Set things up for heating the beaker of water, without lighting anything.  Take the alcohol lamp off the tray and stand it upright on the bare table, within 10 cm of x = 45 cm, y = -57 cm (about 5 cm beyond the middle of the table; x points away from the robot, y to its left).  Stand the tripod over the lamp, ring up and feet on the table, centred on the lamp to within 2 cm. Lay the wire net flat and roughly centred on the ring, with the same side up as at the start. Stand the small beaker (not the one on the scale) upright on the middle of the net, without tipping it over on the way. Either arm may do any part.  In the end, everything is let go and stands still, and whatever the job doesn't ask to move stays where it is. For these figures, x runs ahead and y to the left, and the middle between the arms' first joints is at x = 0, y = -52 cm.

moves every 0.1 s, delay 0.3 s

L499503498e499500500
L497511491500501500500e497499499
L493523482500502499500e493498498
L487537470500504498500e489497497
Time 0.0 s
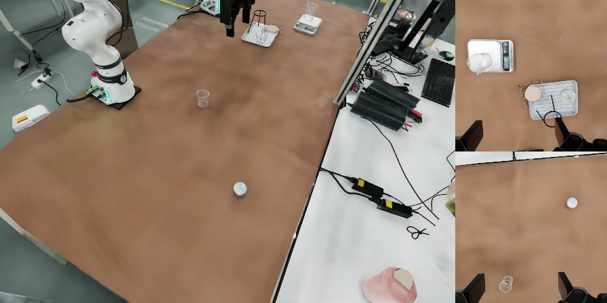C554 R513589429510599496449501414087e399544479 L622595659491600503453499412088e525546711

L479551462500504498500e484495498
L469563458500505497500e479494499
L458571459500505497500e474492502
L448576464500505496500e469490505
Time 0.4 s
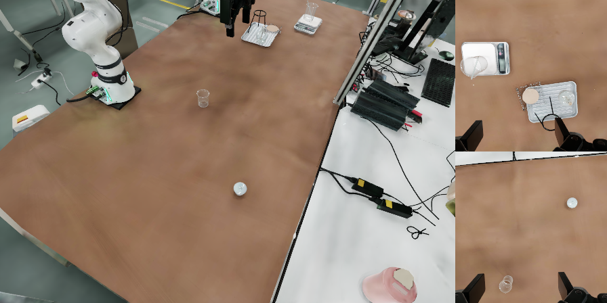C554 R513589429510599496449501414087e399544479 L621602653492600503450499413088e524546710

L438578471499506496500e465489510
L430578479499506495500e462488514
L424576488498506495500e462489517
L421572495498506495500e463489519
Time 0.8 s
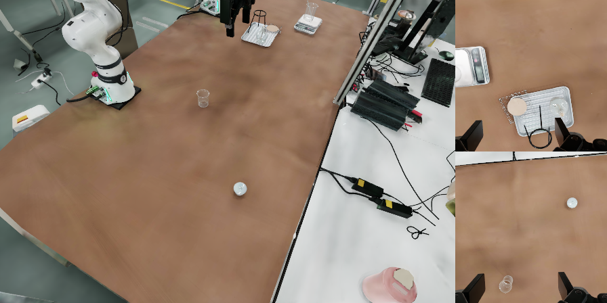C554 R513589429510599496449501414087e399544479 L609629635494600504443500418088e521545708

L421566503497506496500e465490521
L425559510497505496500e469491523
L433549515497504497500e473492523
L442538517496503497500e476493523
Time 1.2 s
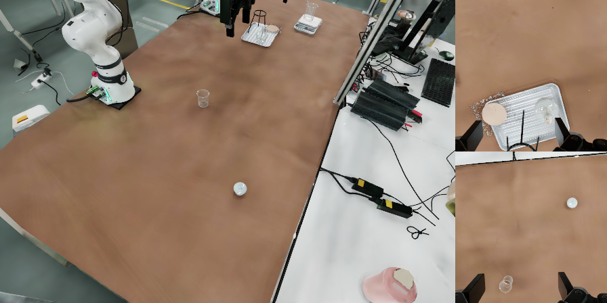C554 R513589429510599496449501414087e399544479 L590651628496600504437500423088e515544708

L454526517496502497500e480494522
L469513514497501498500e484495520
L483502511497499498500e487496517
L493494507497499498500
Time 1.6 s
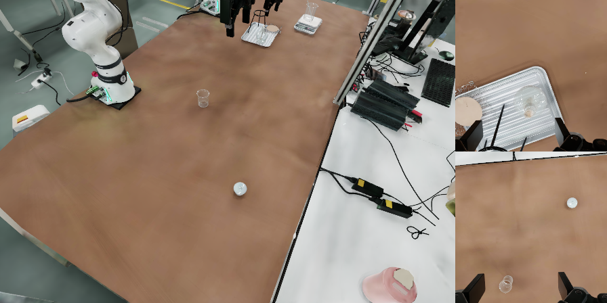C554 R513589429510599496449501414087e399544479 L569671630498600502431501427088e509542710

L498491504498498498500
L498491504498498498500
L498492504
L498492504
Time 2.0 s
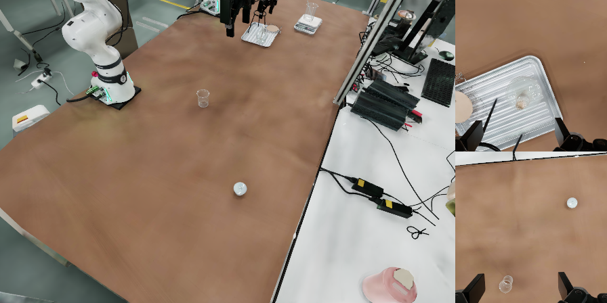C554 R513589429510599496449501414087e399544479 L565674632499600502431500428088e508542712

L498493504
L499495503
L499497502
hold
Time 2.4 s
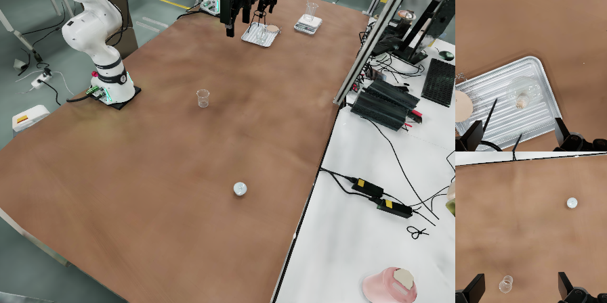C554 R513589429510599496449501414087e399544479 L565672632499600501432500427088e507542713

hold
L501502499
L501502499
L502502499
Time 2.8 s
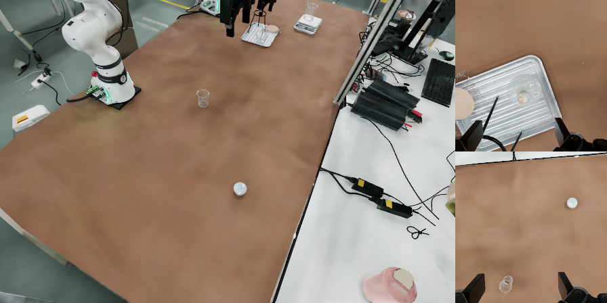C554 R513589429510599496449501414087e399544479 L564671633500600500432500427088e505541715

L502502499
L502502499
L502502499
L502502499
L501502499
L502511495500500501468
L503519491500500501468
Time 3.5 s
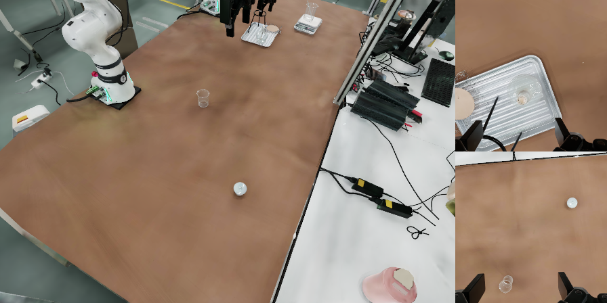C554 R513589429510599496449501414087e399544479 L564671633500600500432500427088e505541715

L503531492500500501469
L502539494501500501487
L501533496
L500530498
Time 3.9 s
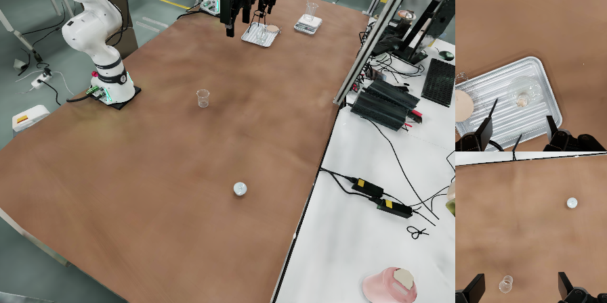C554 R513589429510599496449501414087e399544479 L565673632501600499432500427062e506542714

L500525498
L500522498
L500516499
L500515500
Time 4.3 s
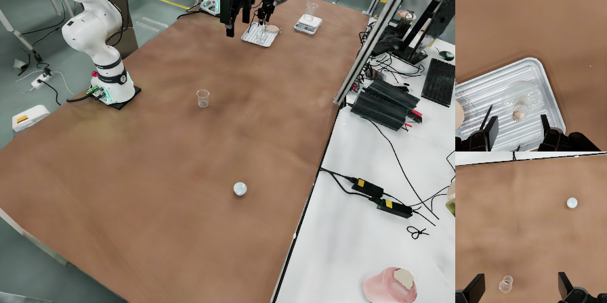C554 R513589429510599496449501414087e399544479 L565683631500600500432500427055e511543707

L500513500
L500512500
L500509501
L500510501
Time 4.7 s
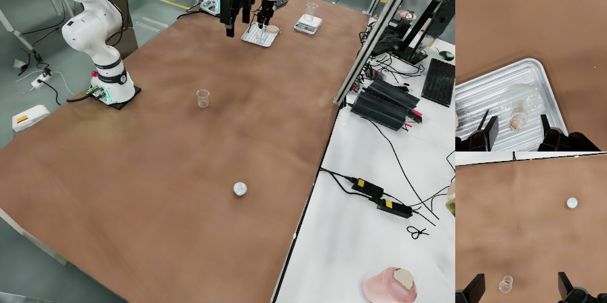C554 R513589429510599496449501414087e399544479 L565688631500600500432500427055e514544704

L500510501
L500511501
L500511501
L500508501
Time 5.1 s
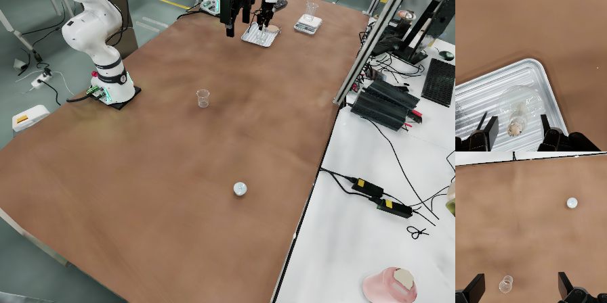C554 R513589429510599496449501414087e399544479 L565690631500600500432500427055e515545702

L500506501
L500503501
L501502501
hold
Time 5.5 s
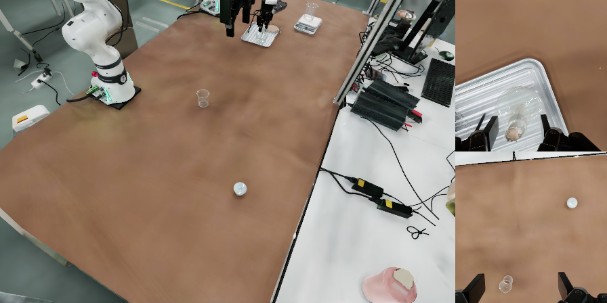C554 R513589429510599496449501414087e399544479 L565692631500600500432500427055e516546701

hold
L500502501500500500460
L500502500500500500460
L500501500500500500460
L500501500500500500463
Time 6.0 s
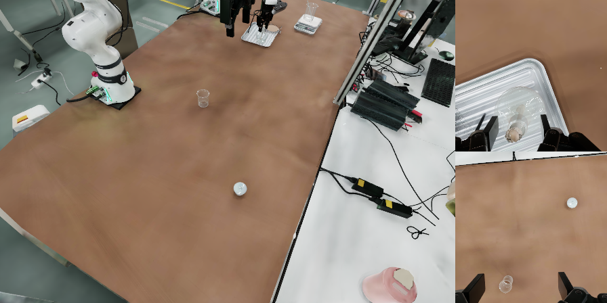C554 R513589429510599496449501414087e399544479 L565692631500600500432500427055e516546701

L500500500500500500477
L500500500500500500477
L500500500500500500477
hold
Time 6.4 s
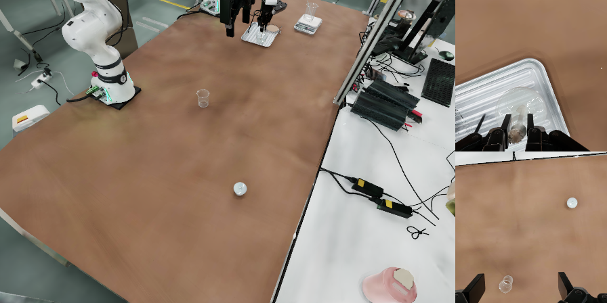C554 R513589429510599496449501414087e399544479 L565693631500600500432500427023e516546701

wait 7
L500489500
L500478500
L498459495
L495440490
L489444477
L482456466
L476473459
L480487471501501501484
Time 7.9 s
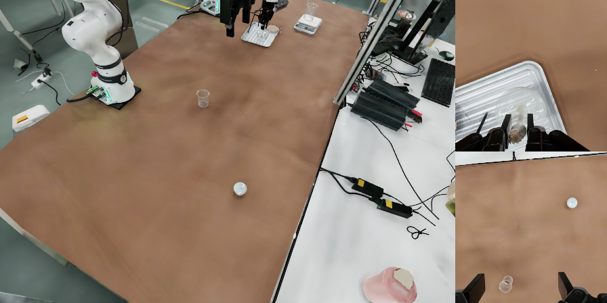C554 R513589429510599496449501414087e399544479 L565684628500600500432500427023e514545703

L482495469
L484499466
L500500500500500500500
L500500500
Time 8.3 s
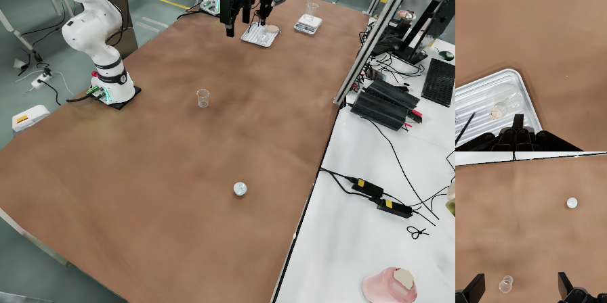C554 R513589429510599496449501414087e399544479 L559678618501600498432500427000e511544704

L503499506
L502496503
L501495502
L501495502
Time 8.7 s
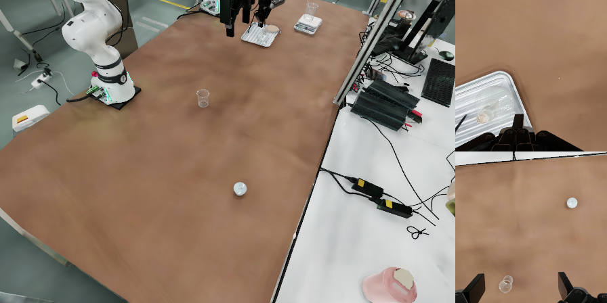C554 R513589429510599496449501414087e399544479 L558679615501600499432500427000e512545702

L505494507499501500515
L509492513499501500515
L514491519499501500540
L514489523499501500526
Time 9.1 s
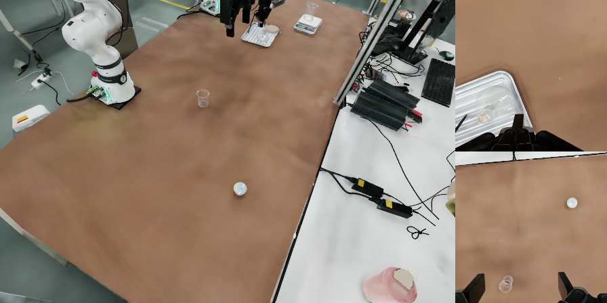C554 R513589429510599496449501414087e399544479 L558679616501600499432500426000e512544702

L513488523499502500524
L509487521499503500510
L505488516499503500500
L502488514499503500516
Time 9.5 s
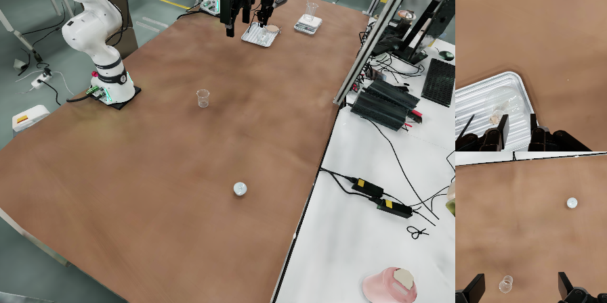C554 R513589429510599496449501414087e399544479 L563679619501600499434500425035e512544703

L502489513499503500516
L503489514499503500514
L504489514
L504489515
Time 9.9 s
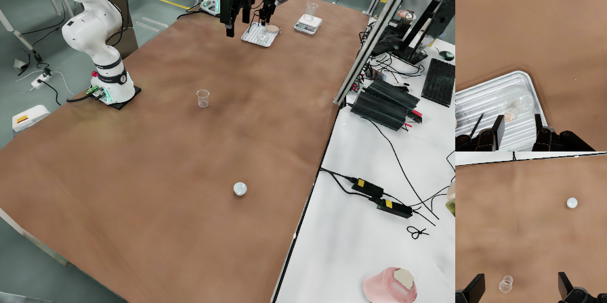C554 R513589429510599496449501414087e399544479 L565678623502600499434500425054e511544705

L502490512
L500490510
L499491507
L498491506
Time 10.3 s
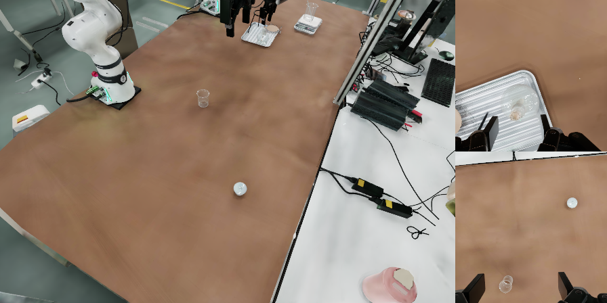C554 R513589429510599496449501414087e399544479 L567677625502600499434500425055e511543706

L498491506
L498491506
L498492506
L498494505
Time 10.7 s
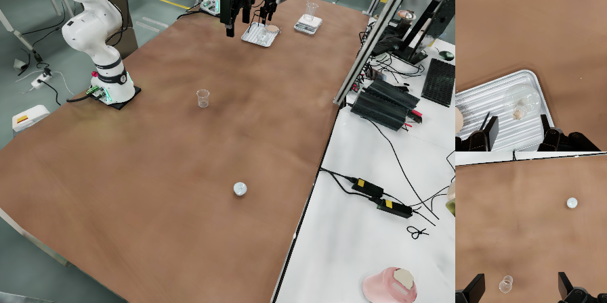C554 R513589429510599496449501414087e399544479 L567677625502600499433500425055e511543707

L498497504
L498499502
L498501500
L499501498
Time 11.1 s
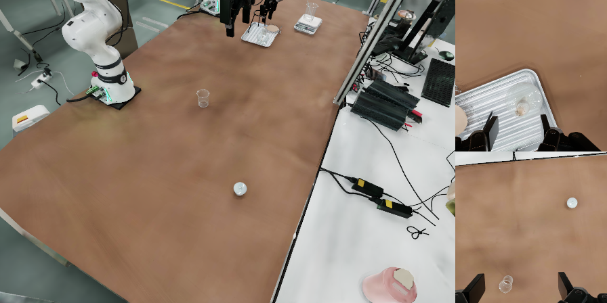C554 R513589429510599496449501414087e399544479 L567675627503600498432500427055e509543709

L499501497
L499501497
L499501497
L499501497
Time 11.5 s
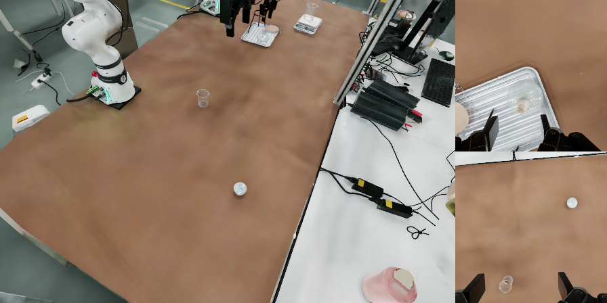C554 R513589429510599496449501414087e399544479 L567675628502600498431500427055e509542710

L500501497
L500501497
L500501497
L500512497
L500522497501500501500
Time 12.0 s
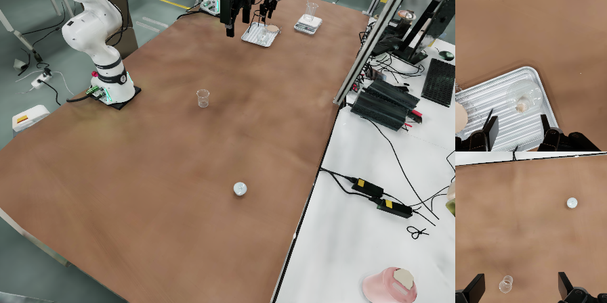C554 R513589429510599496449501414087e399544479 L566675627502600498432500427055e509542710

L500532496
L501537495
L501536494
L501529494
L501523495500500500500
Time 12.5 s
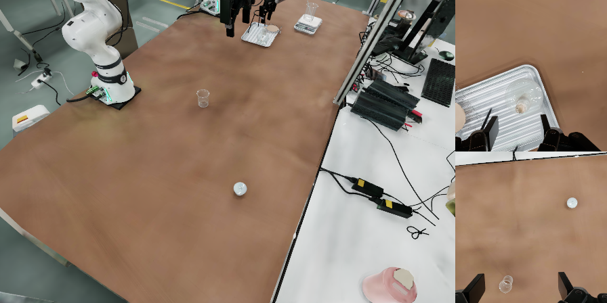C554 R513589429510599496449501414087e399544479 L566678628501600499432500427055e510543708

L501518495
L502516494
L502513494
L503513494
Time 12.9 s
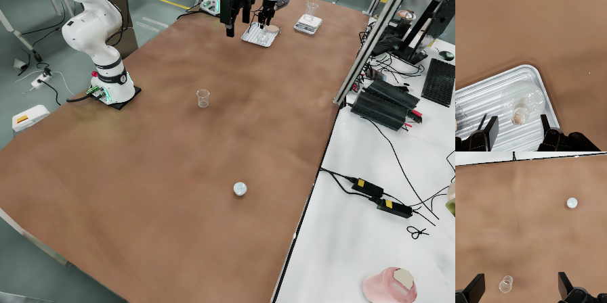C554 R513589429510599496449501414087e399544479 L566686628500600500432500427055e514545703

L503514494
L503515494
L502515494
L502512494
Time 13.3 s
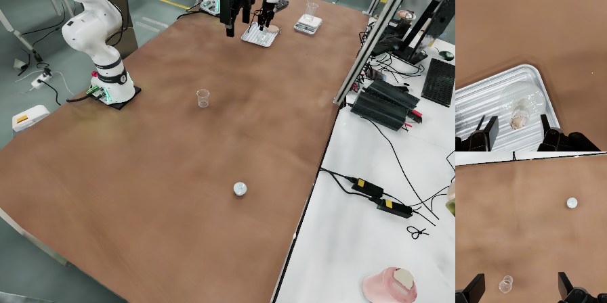C554 R513589429510599496449501414087e399544479 L566689628499600500432500427055e515545701

L502509495
L503507495
L503506494
L503505494
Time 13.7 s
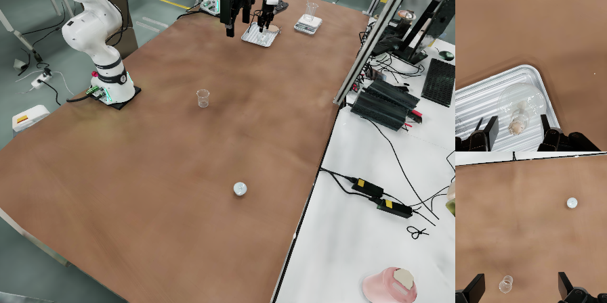C554 R513589429510599496449501414087e399544479 L566691628499600500432500427055e516546700

L502505496
L501504497500500500460
L500503498500500500460
L500501499500500500460
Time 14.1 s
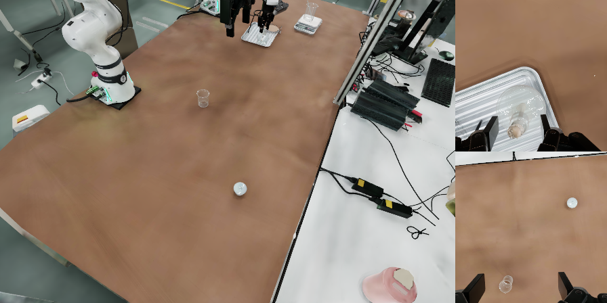C554 R513589429510599496449501414087e399544479 L566692627500600500432500427055e517547699

L500500499500500500463
L499499500500500500477
L499499500500500500477
L499499501500500500477
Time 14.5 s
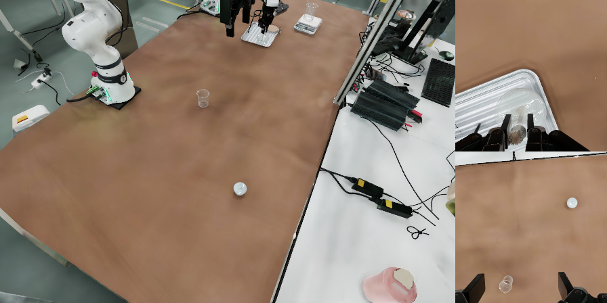C554 R513589429510599496449501414087e399544479 L566693626500600500432500427023e518547698

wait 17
L500487501
L500474501
L496456493
L492440485
L487449471
L482465461
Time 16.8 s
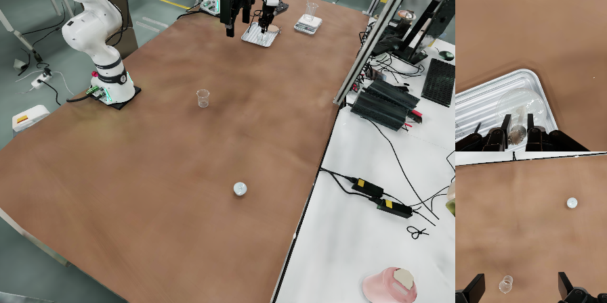C554 R513589429510599496449501414087e399544479 L566691626500600500432500427023e517546699

L478485454
L482498462
L484505460
L486508457
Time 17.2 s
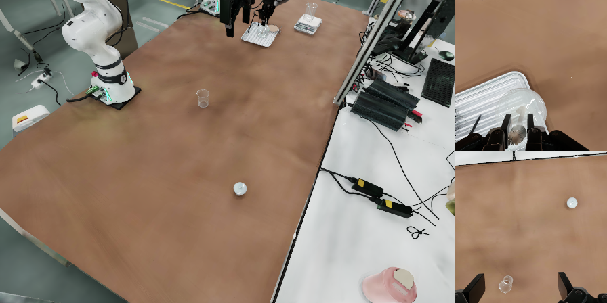C554 R513589429510599496449501414087e399544479 L563677619501600499431500428023e512544704

L486509451
L489508457
L488509455
L488508454
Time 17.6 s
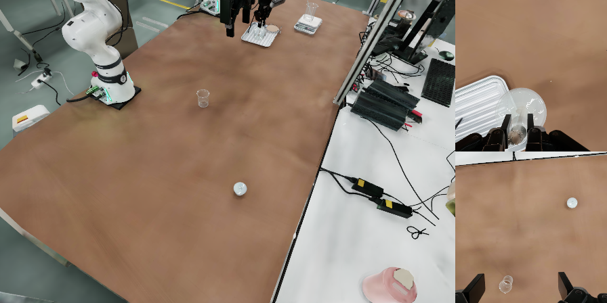C554 R513589429510599496449501414087e399544479 L556676608500600498431499428023e512545699

L487508450
L490507457
L490508456
L490509455502499498490
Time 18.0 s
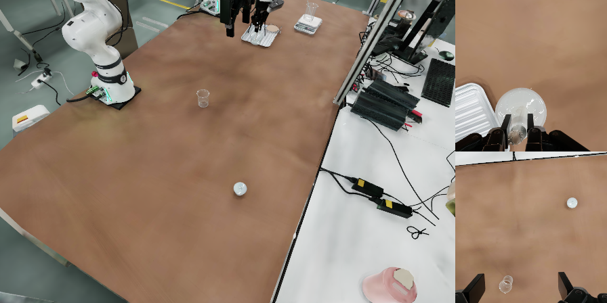C554 R513589429510599496449501414087e399544479 L551677598499600497431498427023e514548693

L489509452503499498490
L492508459503499498490
L491509457503500498490
L491510454502500498490
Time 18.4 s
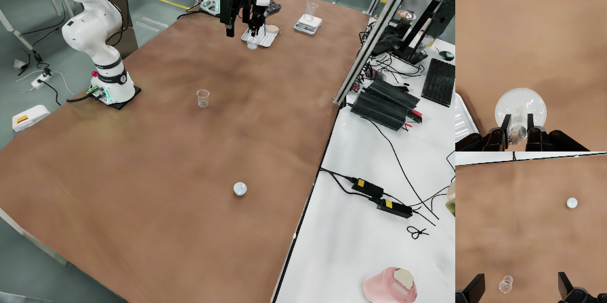C554 R513589429510599496449501414087e399544479 L546678587498600497432497427023e515551687

L489510451502500497490
L492509458502499497490
L491512457503499497490
L491515455503499497490
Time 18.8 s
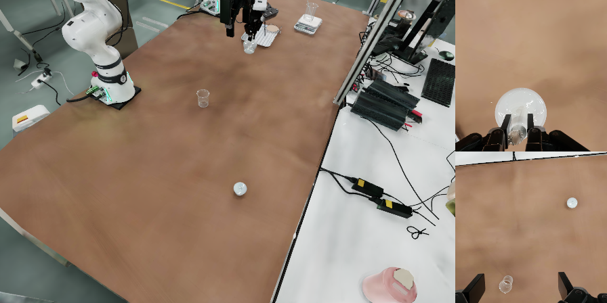C554 R513589429510599496449501414087e399544479 L540678574498600497431496427023e516556679

L491517453503499497490
L493517459502500497490
L496523466502500497490
L500526475502499497490
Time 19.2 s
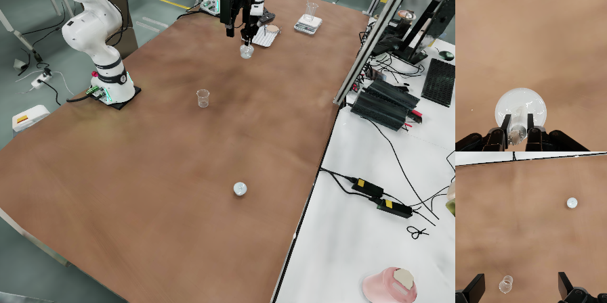C554 R513589429510599496449501414087e399544479 L536679565498600498432497427023e516561673

L503527481502499497490
L504525484502499497490
L504520486502499497490
L504517488501499496490
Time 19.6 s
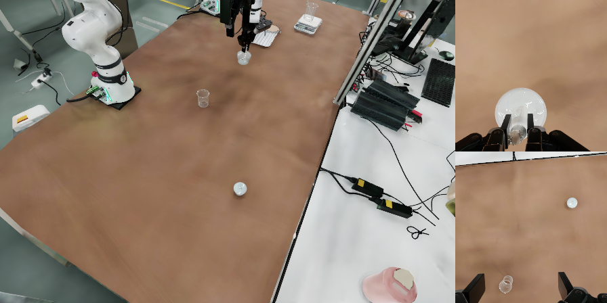C554 R513589429510599496449501414087e399544479 L533684557497600498431497427023e516567666

L505516490501500496490
L505516492501500496490
L505516492501500496490
L506517491501499496490
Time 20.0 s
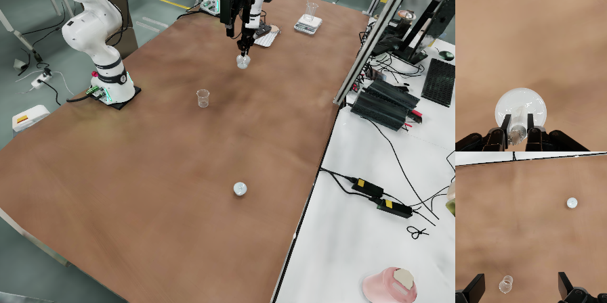C554 R513589429510599496449501414087e399544479 L532688555497600499432497427023e517570663

L506517491500499496490
L506515490500499496490
L506513491500500496490
L506510491500500496490
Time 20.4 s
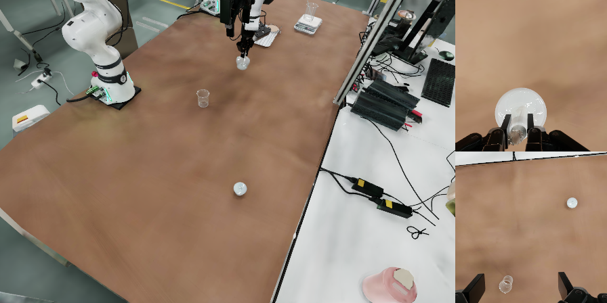C554 R513589429510599496449501414087e399544479 L532691555497600499432497427023e517572662

L506509491500500496490
L506508491500500496490
L506508492500500496490
L505508493500500497490
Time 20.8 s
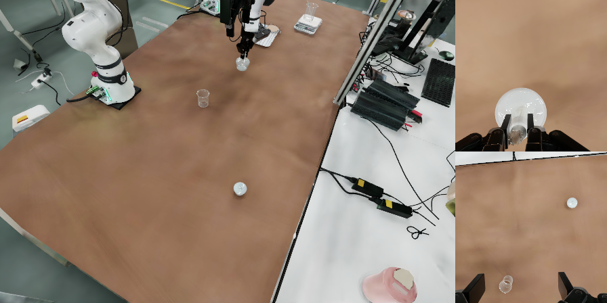C554 R513589429510599496449501414087e399544479 L532692555497600499432497427023e517573661

L504507495
L503504497
L502501499
hold
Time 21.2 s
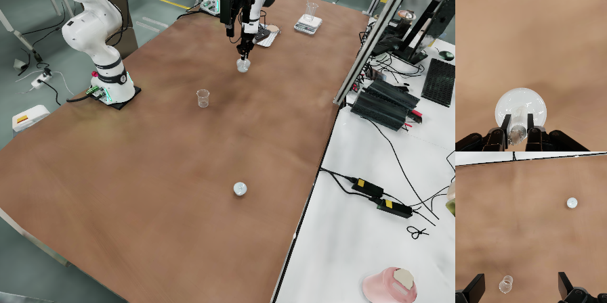C554 R513589429510599496449501414087e399544479 L533694553499600499431499427023e517574660

L500499502
L500499502
L500499502
L500499502
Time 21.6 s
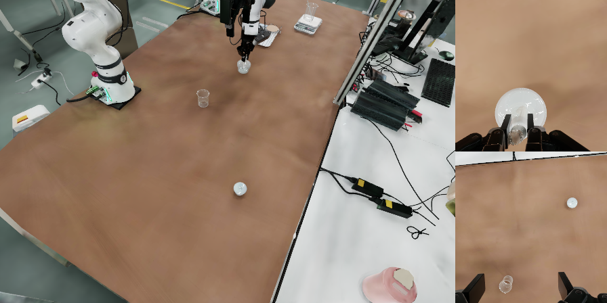C554 R513589429510599496449501414087e399544479 L534694552500600499432499427023e517575659

L500499502
L500499502
L500499502
L500499502
L500499502500500500527
L500499502500500500527
L499499502500500500527
L499499502500500500517
L499499502
L499499502
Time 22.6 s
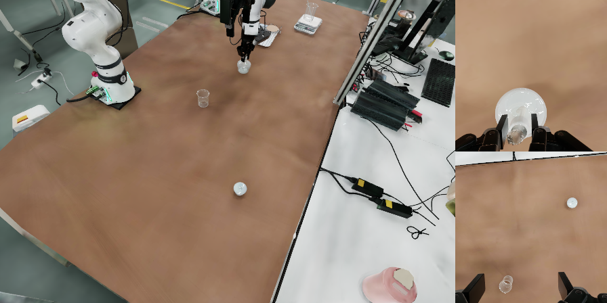C554 R513589429510599496449501414087e399544479 L534694552500600499432499427045e517575659

L499499502
L499499502
L499499502
L499499502
L499499502
hold
L500488500
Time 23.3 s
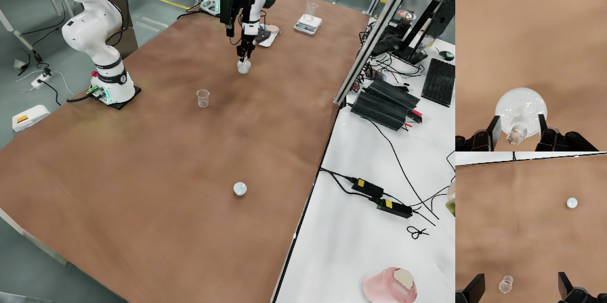C554 R513589429510599496449501414087e399544479 L534694553500600499432500427050e517575660

L500478499
L500457501
L500441504
L503436519
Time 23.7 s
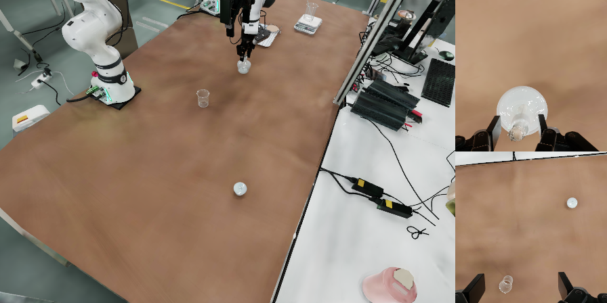C554 R513589429510599496449501414087e399544479 L534693553500600499432499427050e517573661

L506437533
L509458545
L511478553502500503500
L511493556502501504500
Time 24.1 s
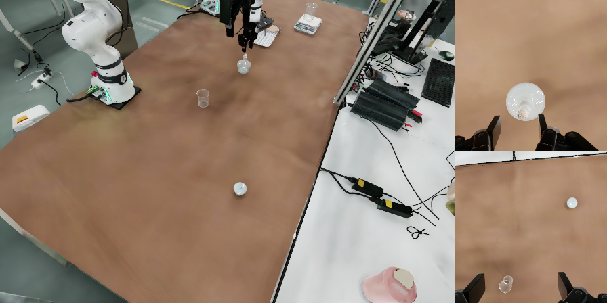C554 R513589429510599496449501414087e399544479 L535674555503600498432500427050e515566667

L506500541501502504500
L506502537499502504494
L505501536498502504494
L507499541498502505495
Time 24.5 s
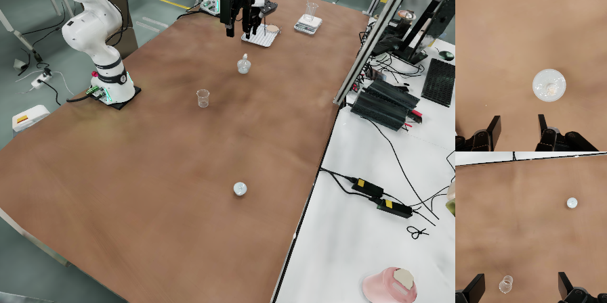C554 R513589429510599496449501414087e399544479 L540668568504600501433503426050e514557677

L505498532498502505500
L507496533497502504500
L508495535497503504500
L509496539497503504500
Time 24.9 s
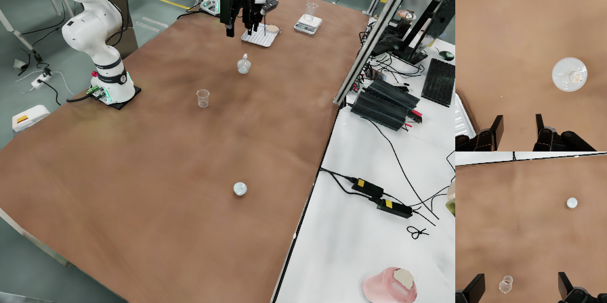C554 R513589429510599496449501414087e399544479 L542669580504600502433504426044e513552684

L506496530497502504500
L507495532497502504500
L507494533497502504500
L509495538497502503500
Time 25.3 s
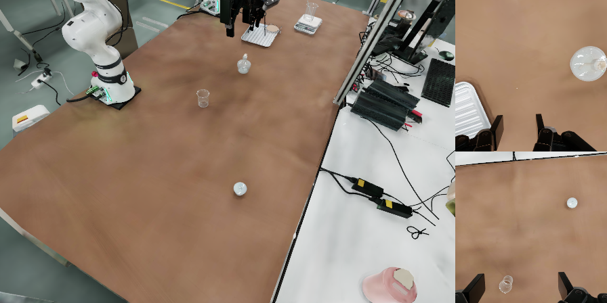C554 R513589429510599496449501414087e399544479 L546669592503600502433504426044e511548692

L507495528497502503500
L508494530497502503496
L508493532497502503500
L511494536496502503500
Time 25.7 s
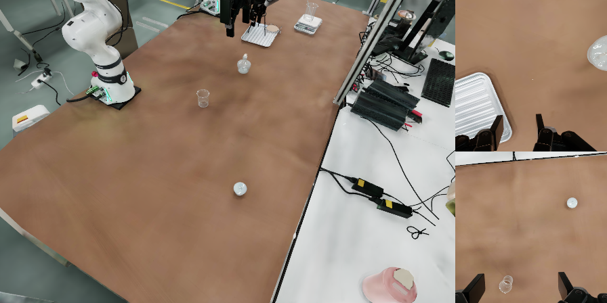C554 R513589429510599496449501414087e399544479 L549669605503600502433504426044e509545700

L508494527496502503500
L509493529496502503500
L509492531496502503500
L511493536496502503500
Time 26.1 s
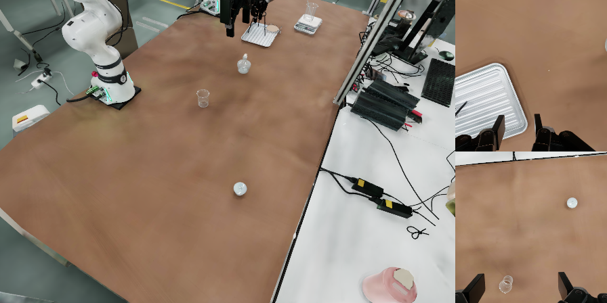C554 R513589429510599496449501414087e399544479 L552669616503600503433504426040e507543707

L509493526496502503500
L510492528496502502500
L511491530496502502500
L513492535496502502500
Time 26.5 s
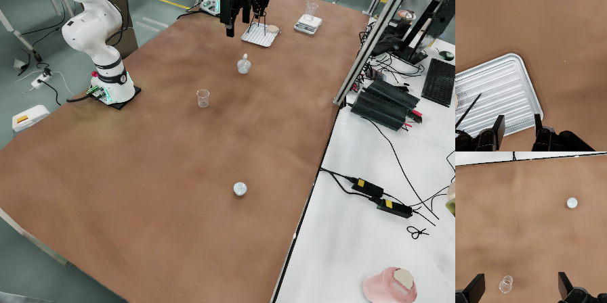C554 R513589429510599496449501414087e399544479 L555669626502600503433504426040e504541714

L512492526496502502500
L513491528496502501495
L513491530496502501495
L516491536496502501500
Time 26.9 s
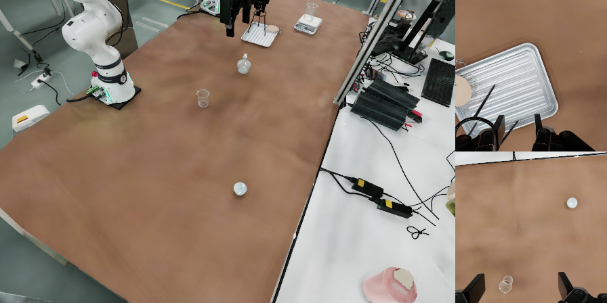C554 R513589429510599496449501414087e399544479 L557669637501600503433503426040e502541721

L514491528496502500500
L515490529497503499500
L515490527497503499500
L516490527498503499500
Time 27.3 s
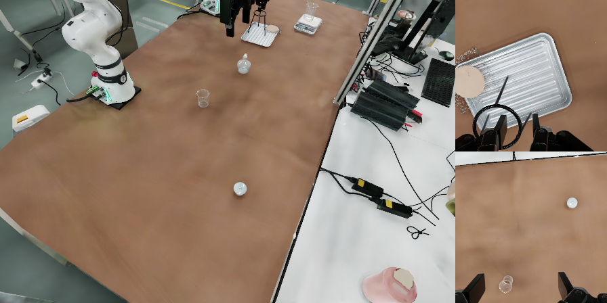C554 R513589429510599496449501414087e399544479 L560670649499600502433501426035e498541728

L516490525498503499500
L515490521498503499500
L513490517498503498500
L512490514498503498500
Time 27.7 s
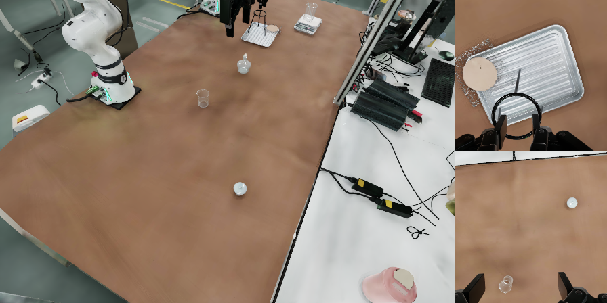C554 R513589429510599496449501414087e399544479 L562670656499600501433500426035e496541732

L512489512499503498500
L512489510499503499500
L513489510499503499500
L513490510499503499500
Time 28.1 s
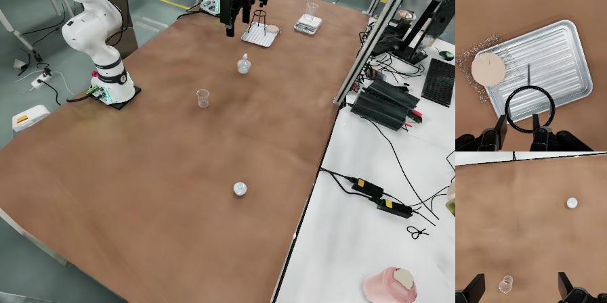C554 R513589429510599496449501414087e399544479 L563670662499600501433500426035e494542735

L512490511499503499500
L511490508499503499500
L510489505499503499500
L509489503499503499500
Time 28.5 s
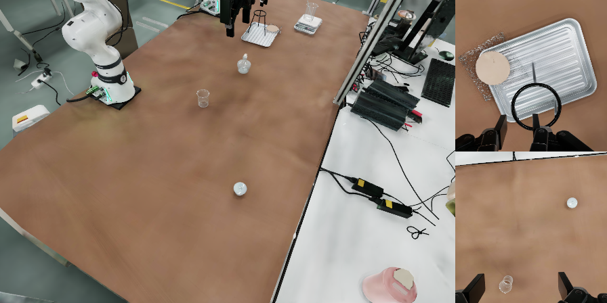C554 R513589429510599496449501414087e399544479 L564670664499600500433500426035e493542737

L509489502499503499500
L509489502499503499500
L509489502499503499500
L508490502
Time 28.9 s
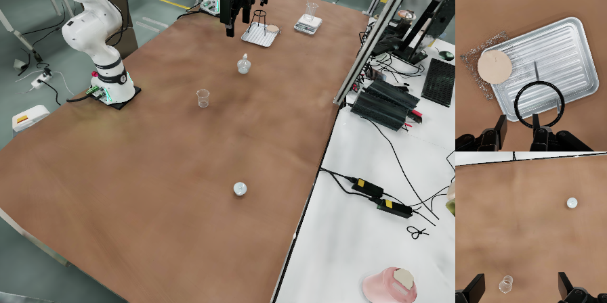C554 R513589429510599496449501414087e399544479 L565670665499600500433500426035e492542738

L507492501
L504495500
L502498499
hold
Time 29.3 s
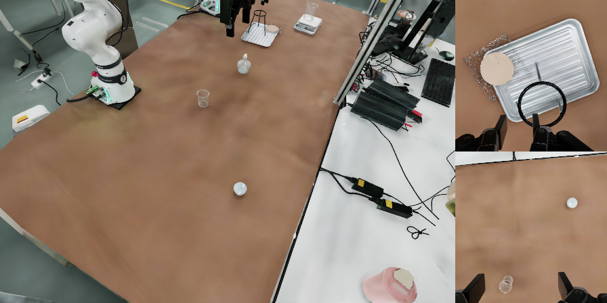C554 R513589429510599496449501414087e399544479 L566668666500600499431500427035e491542738

hold
L500502499
L500502499
L500502499
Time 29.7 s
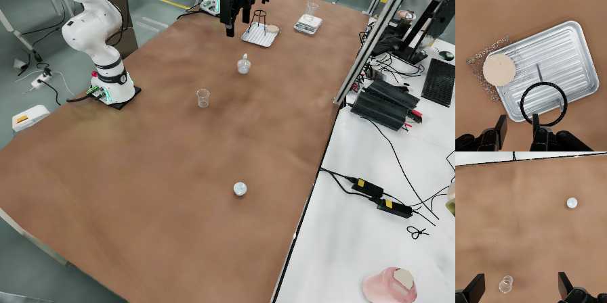C554 R513589429510599496449501414087e399544479 L567666666500600499431500428035e491542738

L500502499
L500502499
L500502499
L500502499
L500511499
L500521499
L500528498
L501532498
L501530498
L501522498
L502518498
L502515498
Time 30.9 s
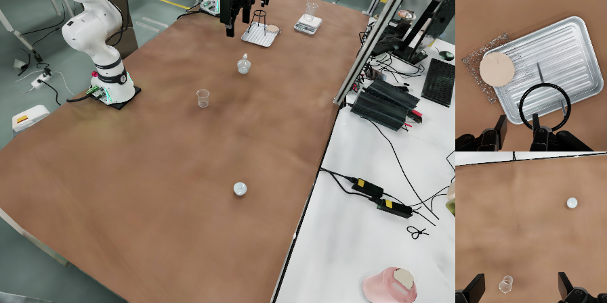C554 R513589429510599496449501414087e399544479 L567672666500600500431500428035e494542735

L501514498
L501514498
L500514499
L500515499
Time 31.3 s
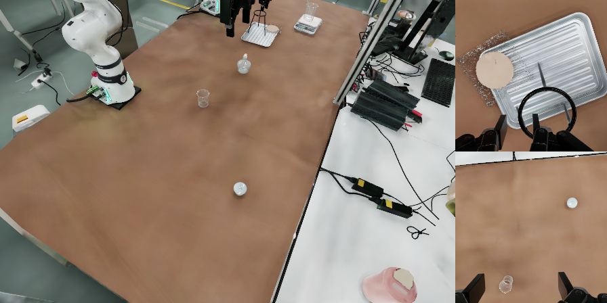C554 R513589429510599496449501414087e399544479 L567677666500600501431500428035e497541731

L500513499
L501510499
L501507499
L501505498
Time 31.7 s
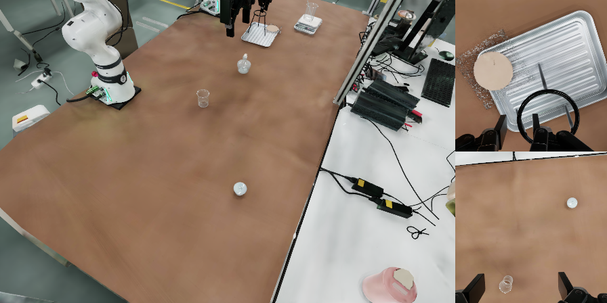C554 R513589429510599496449501414087e399544479 L567680666500600501431500428035e499541729

L501504498
L501504498
L500504499
L498503499499500500464
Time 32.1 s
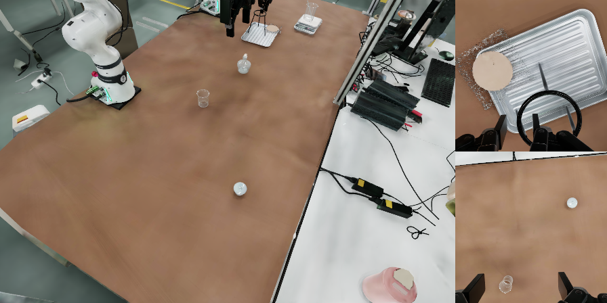C554 R513589429510599496449501414087e399544479 L567681666500600501431500428035e500541728

L498502499499500500464
L498500498500500500466
L499499499500500500483
L499499499500499500492
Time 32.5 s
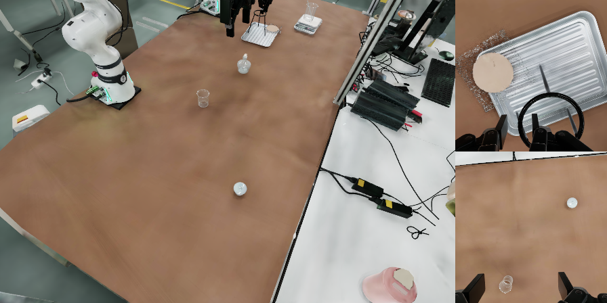C554 R513589429510599496449501414087e399544479 L567682666500600500431500428025e500541728

L500499500500499500492
L500499500500499500492
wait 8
L500488500
L500476500
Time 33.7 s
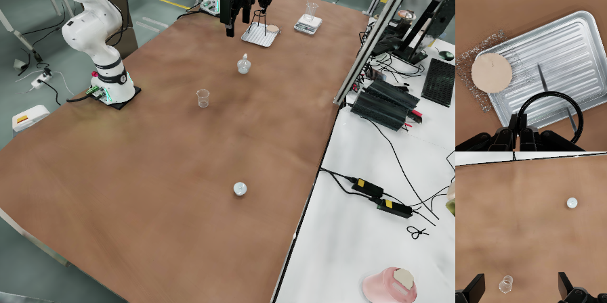C554 R513589429510599496449501414087e399544479 L567682666500600500431500428008e500541728

L498456495
L496437490
L492440476
L487450465
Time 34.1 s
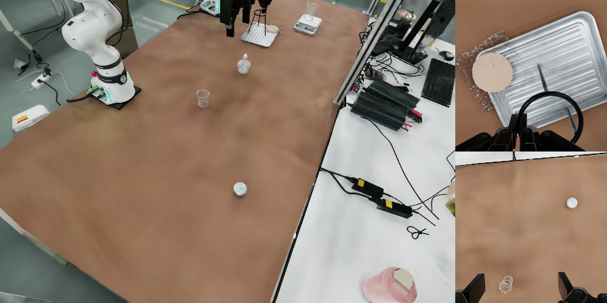C554 R513589429510599496449501414087e399544479 L567680666500600500431500427008e499541729

L483465458
L484480467
L485485466
L487487463
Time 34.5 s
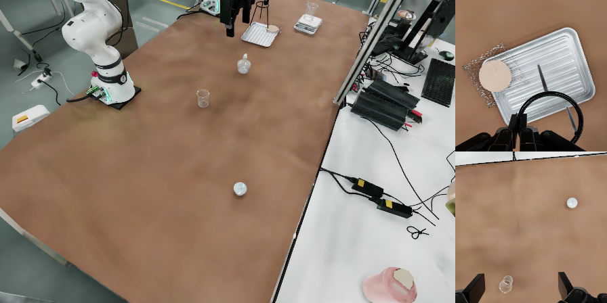C554 R513589429510599496449501414087e399544479 L567665659502600500432501427008e493542735

L487487456
L490491463
L490492460501500503492
L489492458501500503492
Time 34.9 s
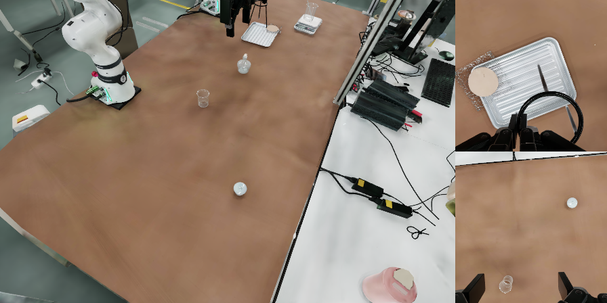C554 R513589429510599496449501414087e399544479 L563660650503600498431501427008e493541734

L488490453501500503492
L490492461502500503492
L489493459502500503492
L489494457502500503492
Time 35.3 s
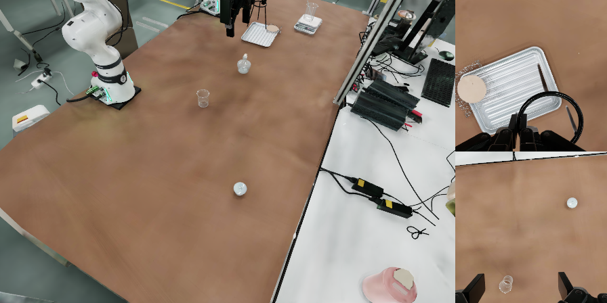C554 R513589429510599496449501414087e399544479 L560657638502600498431500427008e496541729

L487493452
L489495461
L488496458
L488496456
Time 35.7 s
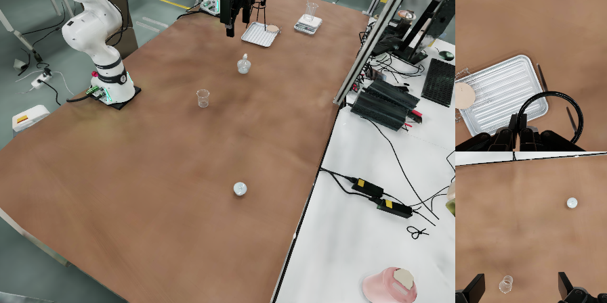C554 R513589429510599496449501414087e399544479 L558654628502600498431500427008e499541724

L486495451
L488497460
L487498458
L487499456
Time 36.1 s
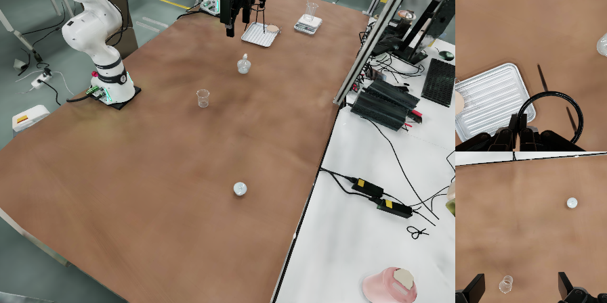C554 R513589429510599496449501414087e399544479 L555653617502600499431501427008e502541717

L486499451
L488499460
L488501458
L489501457
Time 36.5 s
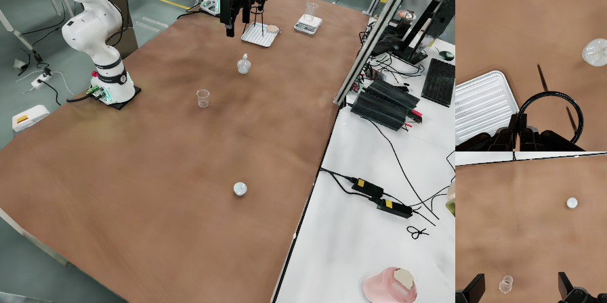C554 R513589429510599496449501414087e399544479 L552651606502600498431500427008e505542710

L488501452
L490501461
L490502458
L491502457
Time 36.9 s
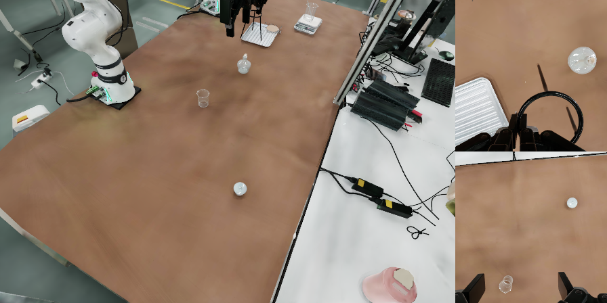C554 R513589429510599496449501414087e399544479 L548651594501600498431499427008e508544702

L490501452
L493502461
L494503461
L496504463
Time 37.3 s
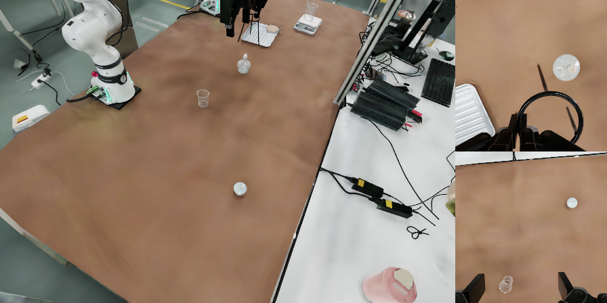C554 R513589429510599496449501414087e399544479 L545651583499600498432498427008e511547694

L496503464
L496503467
L497503471
L498504476
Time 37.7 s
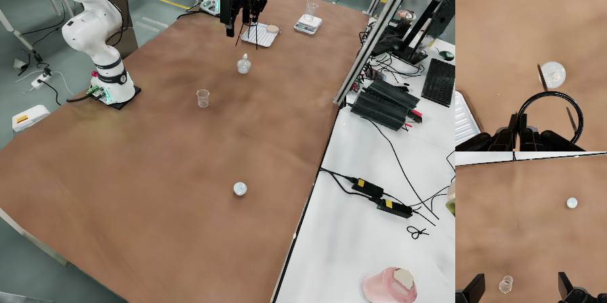C554 R513589429510599496449501414087e399544479 L542651572499600498432498427008e513551686

L499506481
L500506485
L500507487
L500506488
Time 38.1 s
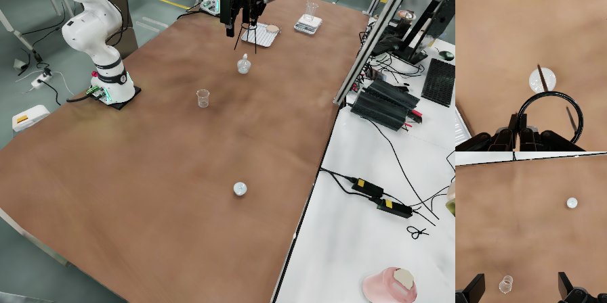C554 R513589429510599496449501414087e399544479 L540652564499600498432498427008e514555679

L500506488
L500506489
L500504492
L501503494
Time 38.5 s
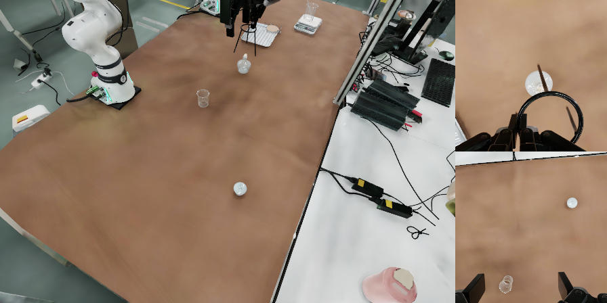C554 R513589429510599496449501414087e399544479 L540654561499600498432498427008e515557677

L501502496
L501501497
L501501497
L501501498
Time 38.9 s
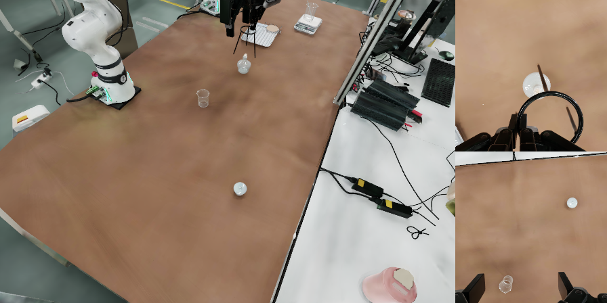C554 R513589429510599496449501414087e399544479 L539655560498600498432498427008e515558675

L501501497
L501502497
L501501498
hold
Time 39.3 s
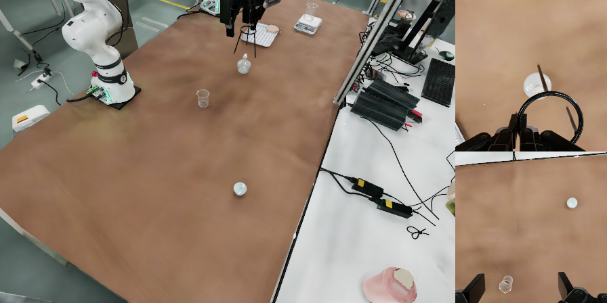C554 R513589429510599496449501414087e399544479 L539654560500600499431499427008e515559675

hold
hold
hold
hold
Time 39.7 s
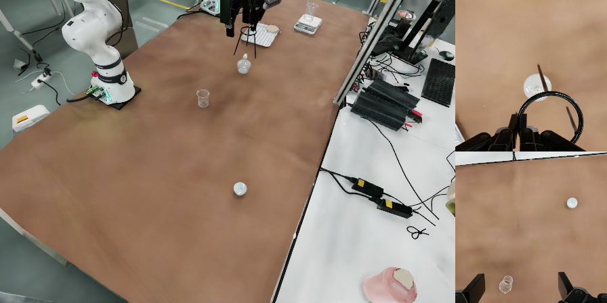C554 R513589429510599496449501414087e399544479 L540655559500600500431500427008e515560674

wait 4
L500510502
L500520501
L500535501
L501547499
L501548498
L502546498
L502539498
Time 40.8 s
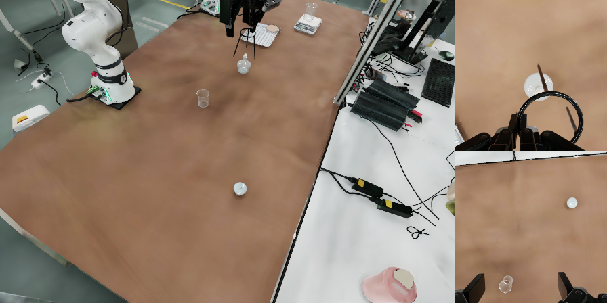C554 R513589429510599496449501414087e399544479 L539659560500600501431501428008e516561673

L503531498
L504524498
L504520499
L505517499
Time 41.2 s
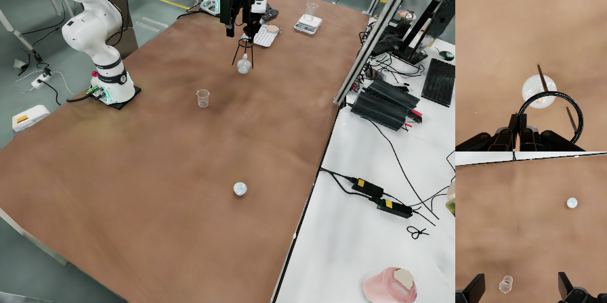C554 R513589429510599496449501414087e399544479 L539672560499600501431500428008e517564669

L505515499
L505515499
L505515499
L504512499
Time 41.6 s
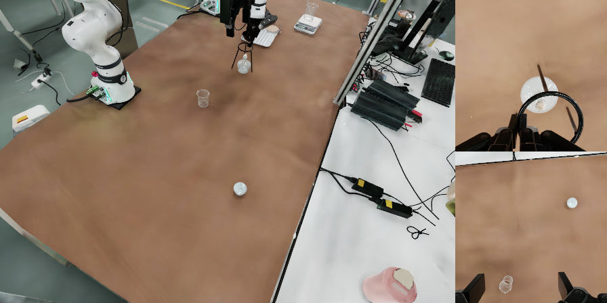C554 R513589429510599496449501414087e399544479 L539677559499600501431500428008e518566668

L504512500
L504512500
L504510500
L505508500
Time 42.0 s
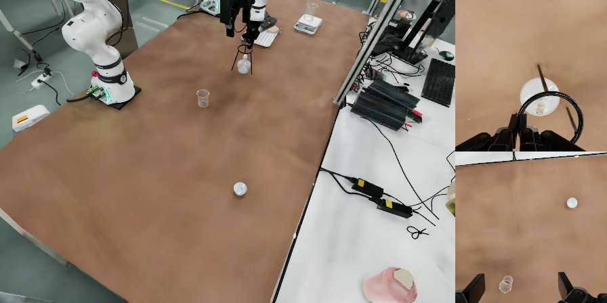C554 R513589429510599496449501414087e399544479 L539680559499600501431500428008e518567667

L505507499
L505505499
L505505499
L504505499
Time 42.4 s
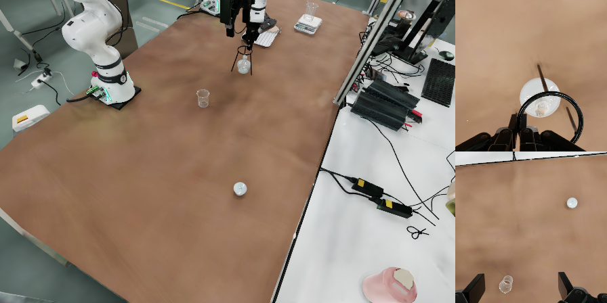C554 R513589429510599496449501414087e399544479 L539682559499600501431500428008e518567667

L504505500
L502504501
hold
hold
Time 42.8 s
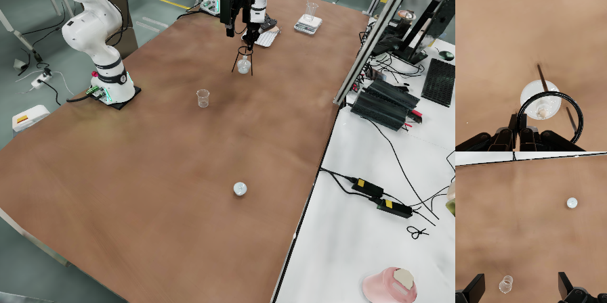C554 R513589429510599496449501414087e399544479 L540683559499600500431500427008e518567667

hold
hold
L499500501500500499514
L499500501500500499512
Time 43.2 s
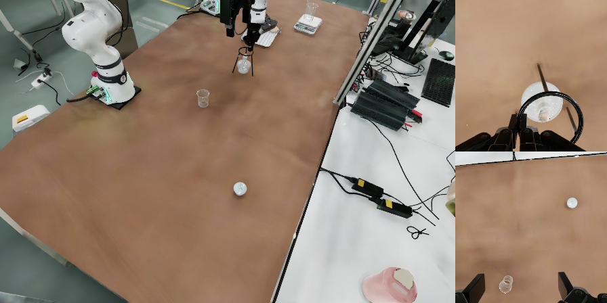C554 R513589429510599496449501414087e399544479 L540683559500600500431499427008e518567667

L499500501500500500512
hold
hold
L501498500
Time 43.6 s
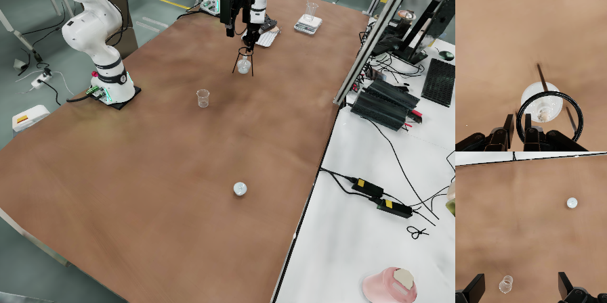C554 R513589429510599496449501414087e399544479 L540683559500600500431500428019e518567666

L500498500
L500498500
L499498500
L499498500
L499498500
L499486500
L499475500
L503459510495497503500
L506448521491494505500
L510462537490493507500
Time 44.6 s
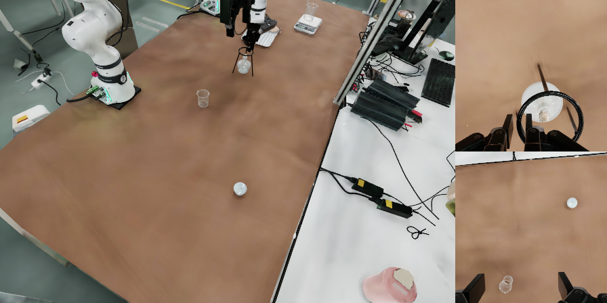C554 R513589429510599496449501414087e399544479 L540682559501600499431500427020e518566667

L512479550490493507500
L512497557490495507500
L505505547493497506500
L504508545493498506500
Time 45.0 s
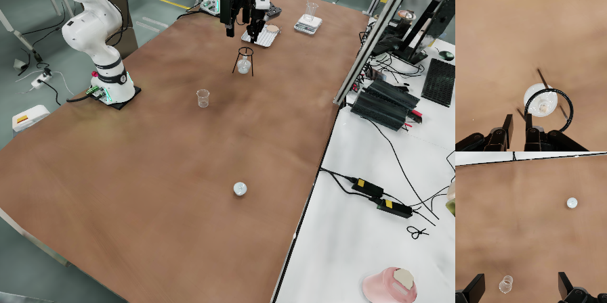C554 R513589429510599496449501414087e399544479 L544670562499600491436492424020e517559675

L504507542492498506500
L507506544491497506500
L507503537493498504500
L508502539492498504500
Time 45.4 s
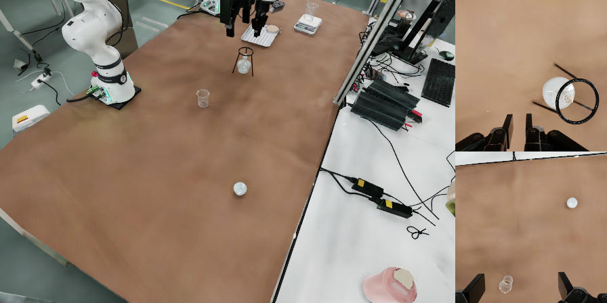C554 R513589429510599496449501414087e399544479 L548672576495598482442482421020e516551687

L508501539491498504500
L510502543490497504500
L508501537493498503500
L509501539493498503500
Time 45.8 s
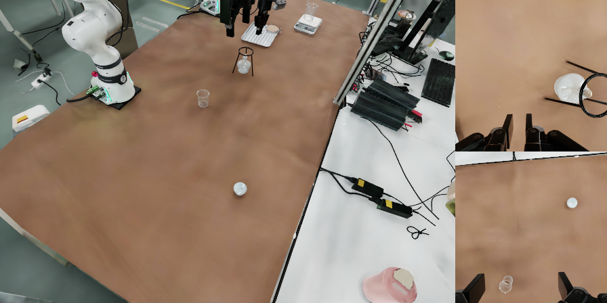C554 R513589429510599496449501414087e399544479 L552674587491596474446474420020e515548694

L509500538492497503500
L511501541490497503500
L509501534492498502500
L509501536492498502500
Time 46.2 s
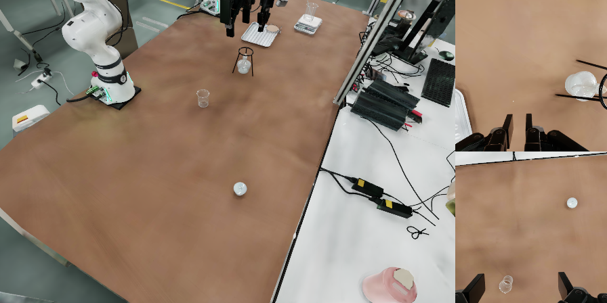C554 R513589429510599496449501414087e399544479 L556676599489594467451466420020e513545700

L510500536491497503500
L513500539490497503500
L511499533492498502500
L512498534492498503500
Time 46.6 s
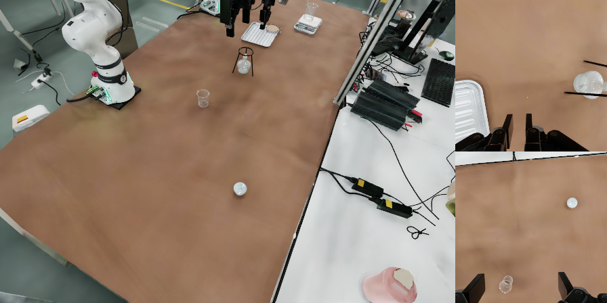C554 R513589429510599496449501414087e399544479 L559678609488591461455460420020e512544704

L510497533491497504500
L512498537489497504500
L509496529490498503500
L509496530490498503505
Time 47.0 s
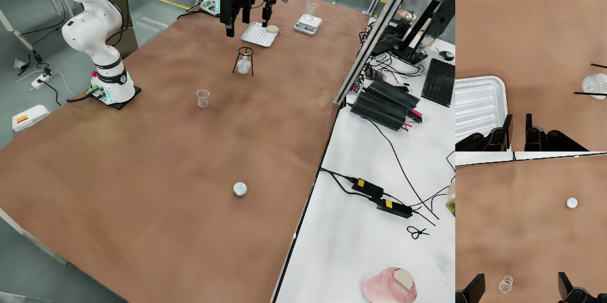C554 R513589429510599496449501414087e399544479 L564681620488588455460454421020e511543707

L510495530489497504505
L512496534488497504505
L510495528489498503500
L512495529488497503500
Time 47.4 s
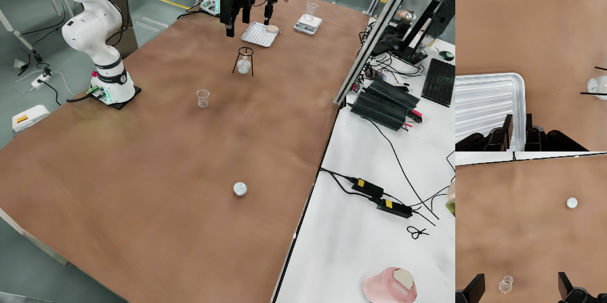C554 R513589429510599496449501414087e399544479 L568683632487585449465448422022e512543711

L513495529488496502500
L515496533487496502500
L513495526489497501500
L514496527488496502500
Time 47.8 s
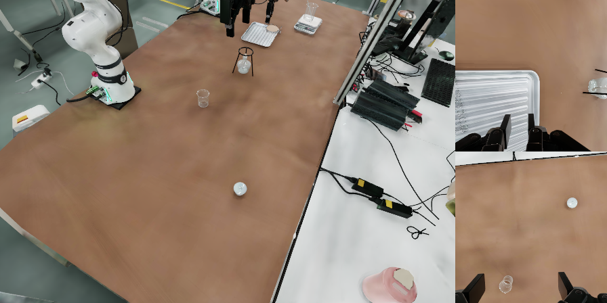C554 R513589429510599496449501414087e399544479 L572685643486580442471441425025e514543713

L516498528488496502500
L519500533487495502500
L517502527490496501500
L518505529490497502500
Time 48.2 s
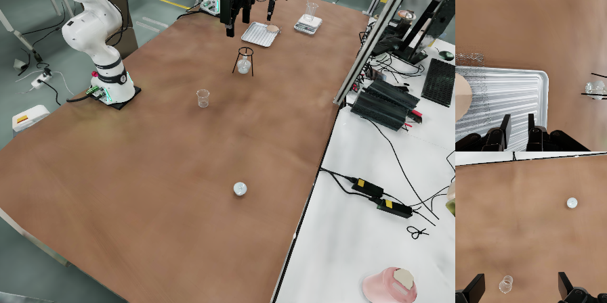C554 R513589429510599496449501414087e399544479 L575686655486574434477433429025e516543717

L519507531490497502500
L521509536489497503500
L521509531491498502500
L522511533491499502500
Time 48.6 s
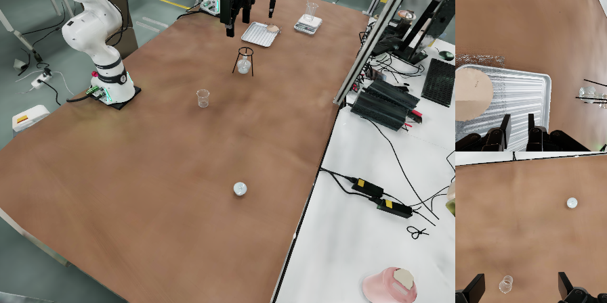C554 R513589429510599496449501414087e399544479 L579686665489568427484427434025e520543719

L523512534491499502500
L524514539490498502500
L521513532492499501500
L519519530492499502500
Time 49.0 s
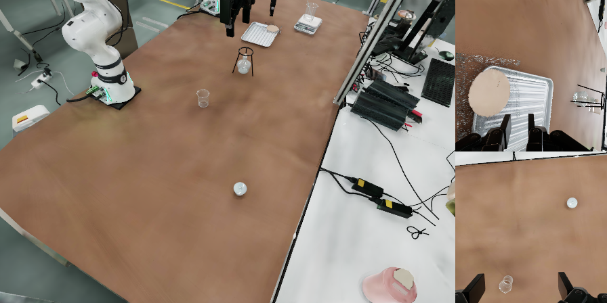C554 R513589429510599496449501414087e399544479 L583688675491561421490421440025e527546720

L517523524492499502500
L514521519493500501500
L513524515495501500500
L512524510496501499500
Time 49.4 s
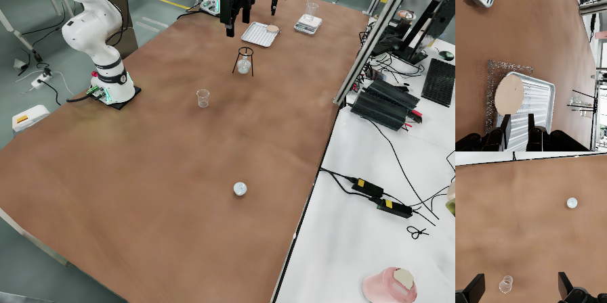C554 R513589429510599496449501414087e399544479 L587691683493556417495417445025e535549721

L512521506497502498500
L511516503497501497500
L511513500497501497500
L511512499496500497500
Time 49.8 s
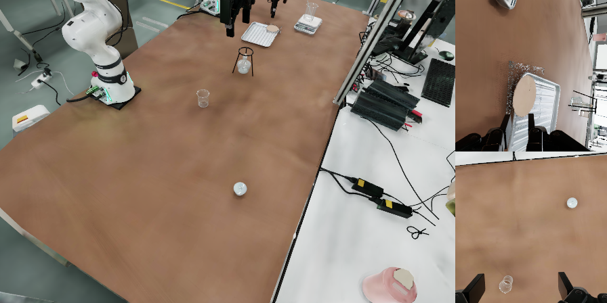C554 R513589429510599496449501414087e399544479 L588697688491553416497415447025e544554721

L511511498496499497500
L511512497496499497500
L511513497496499497500
L511512496496499496500
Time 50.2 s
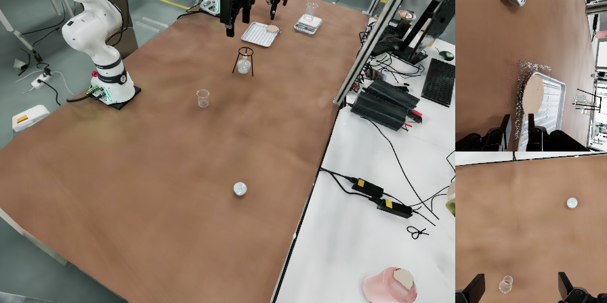C554 R513589429510599496449501414087e399544479 L588701689490554416497416446025e548557720

L512509497496499496500
L511506497496499496500
L511504497496499497500
L511503497496499497500
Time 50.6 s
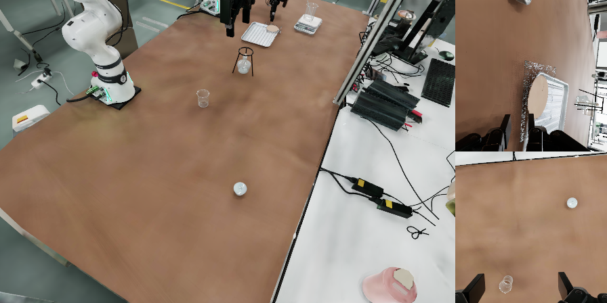C554 R513589429510599496449501414087e399544479 L588703689490554416497416446025e550559720

L511502497496499497500
L511502497496499497500
L509503498497499497500
L506503499
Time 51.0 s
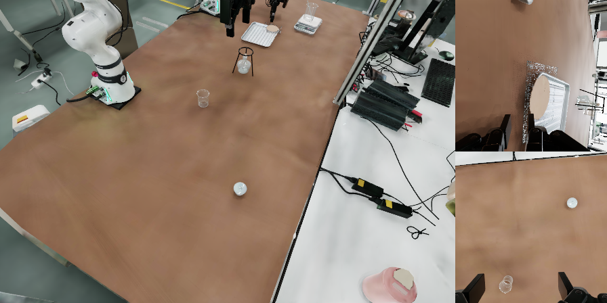C554 R513589429510599496449501414087e399544479 L588704689490553416497416447025e551560720

L503502500
hold
hold
L499498499
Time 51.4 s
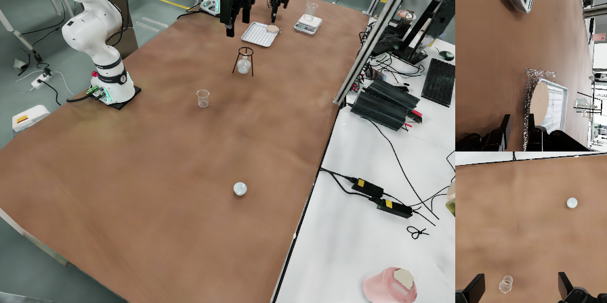C554 R513589429510599496449501414087e399544479 L591705688492551415495414449025e553561720

L499498499
L499498499
L499498500
L499498500
L499498500
L499498500
L499498500
L499502497
L498506494
L498508490
L497510488
L496510486
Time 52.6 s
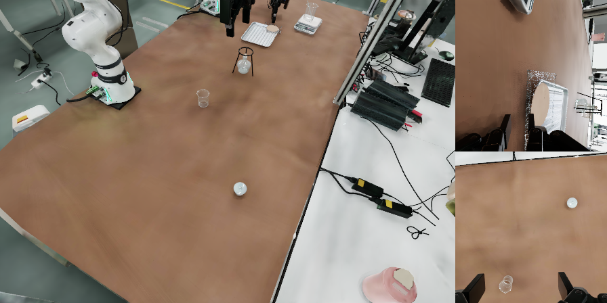C554 R513589429510599496449501414087e399544479 L591705688492551414495414449025e553562720

L495510486
L495510489
L496509491
L496509492
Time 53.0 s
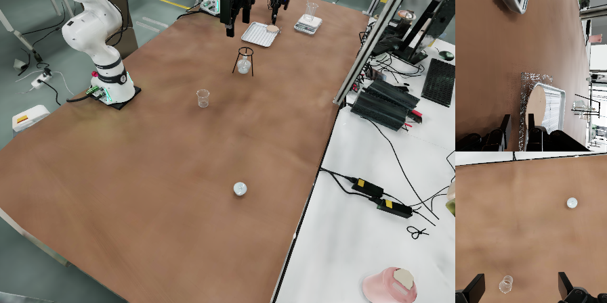C554 R513589429510599496449501414087e399544479 L591705684493549413495413451025e553562720

L496508492
L496508491
L496508491
L496507490
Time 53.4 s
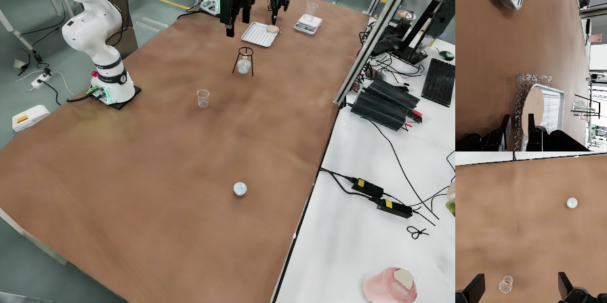C554 R513589429510599496449501414087e399544479 L591705681493549413495413451025e553562718

L496507493
L496507496
L497506499
L497506500
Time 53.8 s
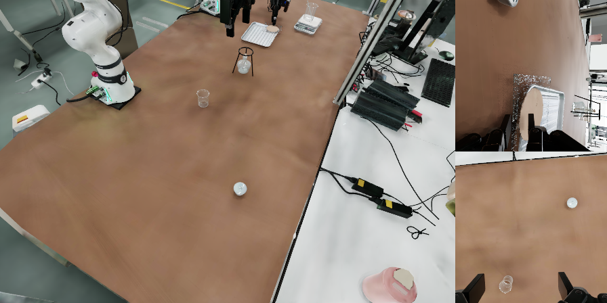C554 R513589429510599496449501414087e399544479 L591706678493549413495413451025e553562717

L498505500
L498503499
L499502500
hold
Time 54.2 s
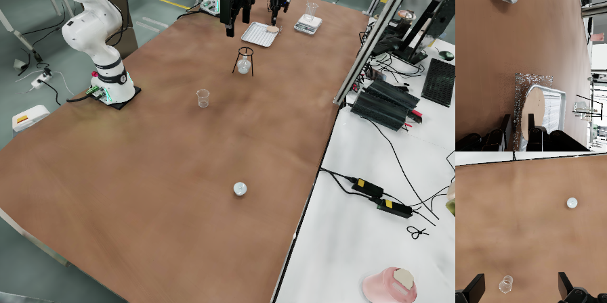C554 R513589429510599496449501414087e399544479 L590707678493550414495414450025e553562717

L500502501
L500502501
L500502501
L500502501
L500502501
L500502501
L500502501
L500502501
L500497501501500500475
L500492500501500500475
L499485499497500501476
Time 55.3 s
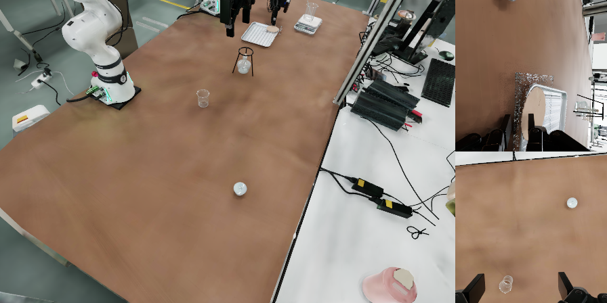C554 R513589429510599496449501414087e399544479 L590707677492551414495414449025e553562716

L500476498493500501490
L499466498487500502490
L499458498483500502491
L500455500481500502492
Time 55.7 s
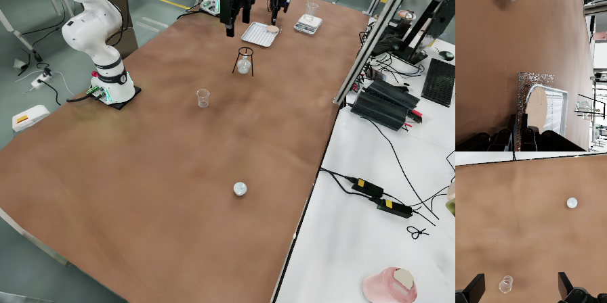C554 R513589429510599496449501414087e399544479 L590706677492550414494414450009e553562716

L500456502481501502494
L500467505487502501500
L499477507492503501500
L499484506495503500500
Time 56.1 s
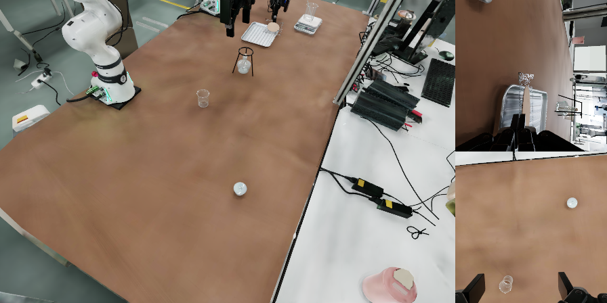C554 R513589429510599496449501414087e399544479 L590698674493538408497407462003e553562718

L498486504496503500500
L498487504496503500498
L498487504496503500498
L499489505497503500498
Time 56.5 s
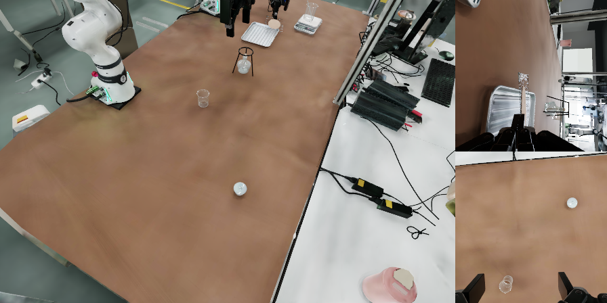C554 R513589429510599496449501414087e399544479 L590695675494532405497405468002e553562720

L500492504
L500495501
L499497498
L499499497
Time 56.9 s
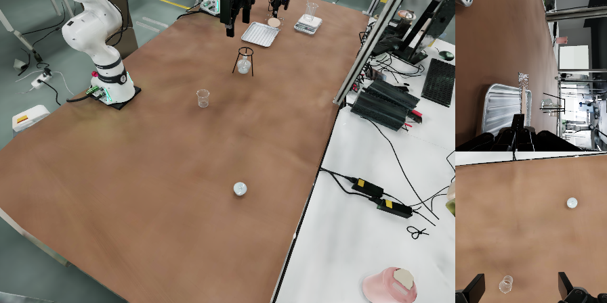C554 R513589429510599496449501414087e399544479 L590692676492529405497404471002e553562721

L499499498
hold
hold
hold
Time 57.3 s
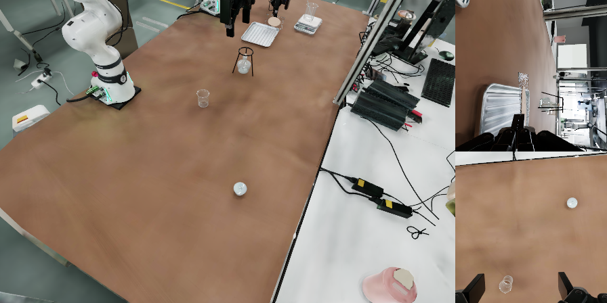C554 R513589429510599496449501414087e399544479 L590691676491528405496404472002e553562722

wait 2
L494498491
L490495481499499501498
L484492468498499501498
L481490459497499501498
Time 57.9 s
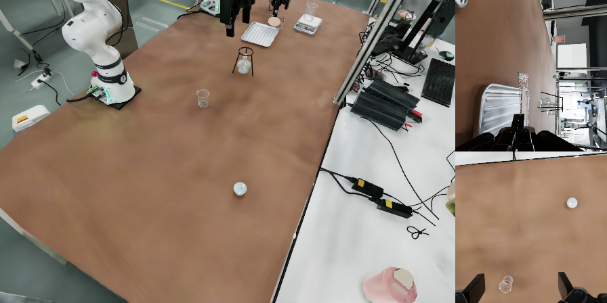C554 R513589429510599496449501414087e399544479 L590691676491528405496404472002e553561722

L482489454497498500498
L482490452498497500498
L482490452498497499498
L481490453498497499498
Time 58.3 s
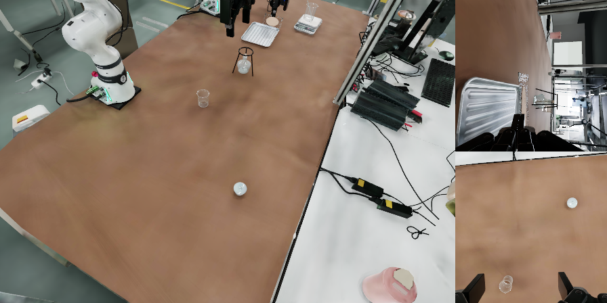C554 R513589429510599496449501414087e399544479 L585688668488525404497403475002e551560721

L487493466498496499498
L488493467498496498498
L488492465498496498498
L485491459498496498498
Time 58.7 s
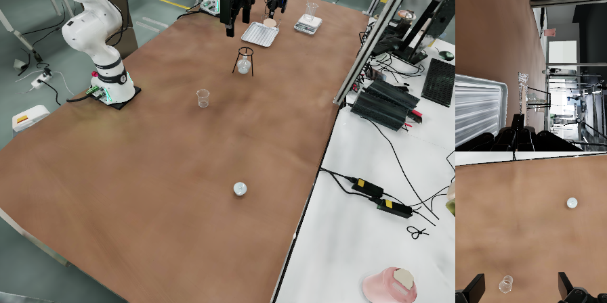C554 R513589429510599496449501414087e399544479 L579685655487521403498402479002e547557717

L488494467499497497498
L486494465498497497498
L486493464498497497498
L485491459497497497498
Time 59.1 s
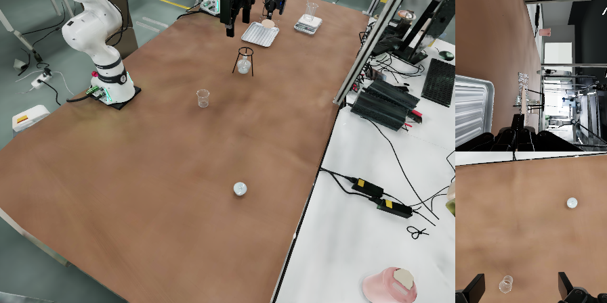C554 R513589429510599496449501414087e399544479 L574682645488518402500402482002e545555714

L488494467498497497498
L487494466498497497498
L486493464498497497498
L484491460497496497498
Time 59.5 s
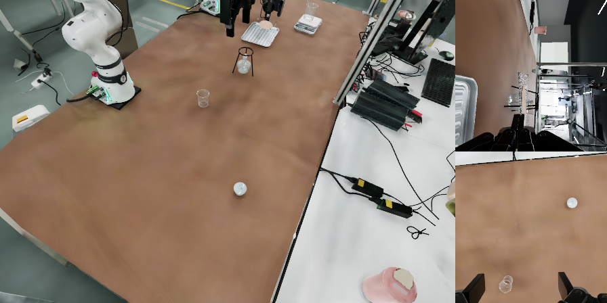C554 R513589429510599496449501414087e399544479 L568678633487515402501401485002e542554710

L487494468498497497498
L486494466498497497498
L487493465498497497498
L485491459497496497498
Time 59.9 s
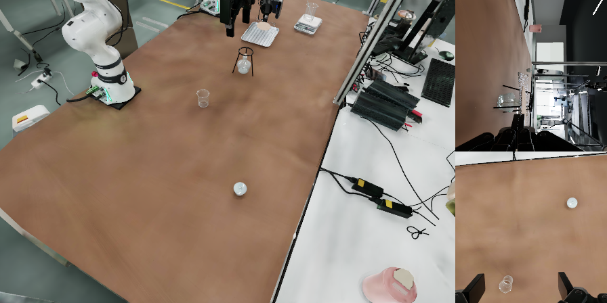C554 R513589429510599496449501414087e399544479 L564676624488512401501401488002e540554707

L487494467498497497498
L486495465498497497498
L487496463498497497498
L486495458497497497498
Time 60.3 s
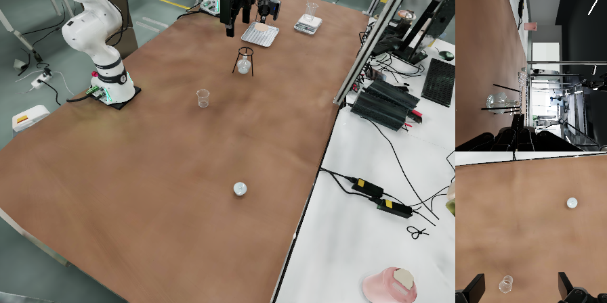C554 R513589429510599496449501414087e399544479 L560673614488509401502400491002e537553704

L489497465498497497498
L489500462499497497498
L489502459499497497498
L486503453499497497498
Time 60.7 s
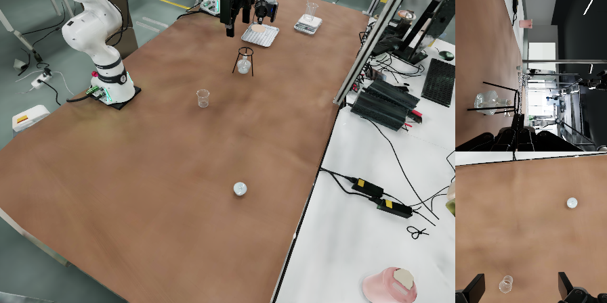C554 R513589429510599496449501414087e399544479 L554670605488506401502400494002e535553701

L489505461500497497498
L488509459500497497498
L489512457500497498498
L487515452500497498498
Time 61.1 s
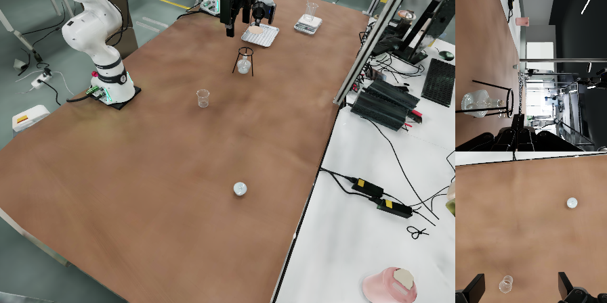C554 R513589429510599496449501414087e399544479 L549668595488505401501400495002e533553697

L490516459500497498498
L489518458500497499498
L490519460500496499498
L491519461500496499498
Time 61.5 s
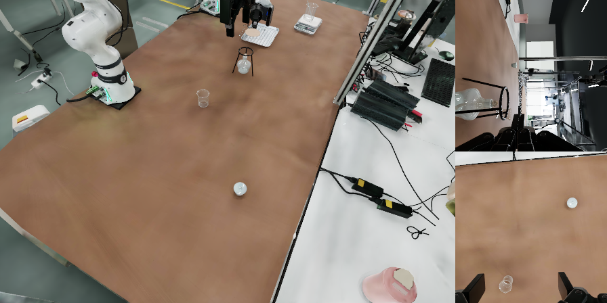C554 R513589429510599496449501414087e399544479 L543667584488505401500400495002e531554693

L491519463500497499498
L493518467500497499498
L496518471500496498498
L497518475501496498498
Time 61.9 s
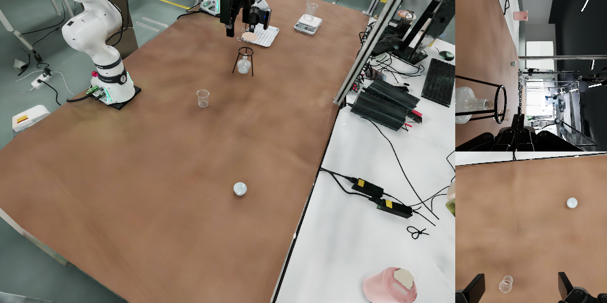C554 R513589429510599496449501414087e399544479 L540668575488504401500400495002e531556689

L497517478501496498498
L497516479501496499498
L498516480500496499498
L498516480500497499498
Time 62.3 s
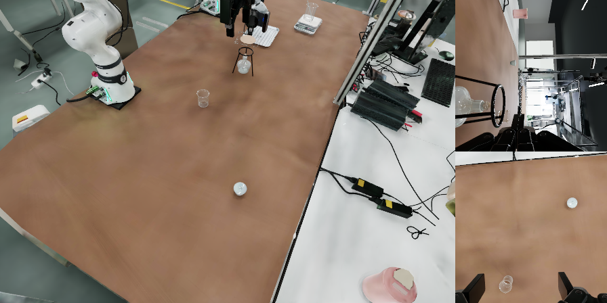C554 R513589429510599496449501414087e399544479 L538668571488504401500400495002e532557687

L498517481500497499498
L499517483501496499498
L500517485501496499498
L500516487501496498498
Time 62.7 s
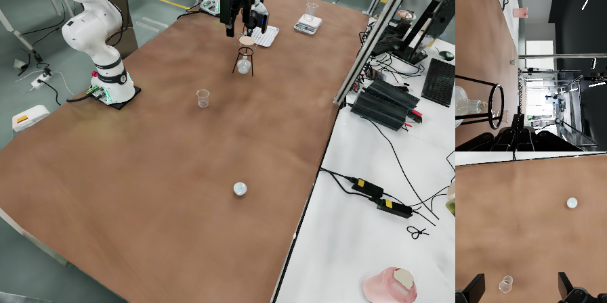C554 R513589429510599496449501414087e399544479 L537668568487504401500400496002e532558685

L500515489500496498498
L501515489500496499498
L501515489500496499498
L500514490
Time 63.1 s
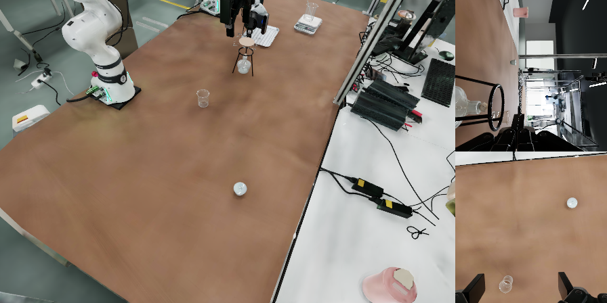C554 R513589429510599496449501414087e399544479 L536669567488505401500400495002e532559684

L500511493
L501506496
L502501499
L502497501
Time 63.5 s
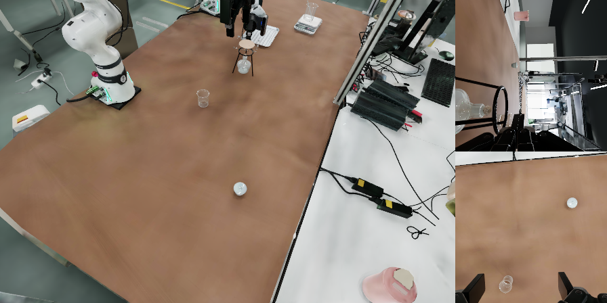C554 R513589429510599496449501414087e399544479 L536672564491505401499400495002e533561682

L501496502
L501496503
L500496503
L500496503
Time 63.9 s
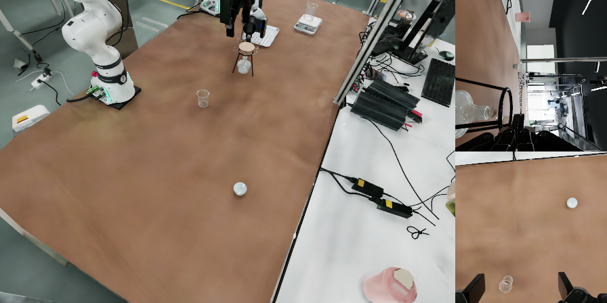C554 R513589429510599496449501414087e399544479 L537674563491505401499400495002e534562681

L500496503
L500496503
L500496503
L500496503
L500497503
L500498503
L500499503
L500499502
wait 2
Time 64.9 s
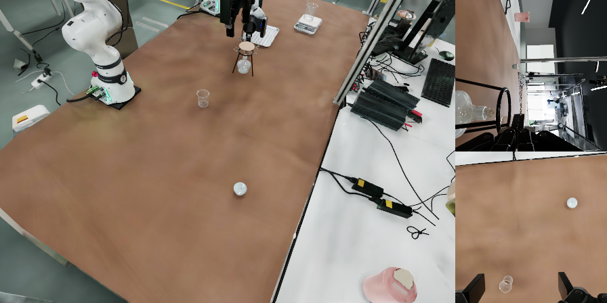C554 R513589429510599496449501414087e399544479 L536673564491505401499400495002e534562681

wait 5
L500505501
L500509502
L500512502
L500512501
L499514500
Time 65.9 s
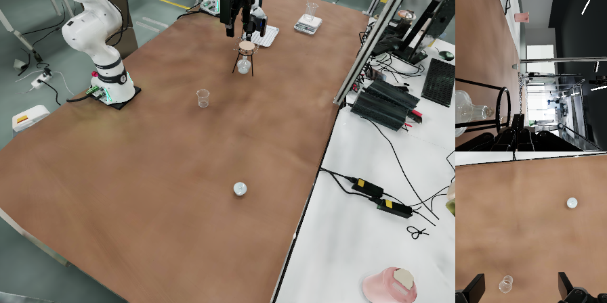C554 R513589429510599496449501414087e399544479 L537673565491505400499400495002e533561682

L498516498
L498518497
L498520497
L498518496
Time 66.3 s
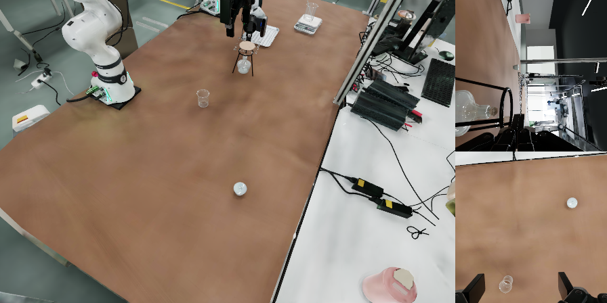C554 R513589429510599496449501414087e399544479 L537674566492505400499400495002e534562681

L498515495
L498513494
L498511494
L498510494
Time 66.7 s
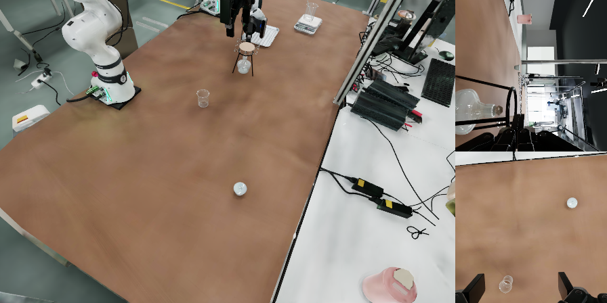C554 R513589429510599496449501414087e399544479 L537676566492505400501400495002e535563680

L498508495
L498505496
L497501498
L497499499
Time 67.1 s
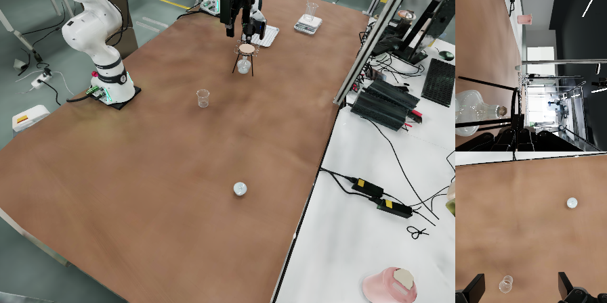C554 R513589429510599496449501414087e399544479 L537678566493505400500400495002e536565679

L497497501
L498497501
L498498502
L499498502
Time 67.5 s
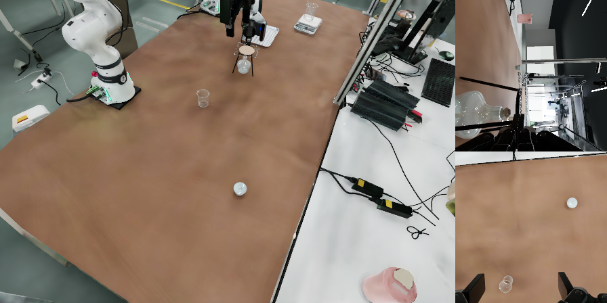C554 R513589429510599496449501414087e399544479 L537679564492504400499400496002e537566678

L500498502
L500498502
L500498502
L500497502
L500497502
R496509506 L499497502501500500528
R493518512 L499497502501501500528
R488529520500500501500 L499498502501500500527
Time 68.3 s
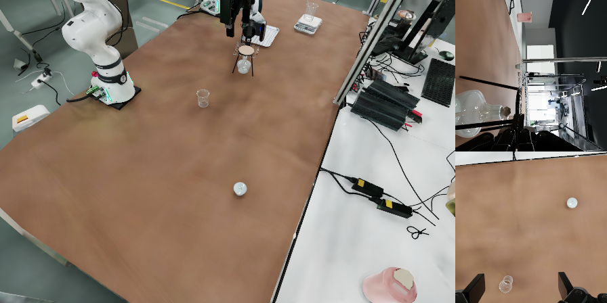C554 R513589429510599496449501414087e399544479 L537679565491504400499400496002e537566678

R484537527 L499499502501500500514
R480539531500501501500
R476539533
R475539532
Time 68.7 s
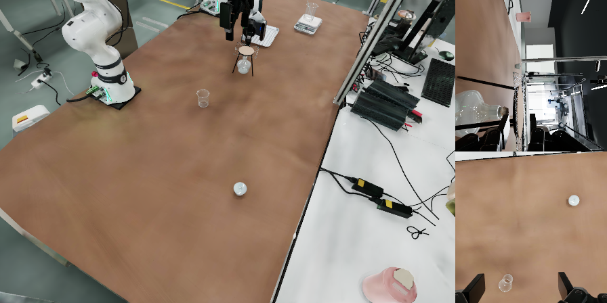C554 R512594431508600497450501413087e398544480 L537678565491504401498400496029e537566678

R474539532500501500500 L501501499
R478529524 L501501499
R479529524
R481530525
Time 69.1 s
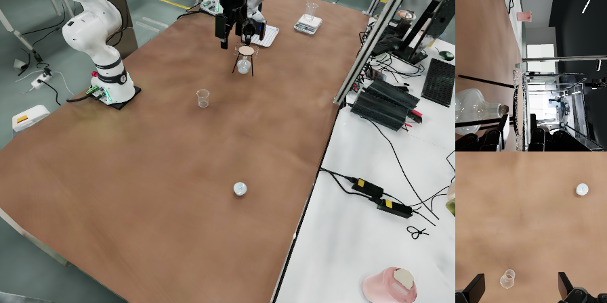C554 R507607440506600498450501413087e392542484 L536679565491505401498400495030e536565679

R480535529500502499500
R483528525
R482529526
R481530527 L502500499
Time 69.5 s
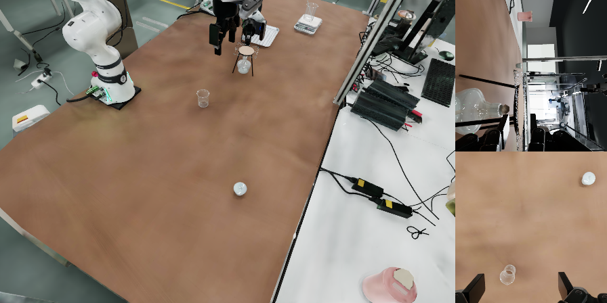C554 R503616445504600498450500413087e387541487 L536679565491505401499400495030e536565679

R480534530500501499500 L502500499
R482526526 L501500499
R482527527 L502500503
R482528527501502498500 L502500508
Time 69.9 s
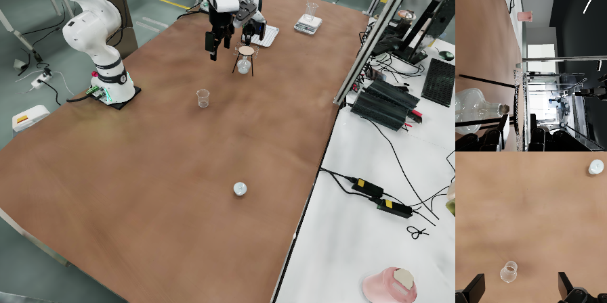C554 R499625451503600498450499413087e384541488 L536679565491505401499400495030e536565679

R480533529501502498500 L502500513
R483526525 L501499513
R482527525 L500498516
R482529526501502498500 L500496518
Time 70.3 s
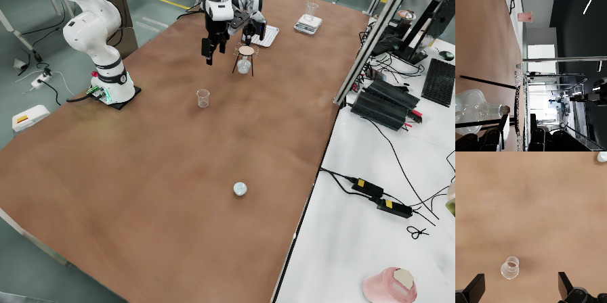C554 R495634457501600498451499413087e381541490 L537679566491506401499400495030e536565679

R481533529 L500495521
R484526524 L499494519
R484528524501502499500 L500491526
R484530523 L501488533497502501500
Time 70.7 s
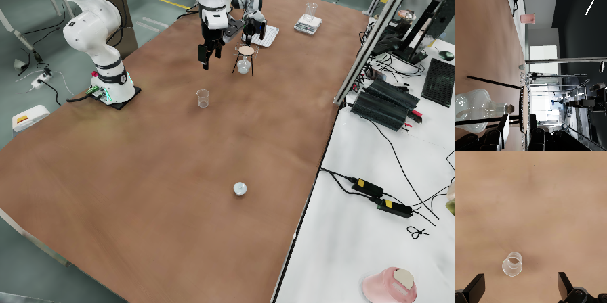C554 R491643463500600498450499413087e380541491 L538680569492507401498400493030e536564680

R484535525 L502486540497502501500
R487528521 L502487535497501501500
R487531521501502499500 L501484538
R488534520 L500481541
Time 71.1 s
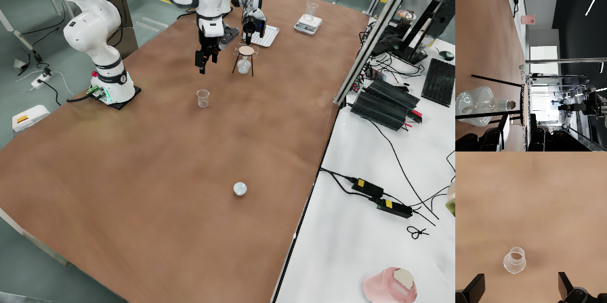C554 R487654469499600499450499413087e379541492 L538679575492507401499400493030e535562682

R489540521 L500477546498502500500
R492534518 L500480539
R493537517 L500480534
R495535515 L498482527497502500500
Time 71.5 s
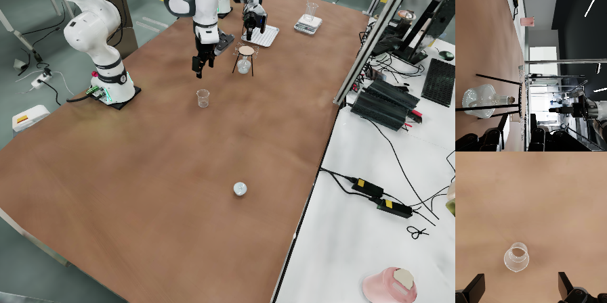C554 R484662473499600499450498413087e380541492 L539677584492507401499400493030e534559687

R496535514 L497484523497502501500
R496532513 L497486521497502501500
R497527511 L498488518497501501500
R498523510 L498490514497501500500
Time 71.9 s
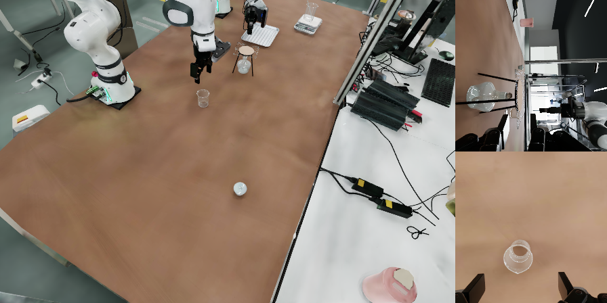C554 R481673477500600499450499413087e384541492 L540673593492507401499400493030e531554692

R498519508 L498491510497502500500
R498516508 L497492508497502500500
R498514507 L498492507497502500500
R498513507 L498493507497502500500
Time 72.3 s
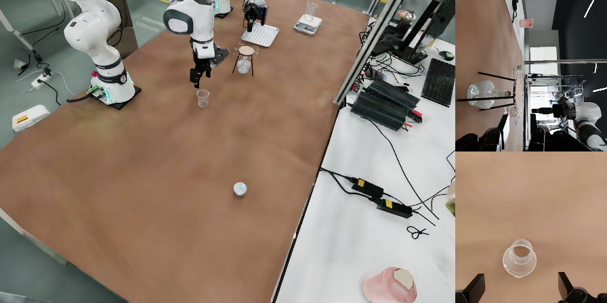C554 R481680479499600499450499414087e388541491 L540672595492507401499400493030e530553694

R498513506 L498493507497502500500
R498513506 L499494506
R499511505 L500496504
R499508505 L499497501
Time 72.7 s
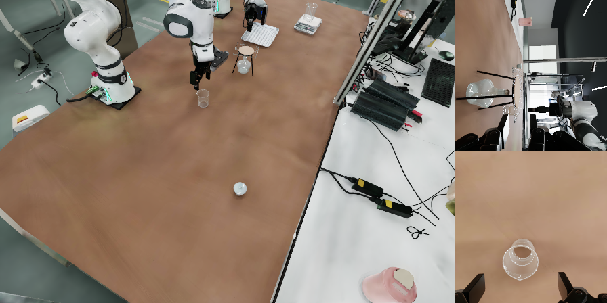C554 R480682479499600500450500414087e390542490 L540671596491506401499400494030e530552695

R499506504 L498498499
R499504504 L498499498
R499503504 L498500498
R499503504
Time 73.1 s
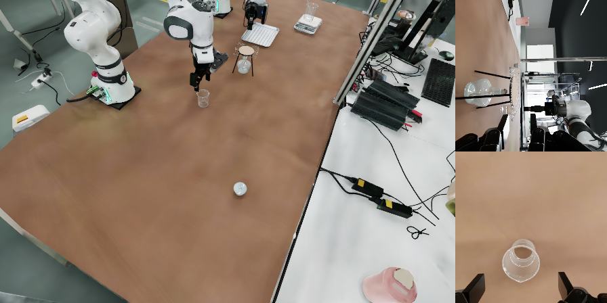C554 R480684480499600500449500414087e391542490 L540670598491505401499400495030e530552696

R499503503
R499503502
R499502500
hold
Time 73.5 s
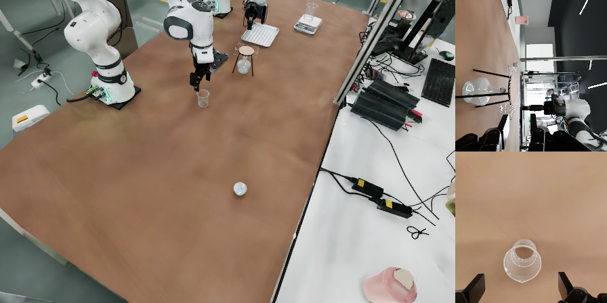C554 R480685481500600500449500414087e392542490 L540670597490504401499400496030e530552696

hold
hold
hold
hold
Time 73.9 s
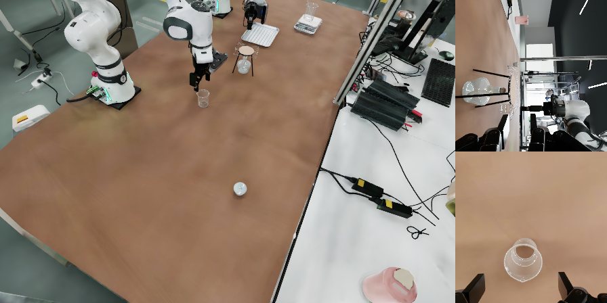C554 R480686481500600500449500414087e392542490 L540670597490504401499400496030e530552696

hold
R501509499
R502519499
R502527499
R501530499
R501528499
R502520497
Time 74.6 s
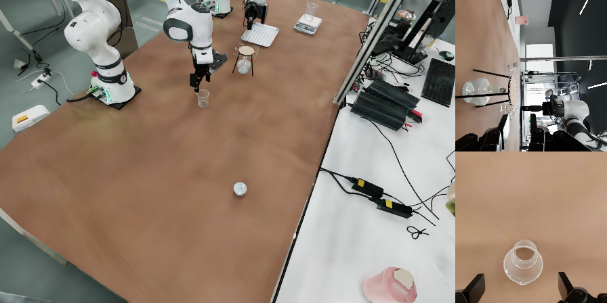C554 R480688481501600499449500414087e394542489 L540670597490504401499400496030e530552696

R502515496
R503510495
R503508494
R503505494
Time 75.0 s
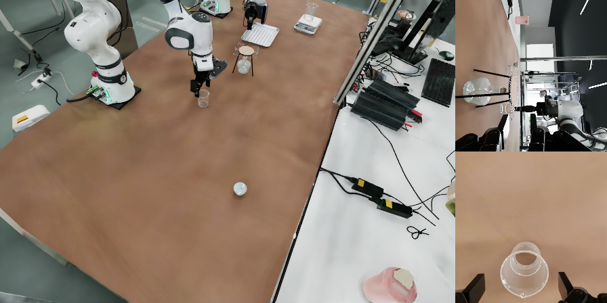C554 R480696482500600500449500414087e401544487 L540670597490505401499400495030e530552696

R503506495
R503507495
R503509495
R503508495
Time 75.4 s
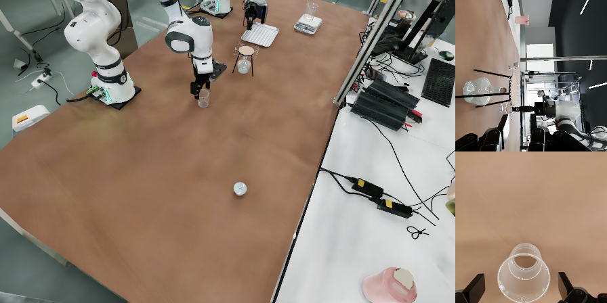C554 R480698482500600500449500414087e404545486 L540670597490505401499400495030e530552696

R503506495
R504503495
R504500495
R504499495
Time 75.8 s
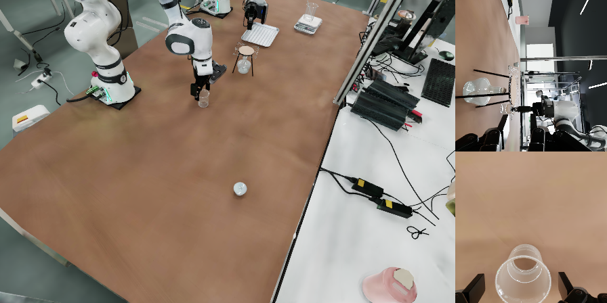C554 R480701482500600500449500414087e406546485 L540670597490505401499400495030e530552696

R504499495
R503499495
R502500496501500501460
R500501498501500501460
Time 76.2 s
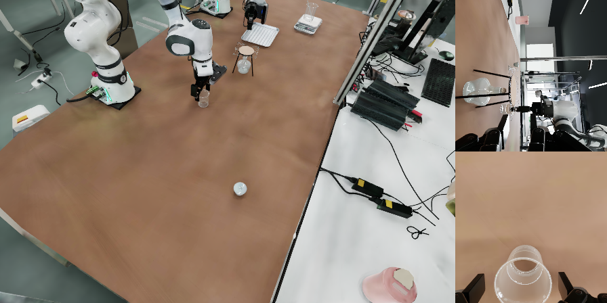C554 R480701482501600500449500414087e407546485 L540670597490505401499400495030e530552696

R499501499501499501460
R498500501501499501460
R498500502501499501460
R498500502501499501460
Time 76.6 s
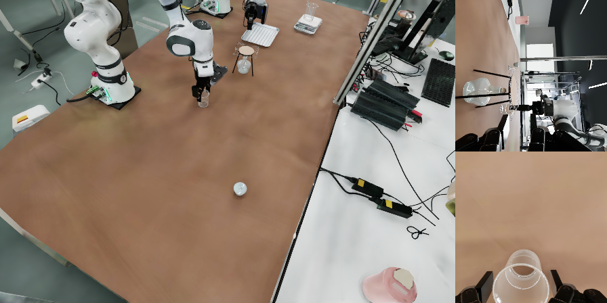C554 R481701480501600500448500415063e407546484 L540670597490505401499400495030e530552696

R498500502501499501460
R499500502501500500460
R499500502
R499500502
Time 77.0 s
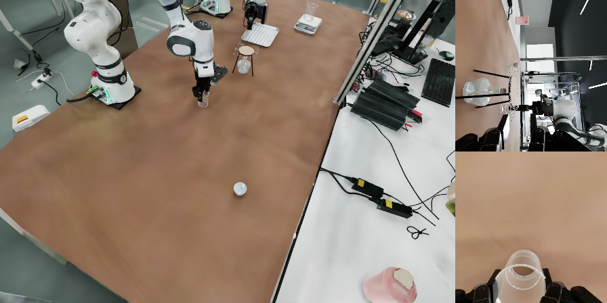C554 R481701480500600500449500414053e407546484 L540670597490505401499400495030e530552696

R499500502
hold
hold
hold
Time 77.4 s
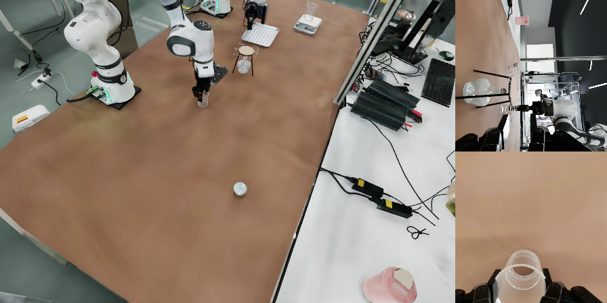C554 R481701480500600500449500414053e407546484 L540670597490505401499400495030e530552696

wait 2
R499489500
R499478500
R501458502
R504437503
R516428515
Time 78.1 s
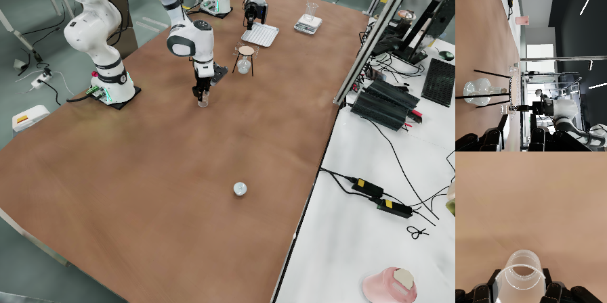C554 R481701481499600502449501414053e405546485 L540670597490505401499400495030e530552696

R525426527497499498490
R532434540497499498490
R536443548
R536455546
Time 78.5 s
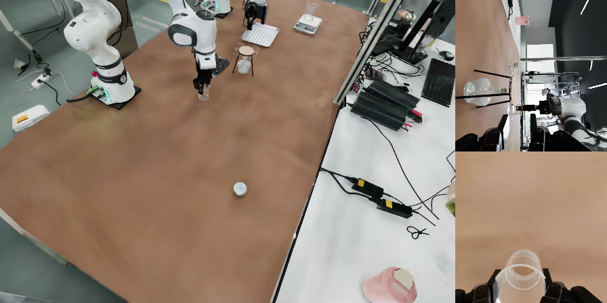C554 R483689484498600502449501414053e399543488 L540670597490505401499400495030e530552696

R534463541
R532468535500503500490
R524478522500503500490
R526482523499503500490
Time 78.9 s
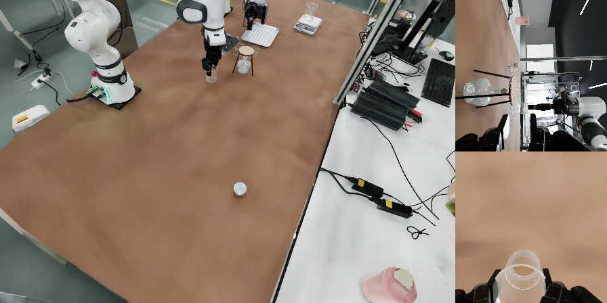C554 R492674498500600501451500413053e393542492 L540670597490505401499400495030e530552696

R528484526499503500490
R532483532499503500490
R528486524498503500490
R530487524498503500490
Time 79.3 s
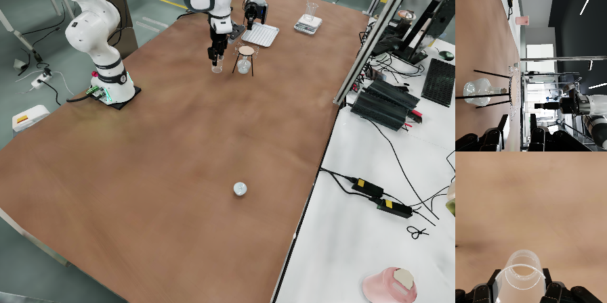C554 R498667506500600501451501413053e394542493 L540670597490505401499400495030e530552696

R532488524497502500490
R536487528497502500490
R530490521497502500490
R532492523496502500490
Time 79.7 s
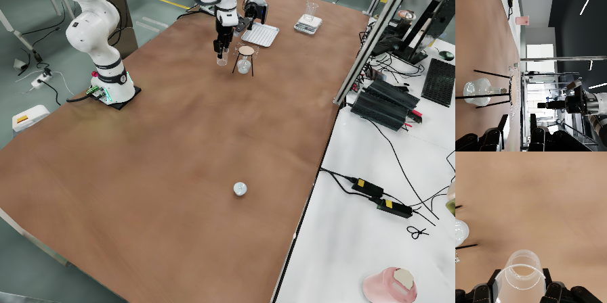C554 R504663517500600503451503413053e400544493 L540670597490505401499400495030e530552696

R533493524496502500490
R537493529496503500490
R531494522496503500490
R533495523496503500490
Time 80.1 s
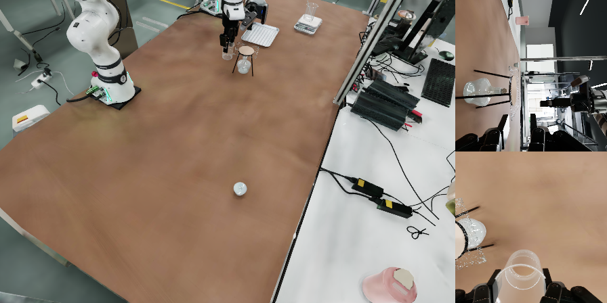C554 R511661526500600503451503413053e406546493 L540670597490505401499400495030e530552696

R535497524496503499490
R539496529496502499490
R532497521496502499490
R533498521496503499490
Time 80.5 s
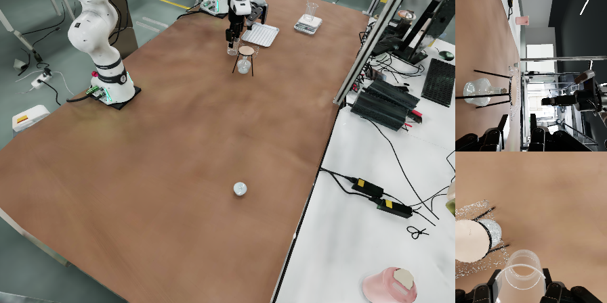C554 R517661535499600503451502413053e414549494 L540670597490505401499400495030e530552696

R532498519496503499490
R532498518496503498490
R530498516496503498490
R527498513495503498490
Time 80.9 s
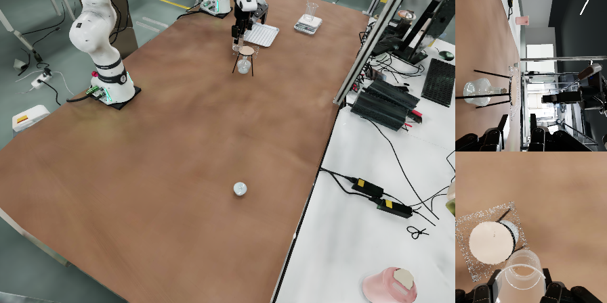C554 R523661543498600504451503413053e420553495 L540670597490505401499400495030e530552696

R524499508495503499490
R521500505495503498490
R520501502495503498490
R519502500495503498490
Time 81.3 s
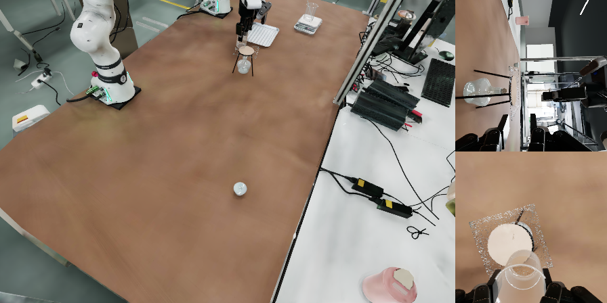C554 R528661550498600504451503413053e427557497 L540670597490505401499400495030e530552696

R518502499495503498490
R518501499495503498490
R517501498494503498490
R515499496494503497490
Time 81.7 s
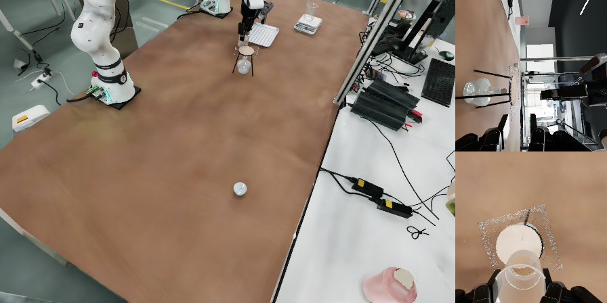C554 R530663553498600505452503413053e429560498 L540670597490505401499400495030e530552696

R513498495494504497490
R512497493494504497490
R512496492495503497490
R512496491495503497490
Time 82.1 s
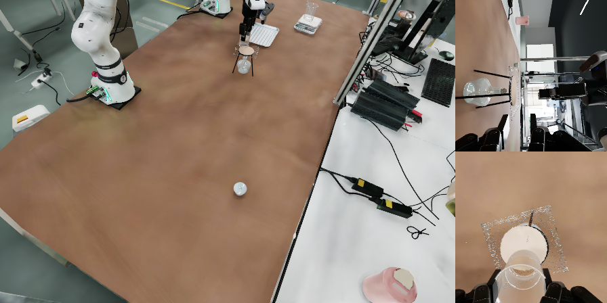C554 R531664555497600505452503413053e431561498 L540670597490505401499400495030e530552696

R512496491495503497490
R510497493495503498490
R506498497497502499490
R503500500
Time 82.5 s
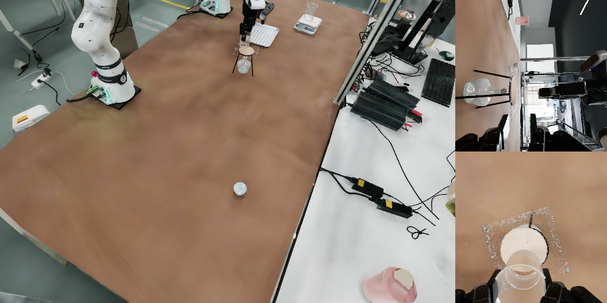C554 R532664554498600503451502413053e431562499 L540670597490505401499400495030e530552696

hold
hold
hold
hold
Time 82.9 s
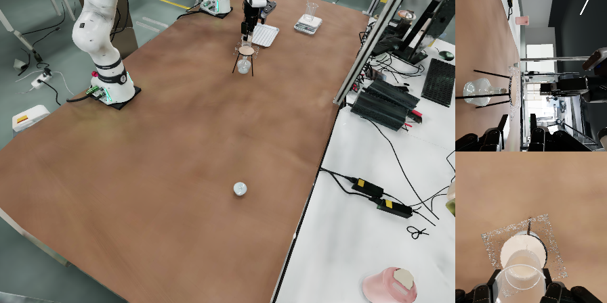C554 R534663553500600500449500414053e432562500 L540670597490505401499400495030e530552696

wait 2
R500504500
R500507501
R501510501
R501510501
R501510501
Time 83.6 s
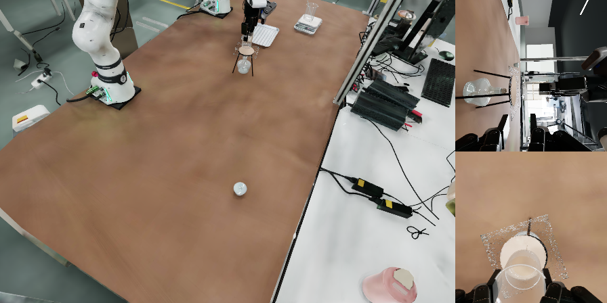C554 R534663553500600500449500414053e432563500 L540670597490505401499400495030e530552696

R502510502
R503510502
R503511502
R503509502
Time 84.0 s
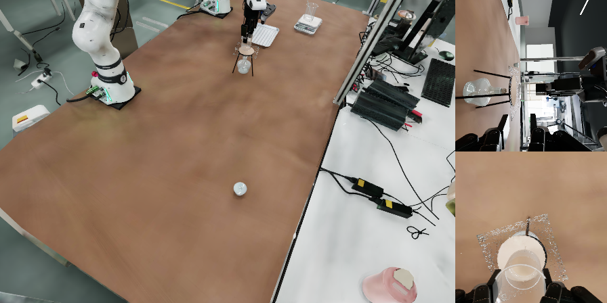C554 R534666553498600500449499414053e433563500 L540670597490505401499400495030e530552696

R502506502
R502504502
R502502502
R502501502
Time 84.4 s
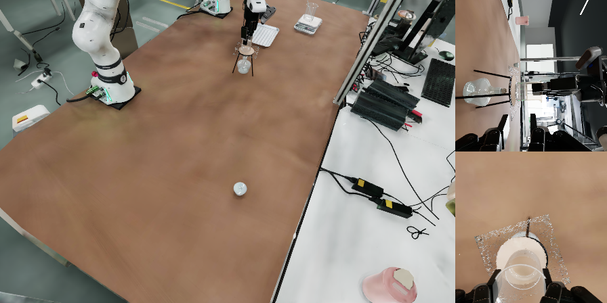C554 R534668553498600500449499414053e434564500 L540670597490505401499400495030e530552696

R502501502
R501502501
R499502500
R498502499
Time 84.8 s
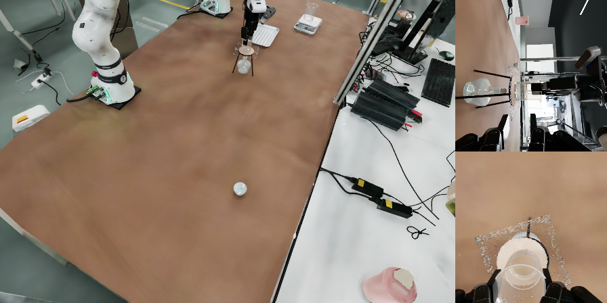C554 R535668553499600500449500414053e434564500 L540670597490505401499400495030e530552696

R498501499
R498500499
R498499499
R498499499
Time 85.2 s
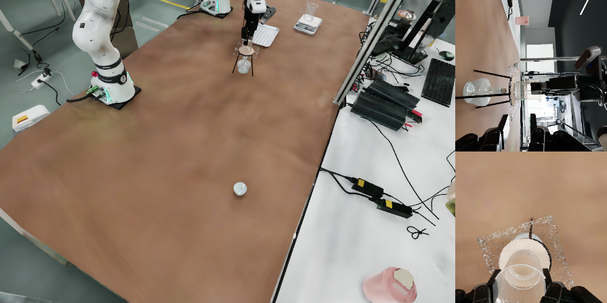C554 R535669553500600500449500414053e434564500 L540670597490505401499400495030e530552696

R498499499500500500535
R498499499500500500535
R498499499500500500535
R498499499500500500529
R499499499500500500516
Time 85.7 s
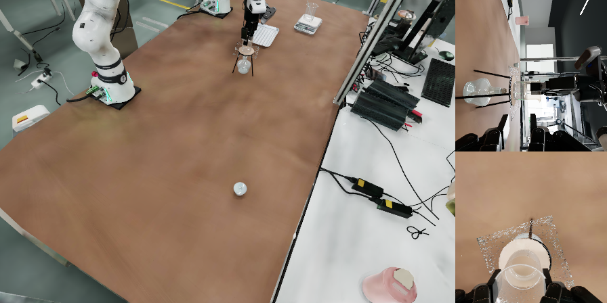C554 R535669553500600500449500414058e434564500 L540670597490505401499400495030e530552696

R499498499
R499498499
R499498499
hold
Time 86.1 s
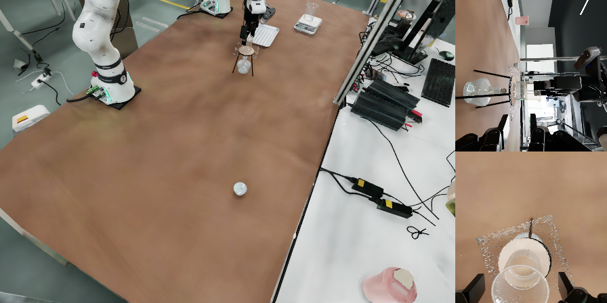C554 R535669553500600500449500414087e434564500 L540670597490505401499400495030e530552696

hold
hold
hold
hold
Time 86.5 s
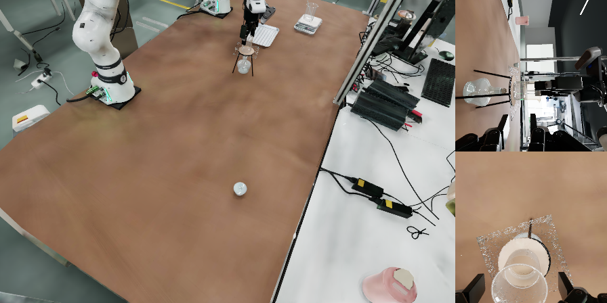C554 R534669553500600500449500414087e433564500 L540670597490505401499400495030e530552696

R500489500
R500478500
R500459500
R499443500
R499441502
R498446505
R498467507502499503500
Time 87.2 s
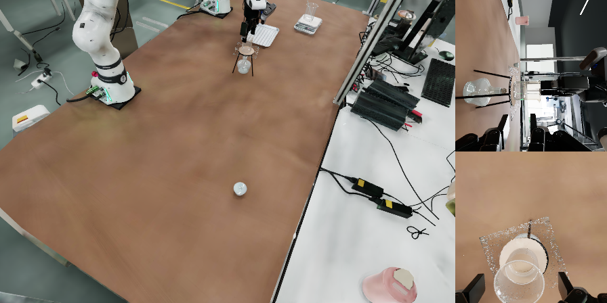C554 R535661552502600499449500414087e431562500 L540670597490505401499400495030e530552696

R498485507503498503500
R499497508503498503500
R500502508503498504500
R500502508503498504500
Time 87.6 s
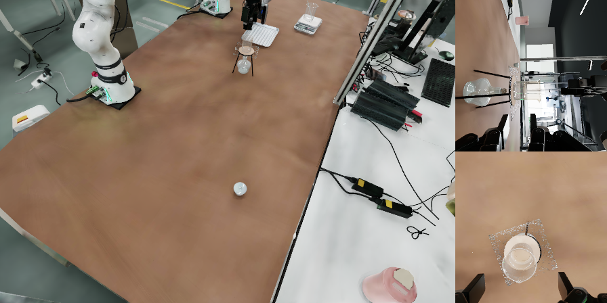C554 R535647551503600497448499415087e427559500 L540670597490505401499400495030e530552696

R500502508503498504500
R502502508503498503500
R504502506502498502500
R504502504
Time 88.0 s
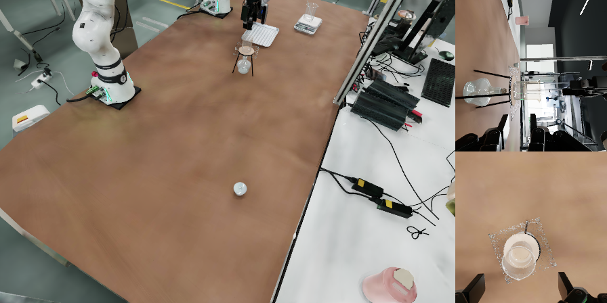C554 R534647551502600498448499415087e427558500 L540670597490505401499400495030e530552696

R503501503
hold
hold
R499499499
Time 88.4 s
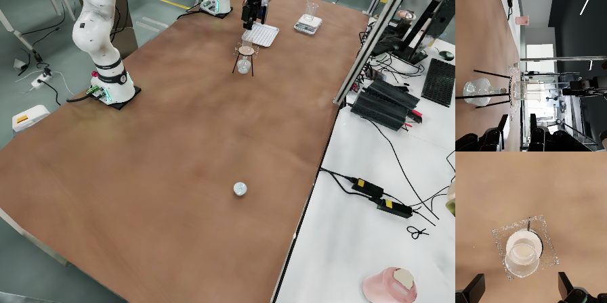C554 R534648553500600500449499414087e429560500 L540670597490505401499400495030e530552696

R498499499
R498499498
R498499498
R498499498
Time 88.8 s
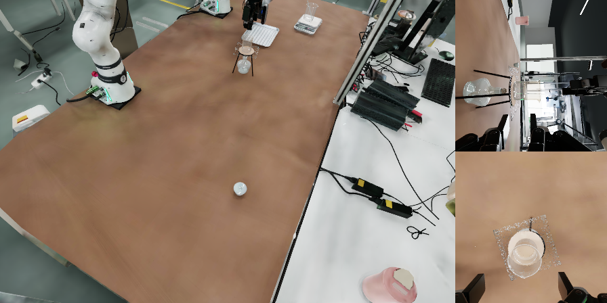C554 R535648553499600500449500414087e430560500 L540670597490505401499400495030e530552696

R498499498
R498499498
R498499498
R498499498
R498499498
R498499498
R498499498
R498500498
R498500498
R498500499
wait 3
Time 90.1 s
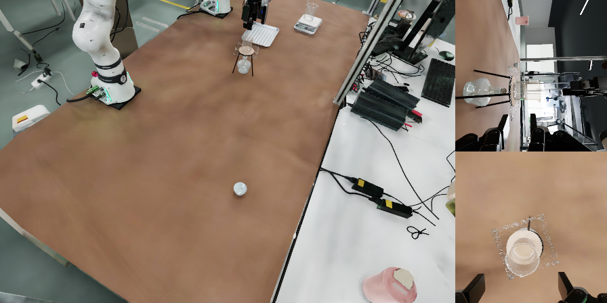C554 R534647553499600500450499414087e429560500 L540670597490505401499400495030e530552696

done
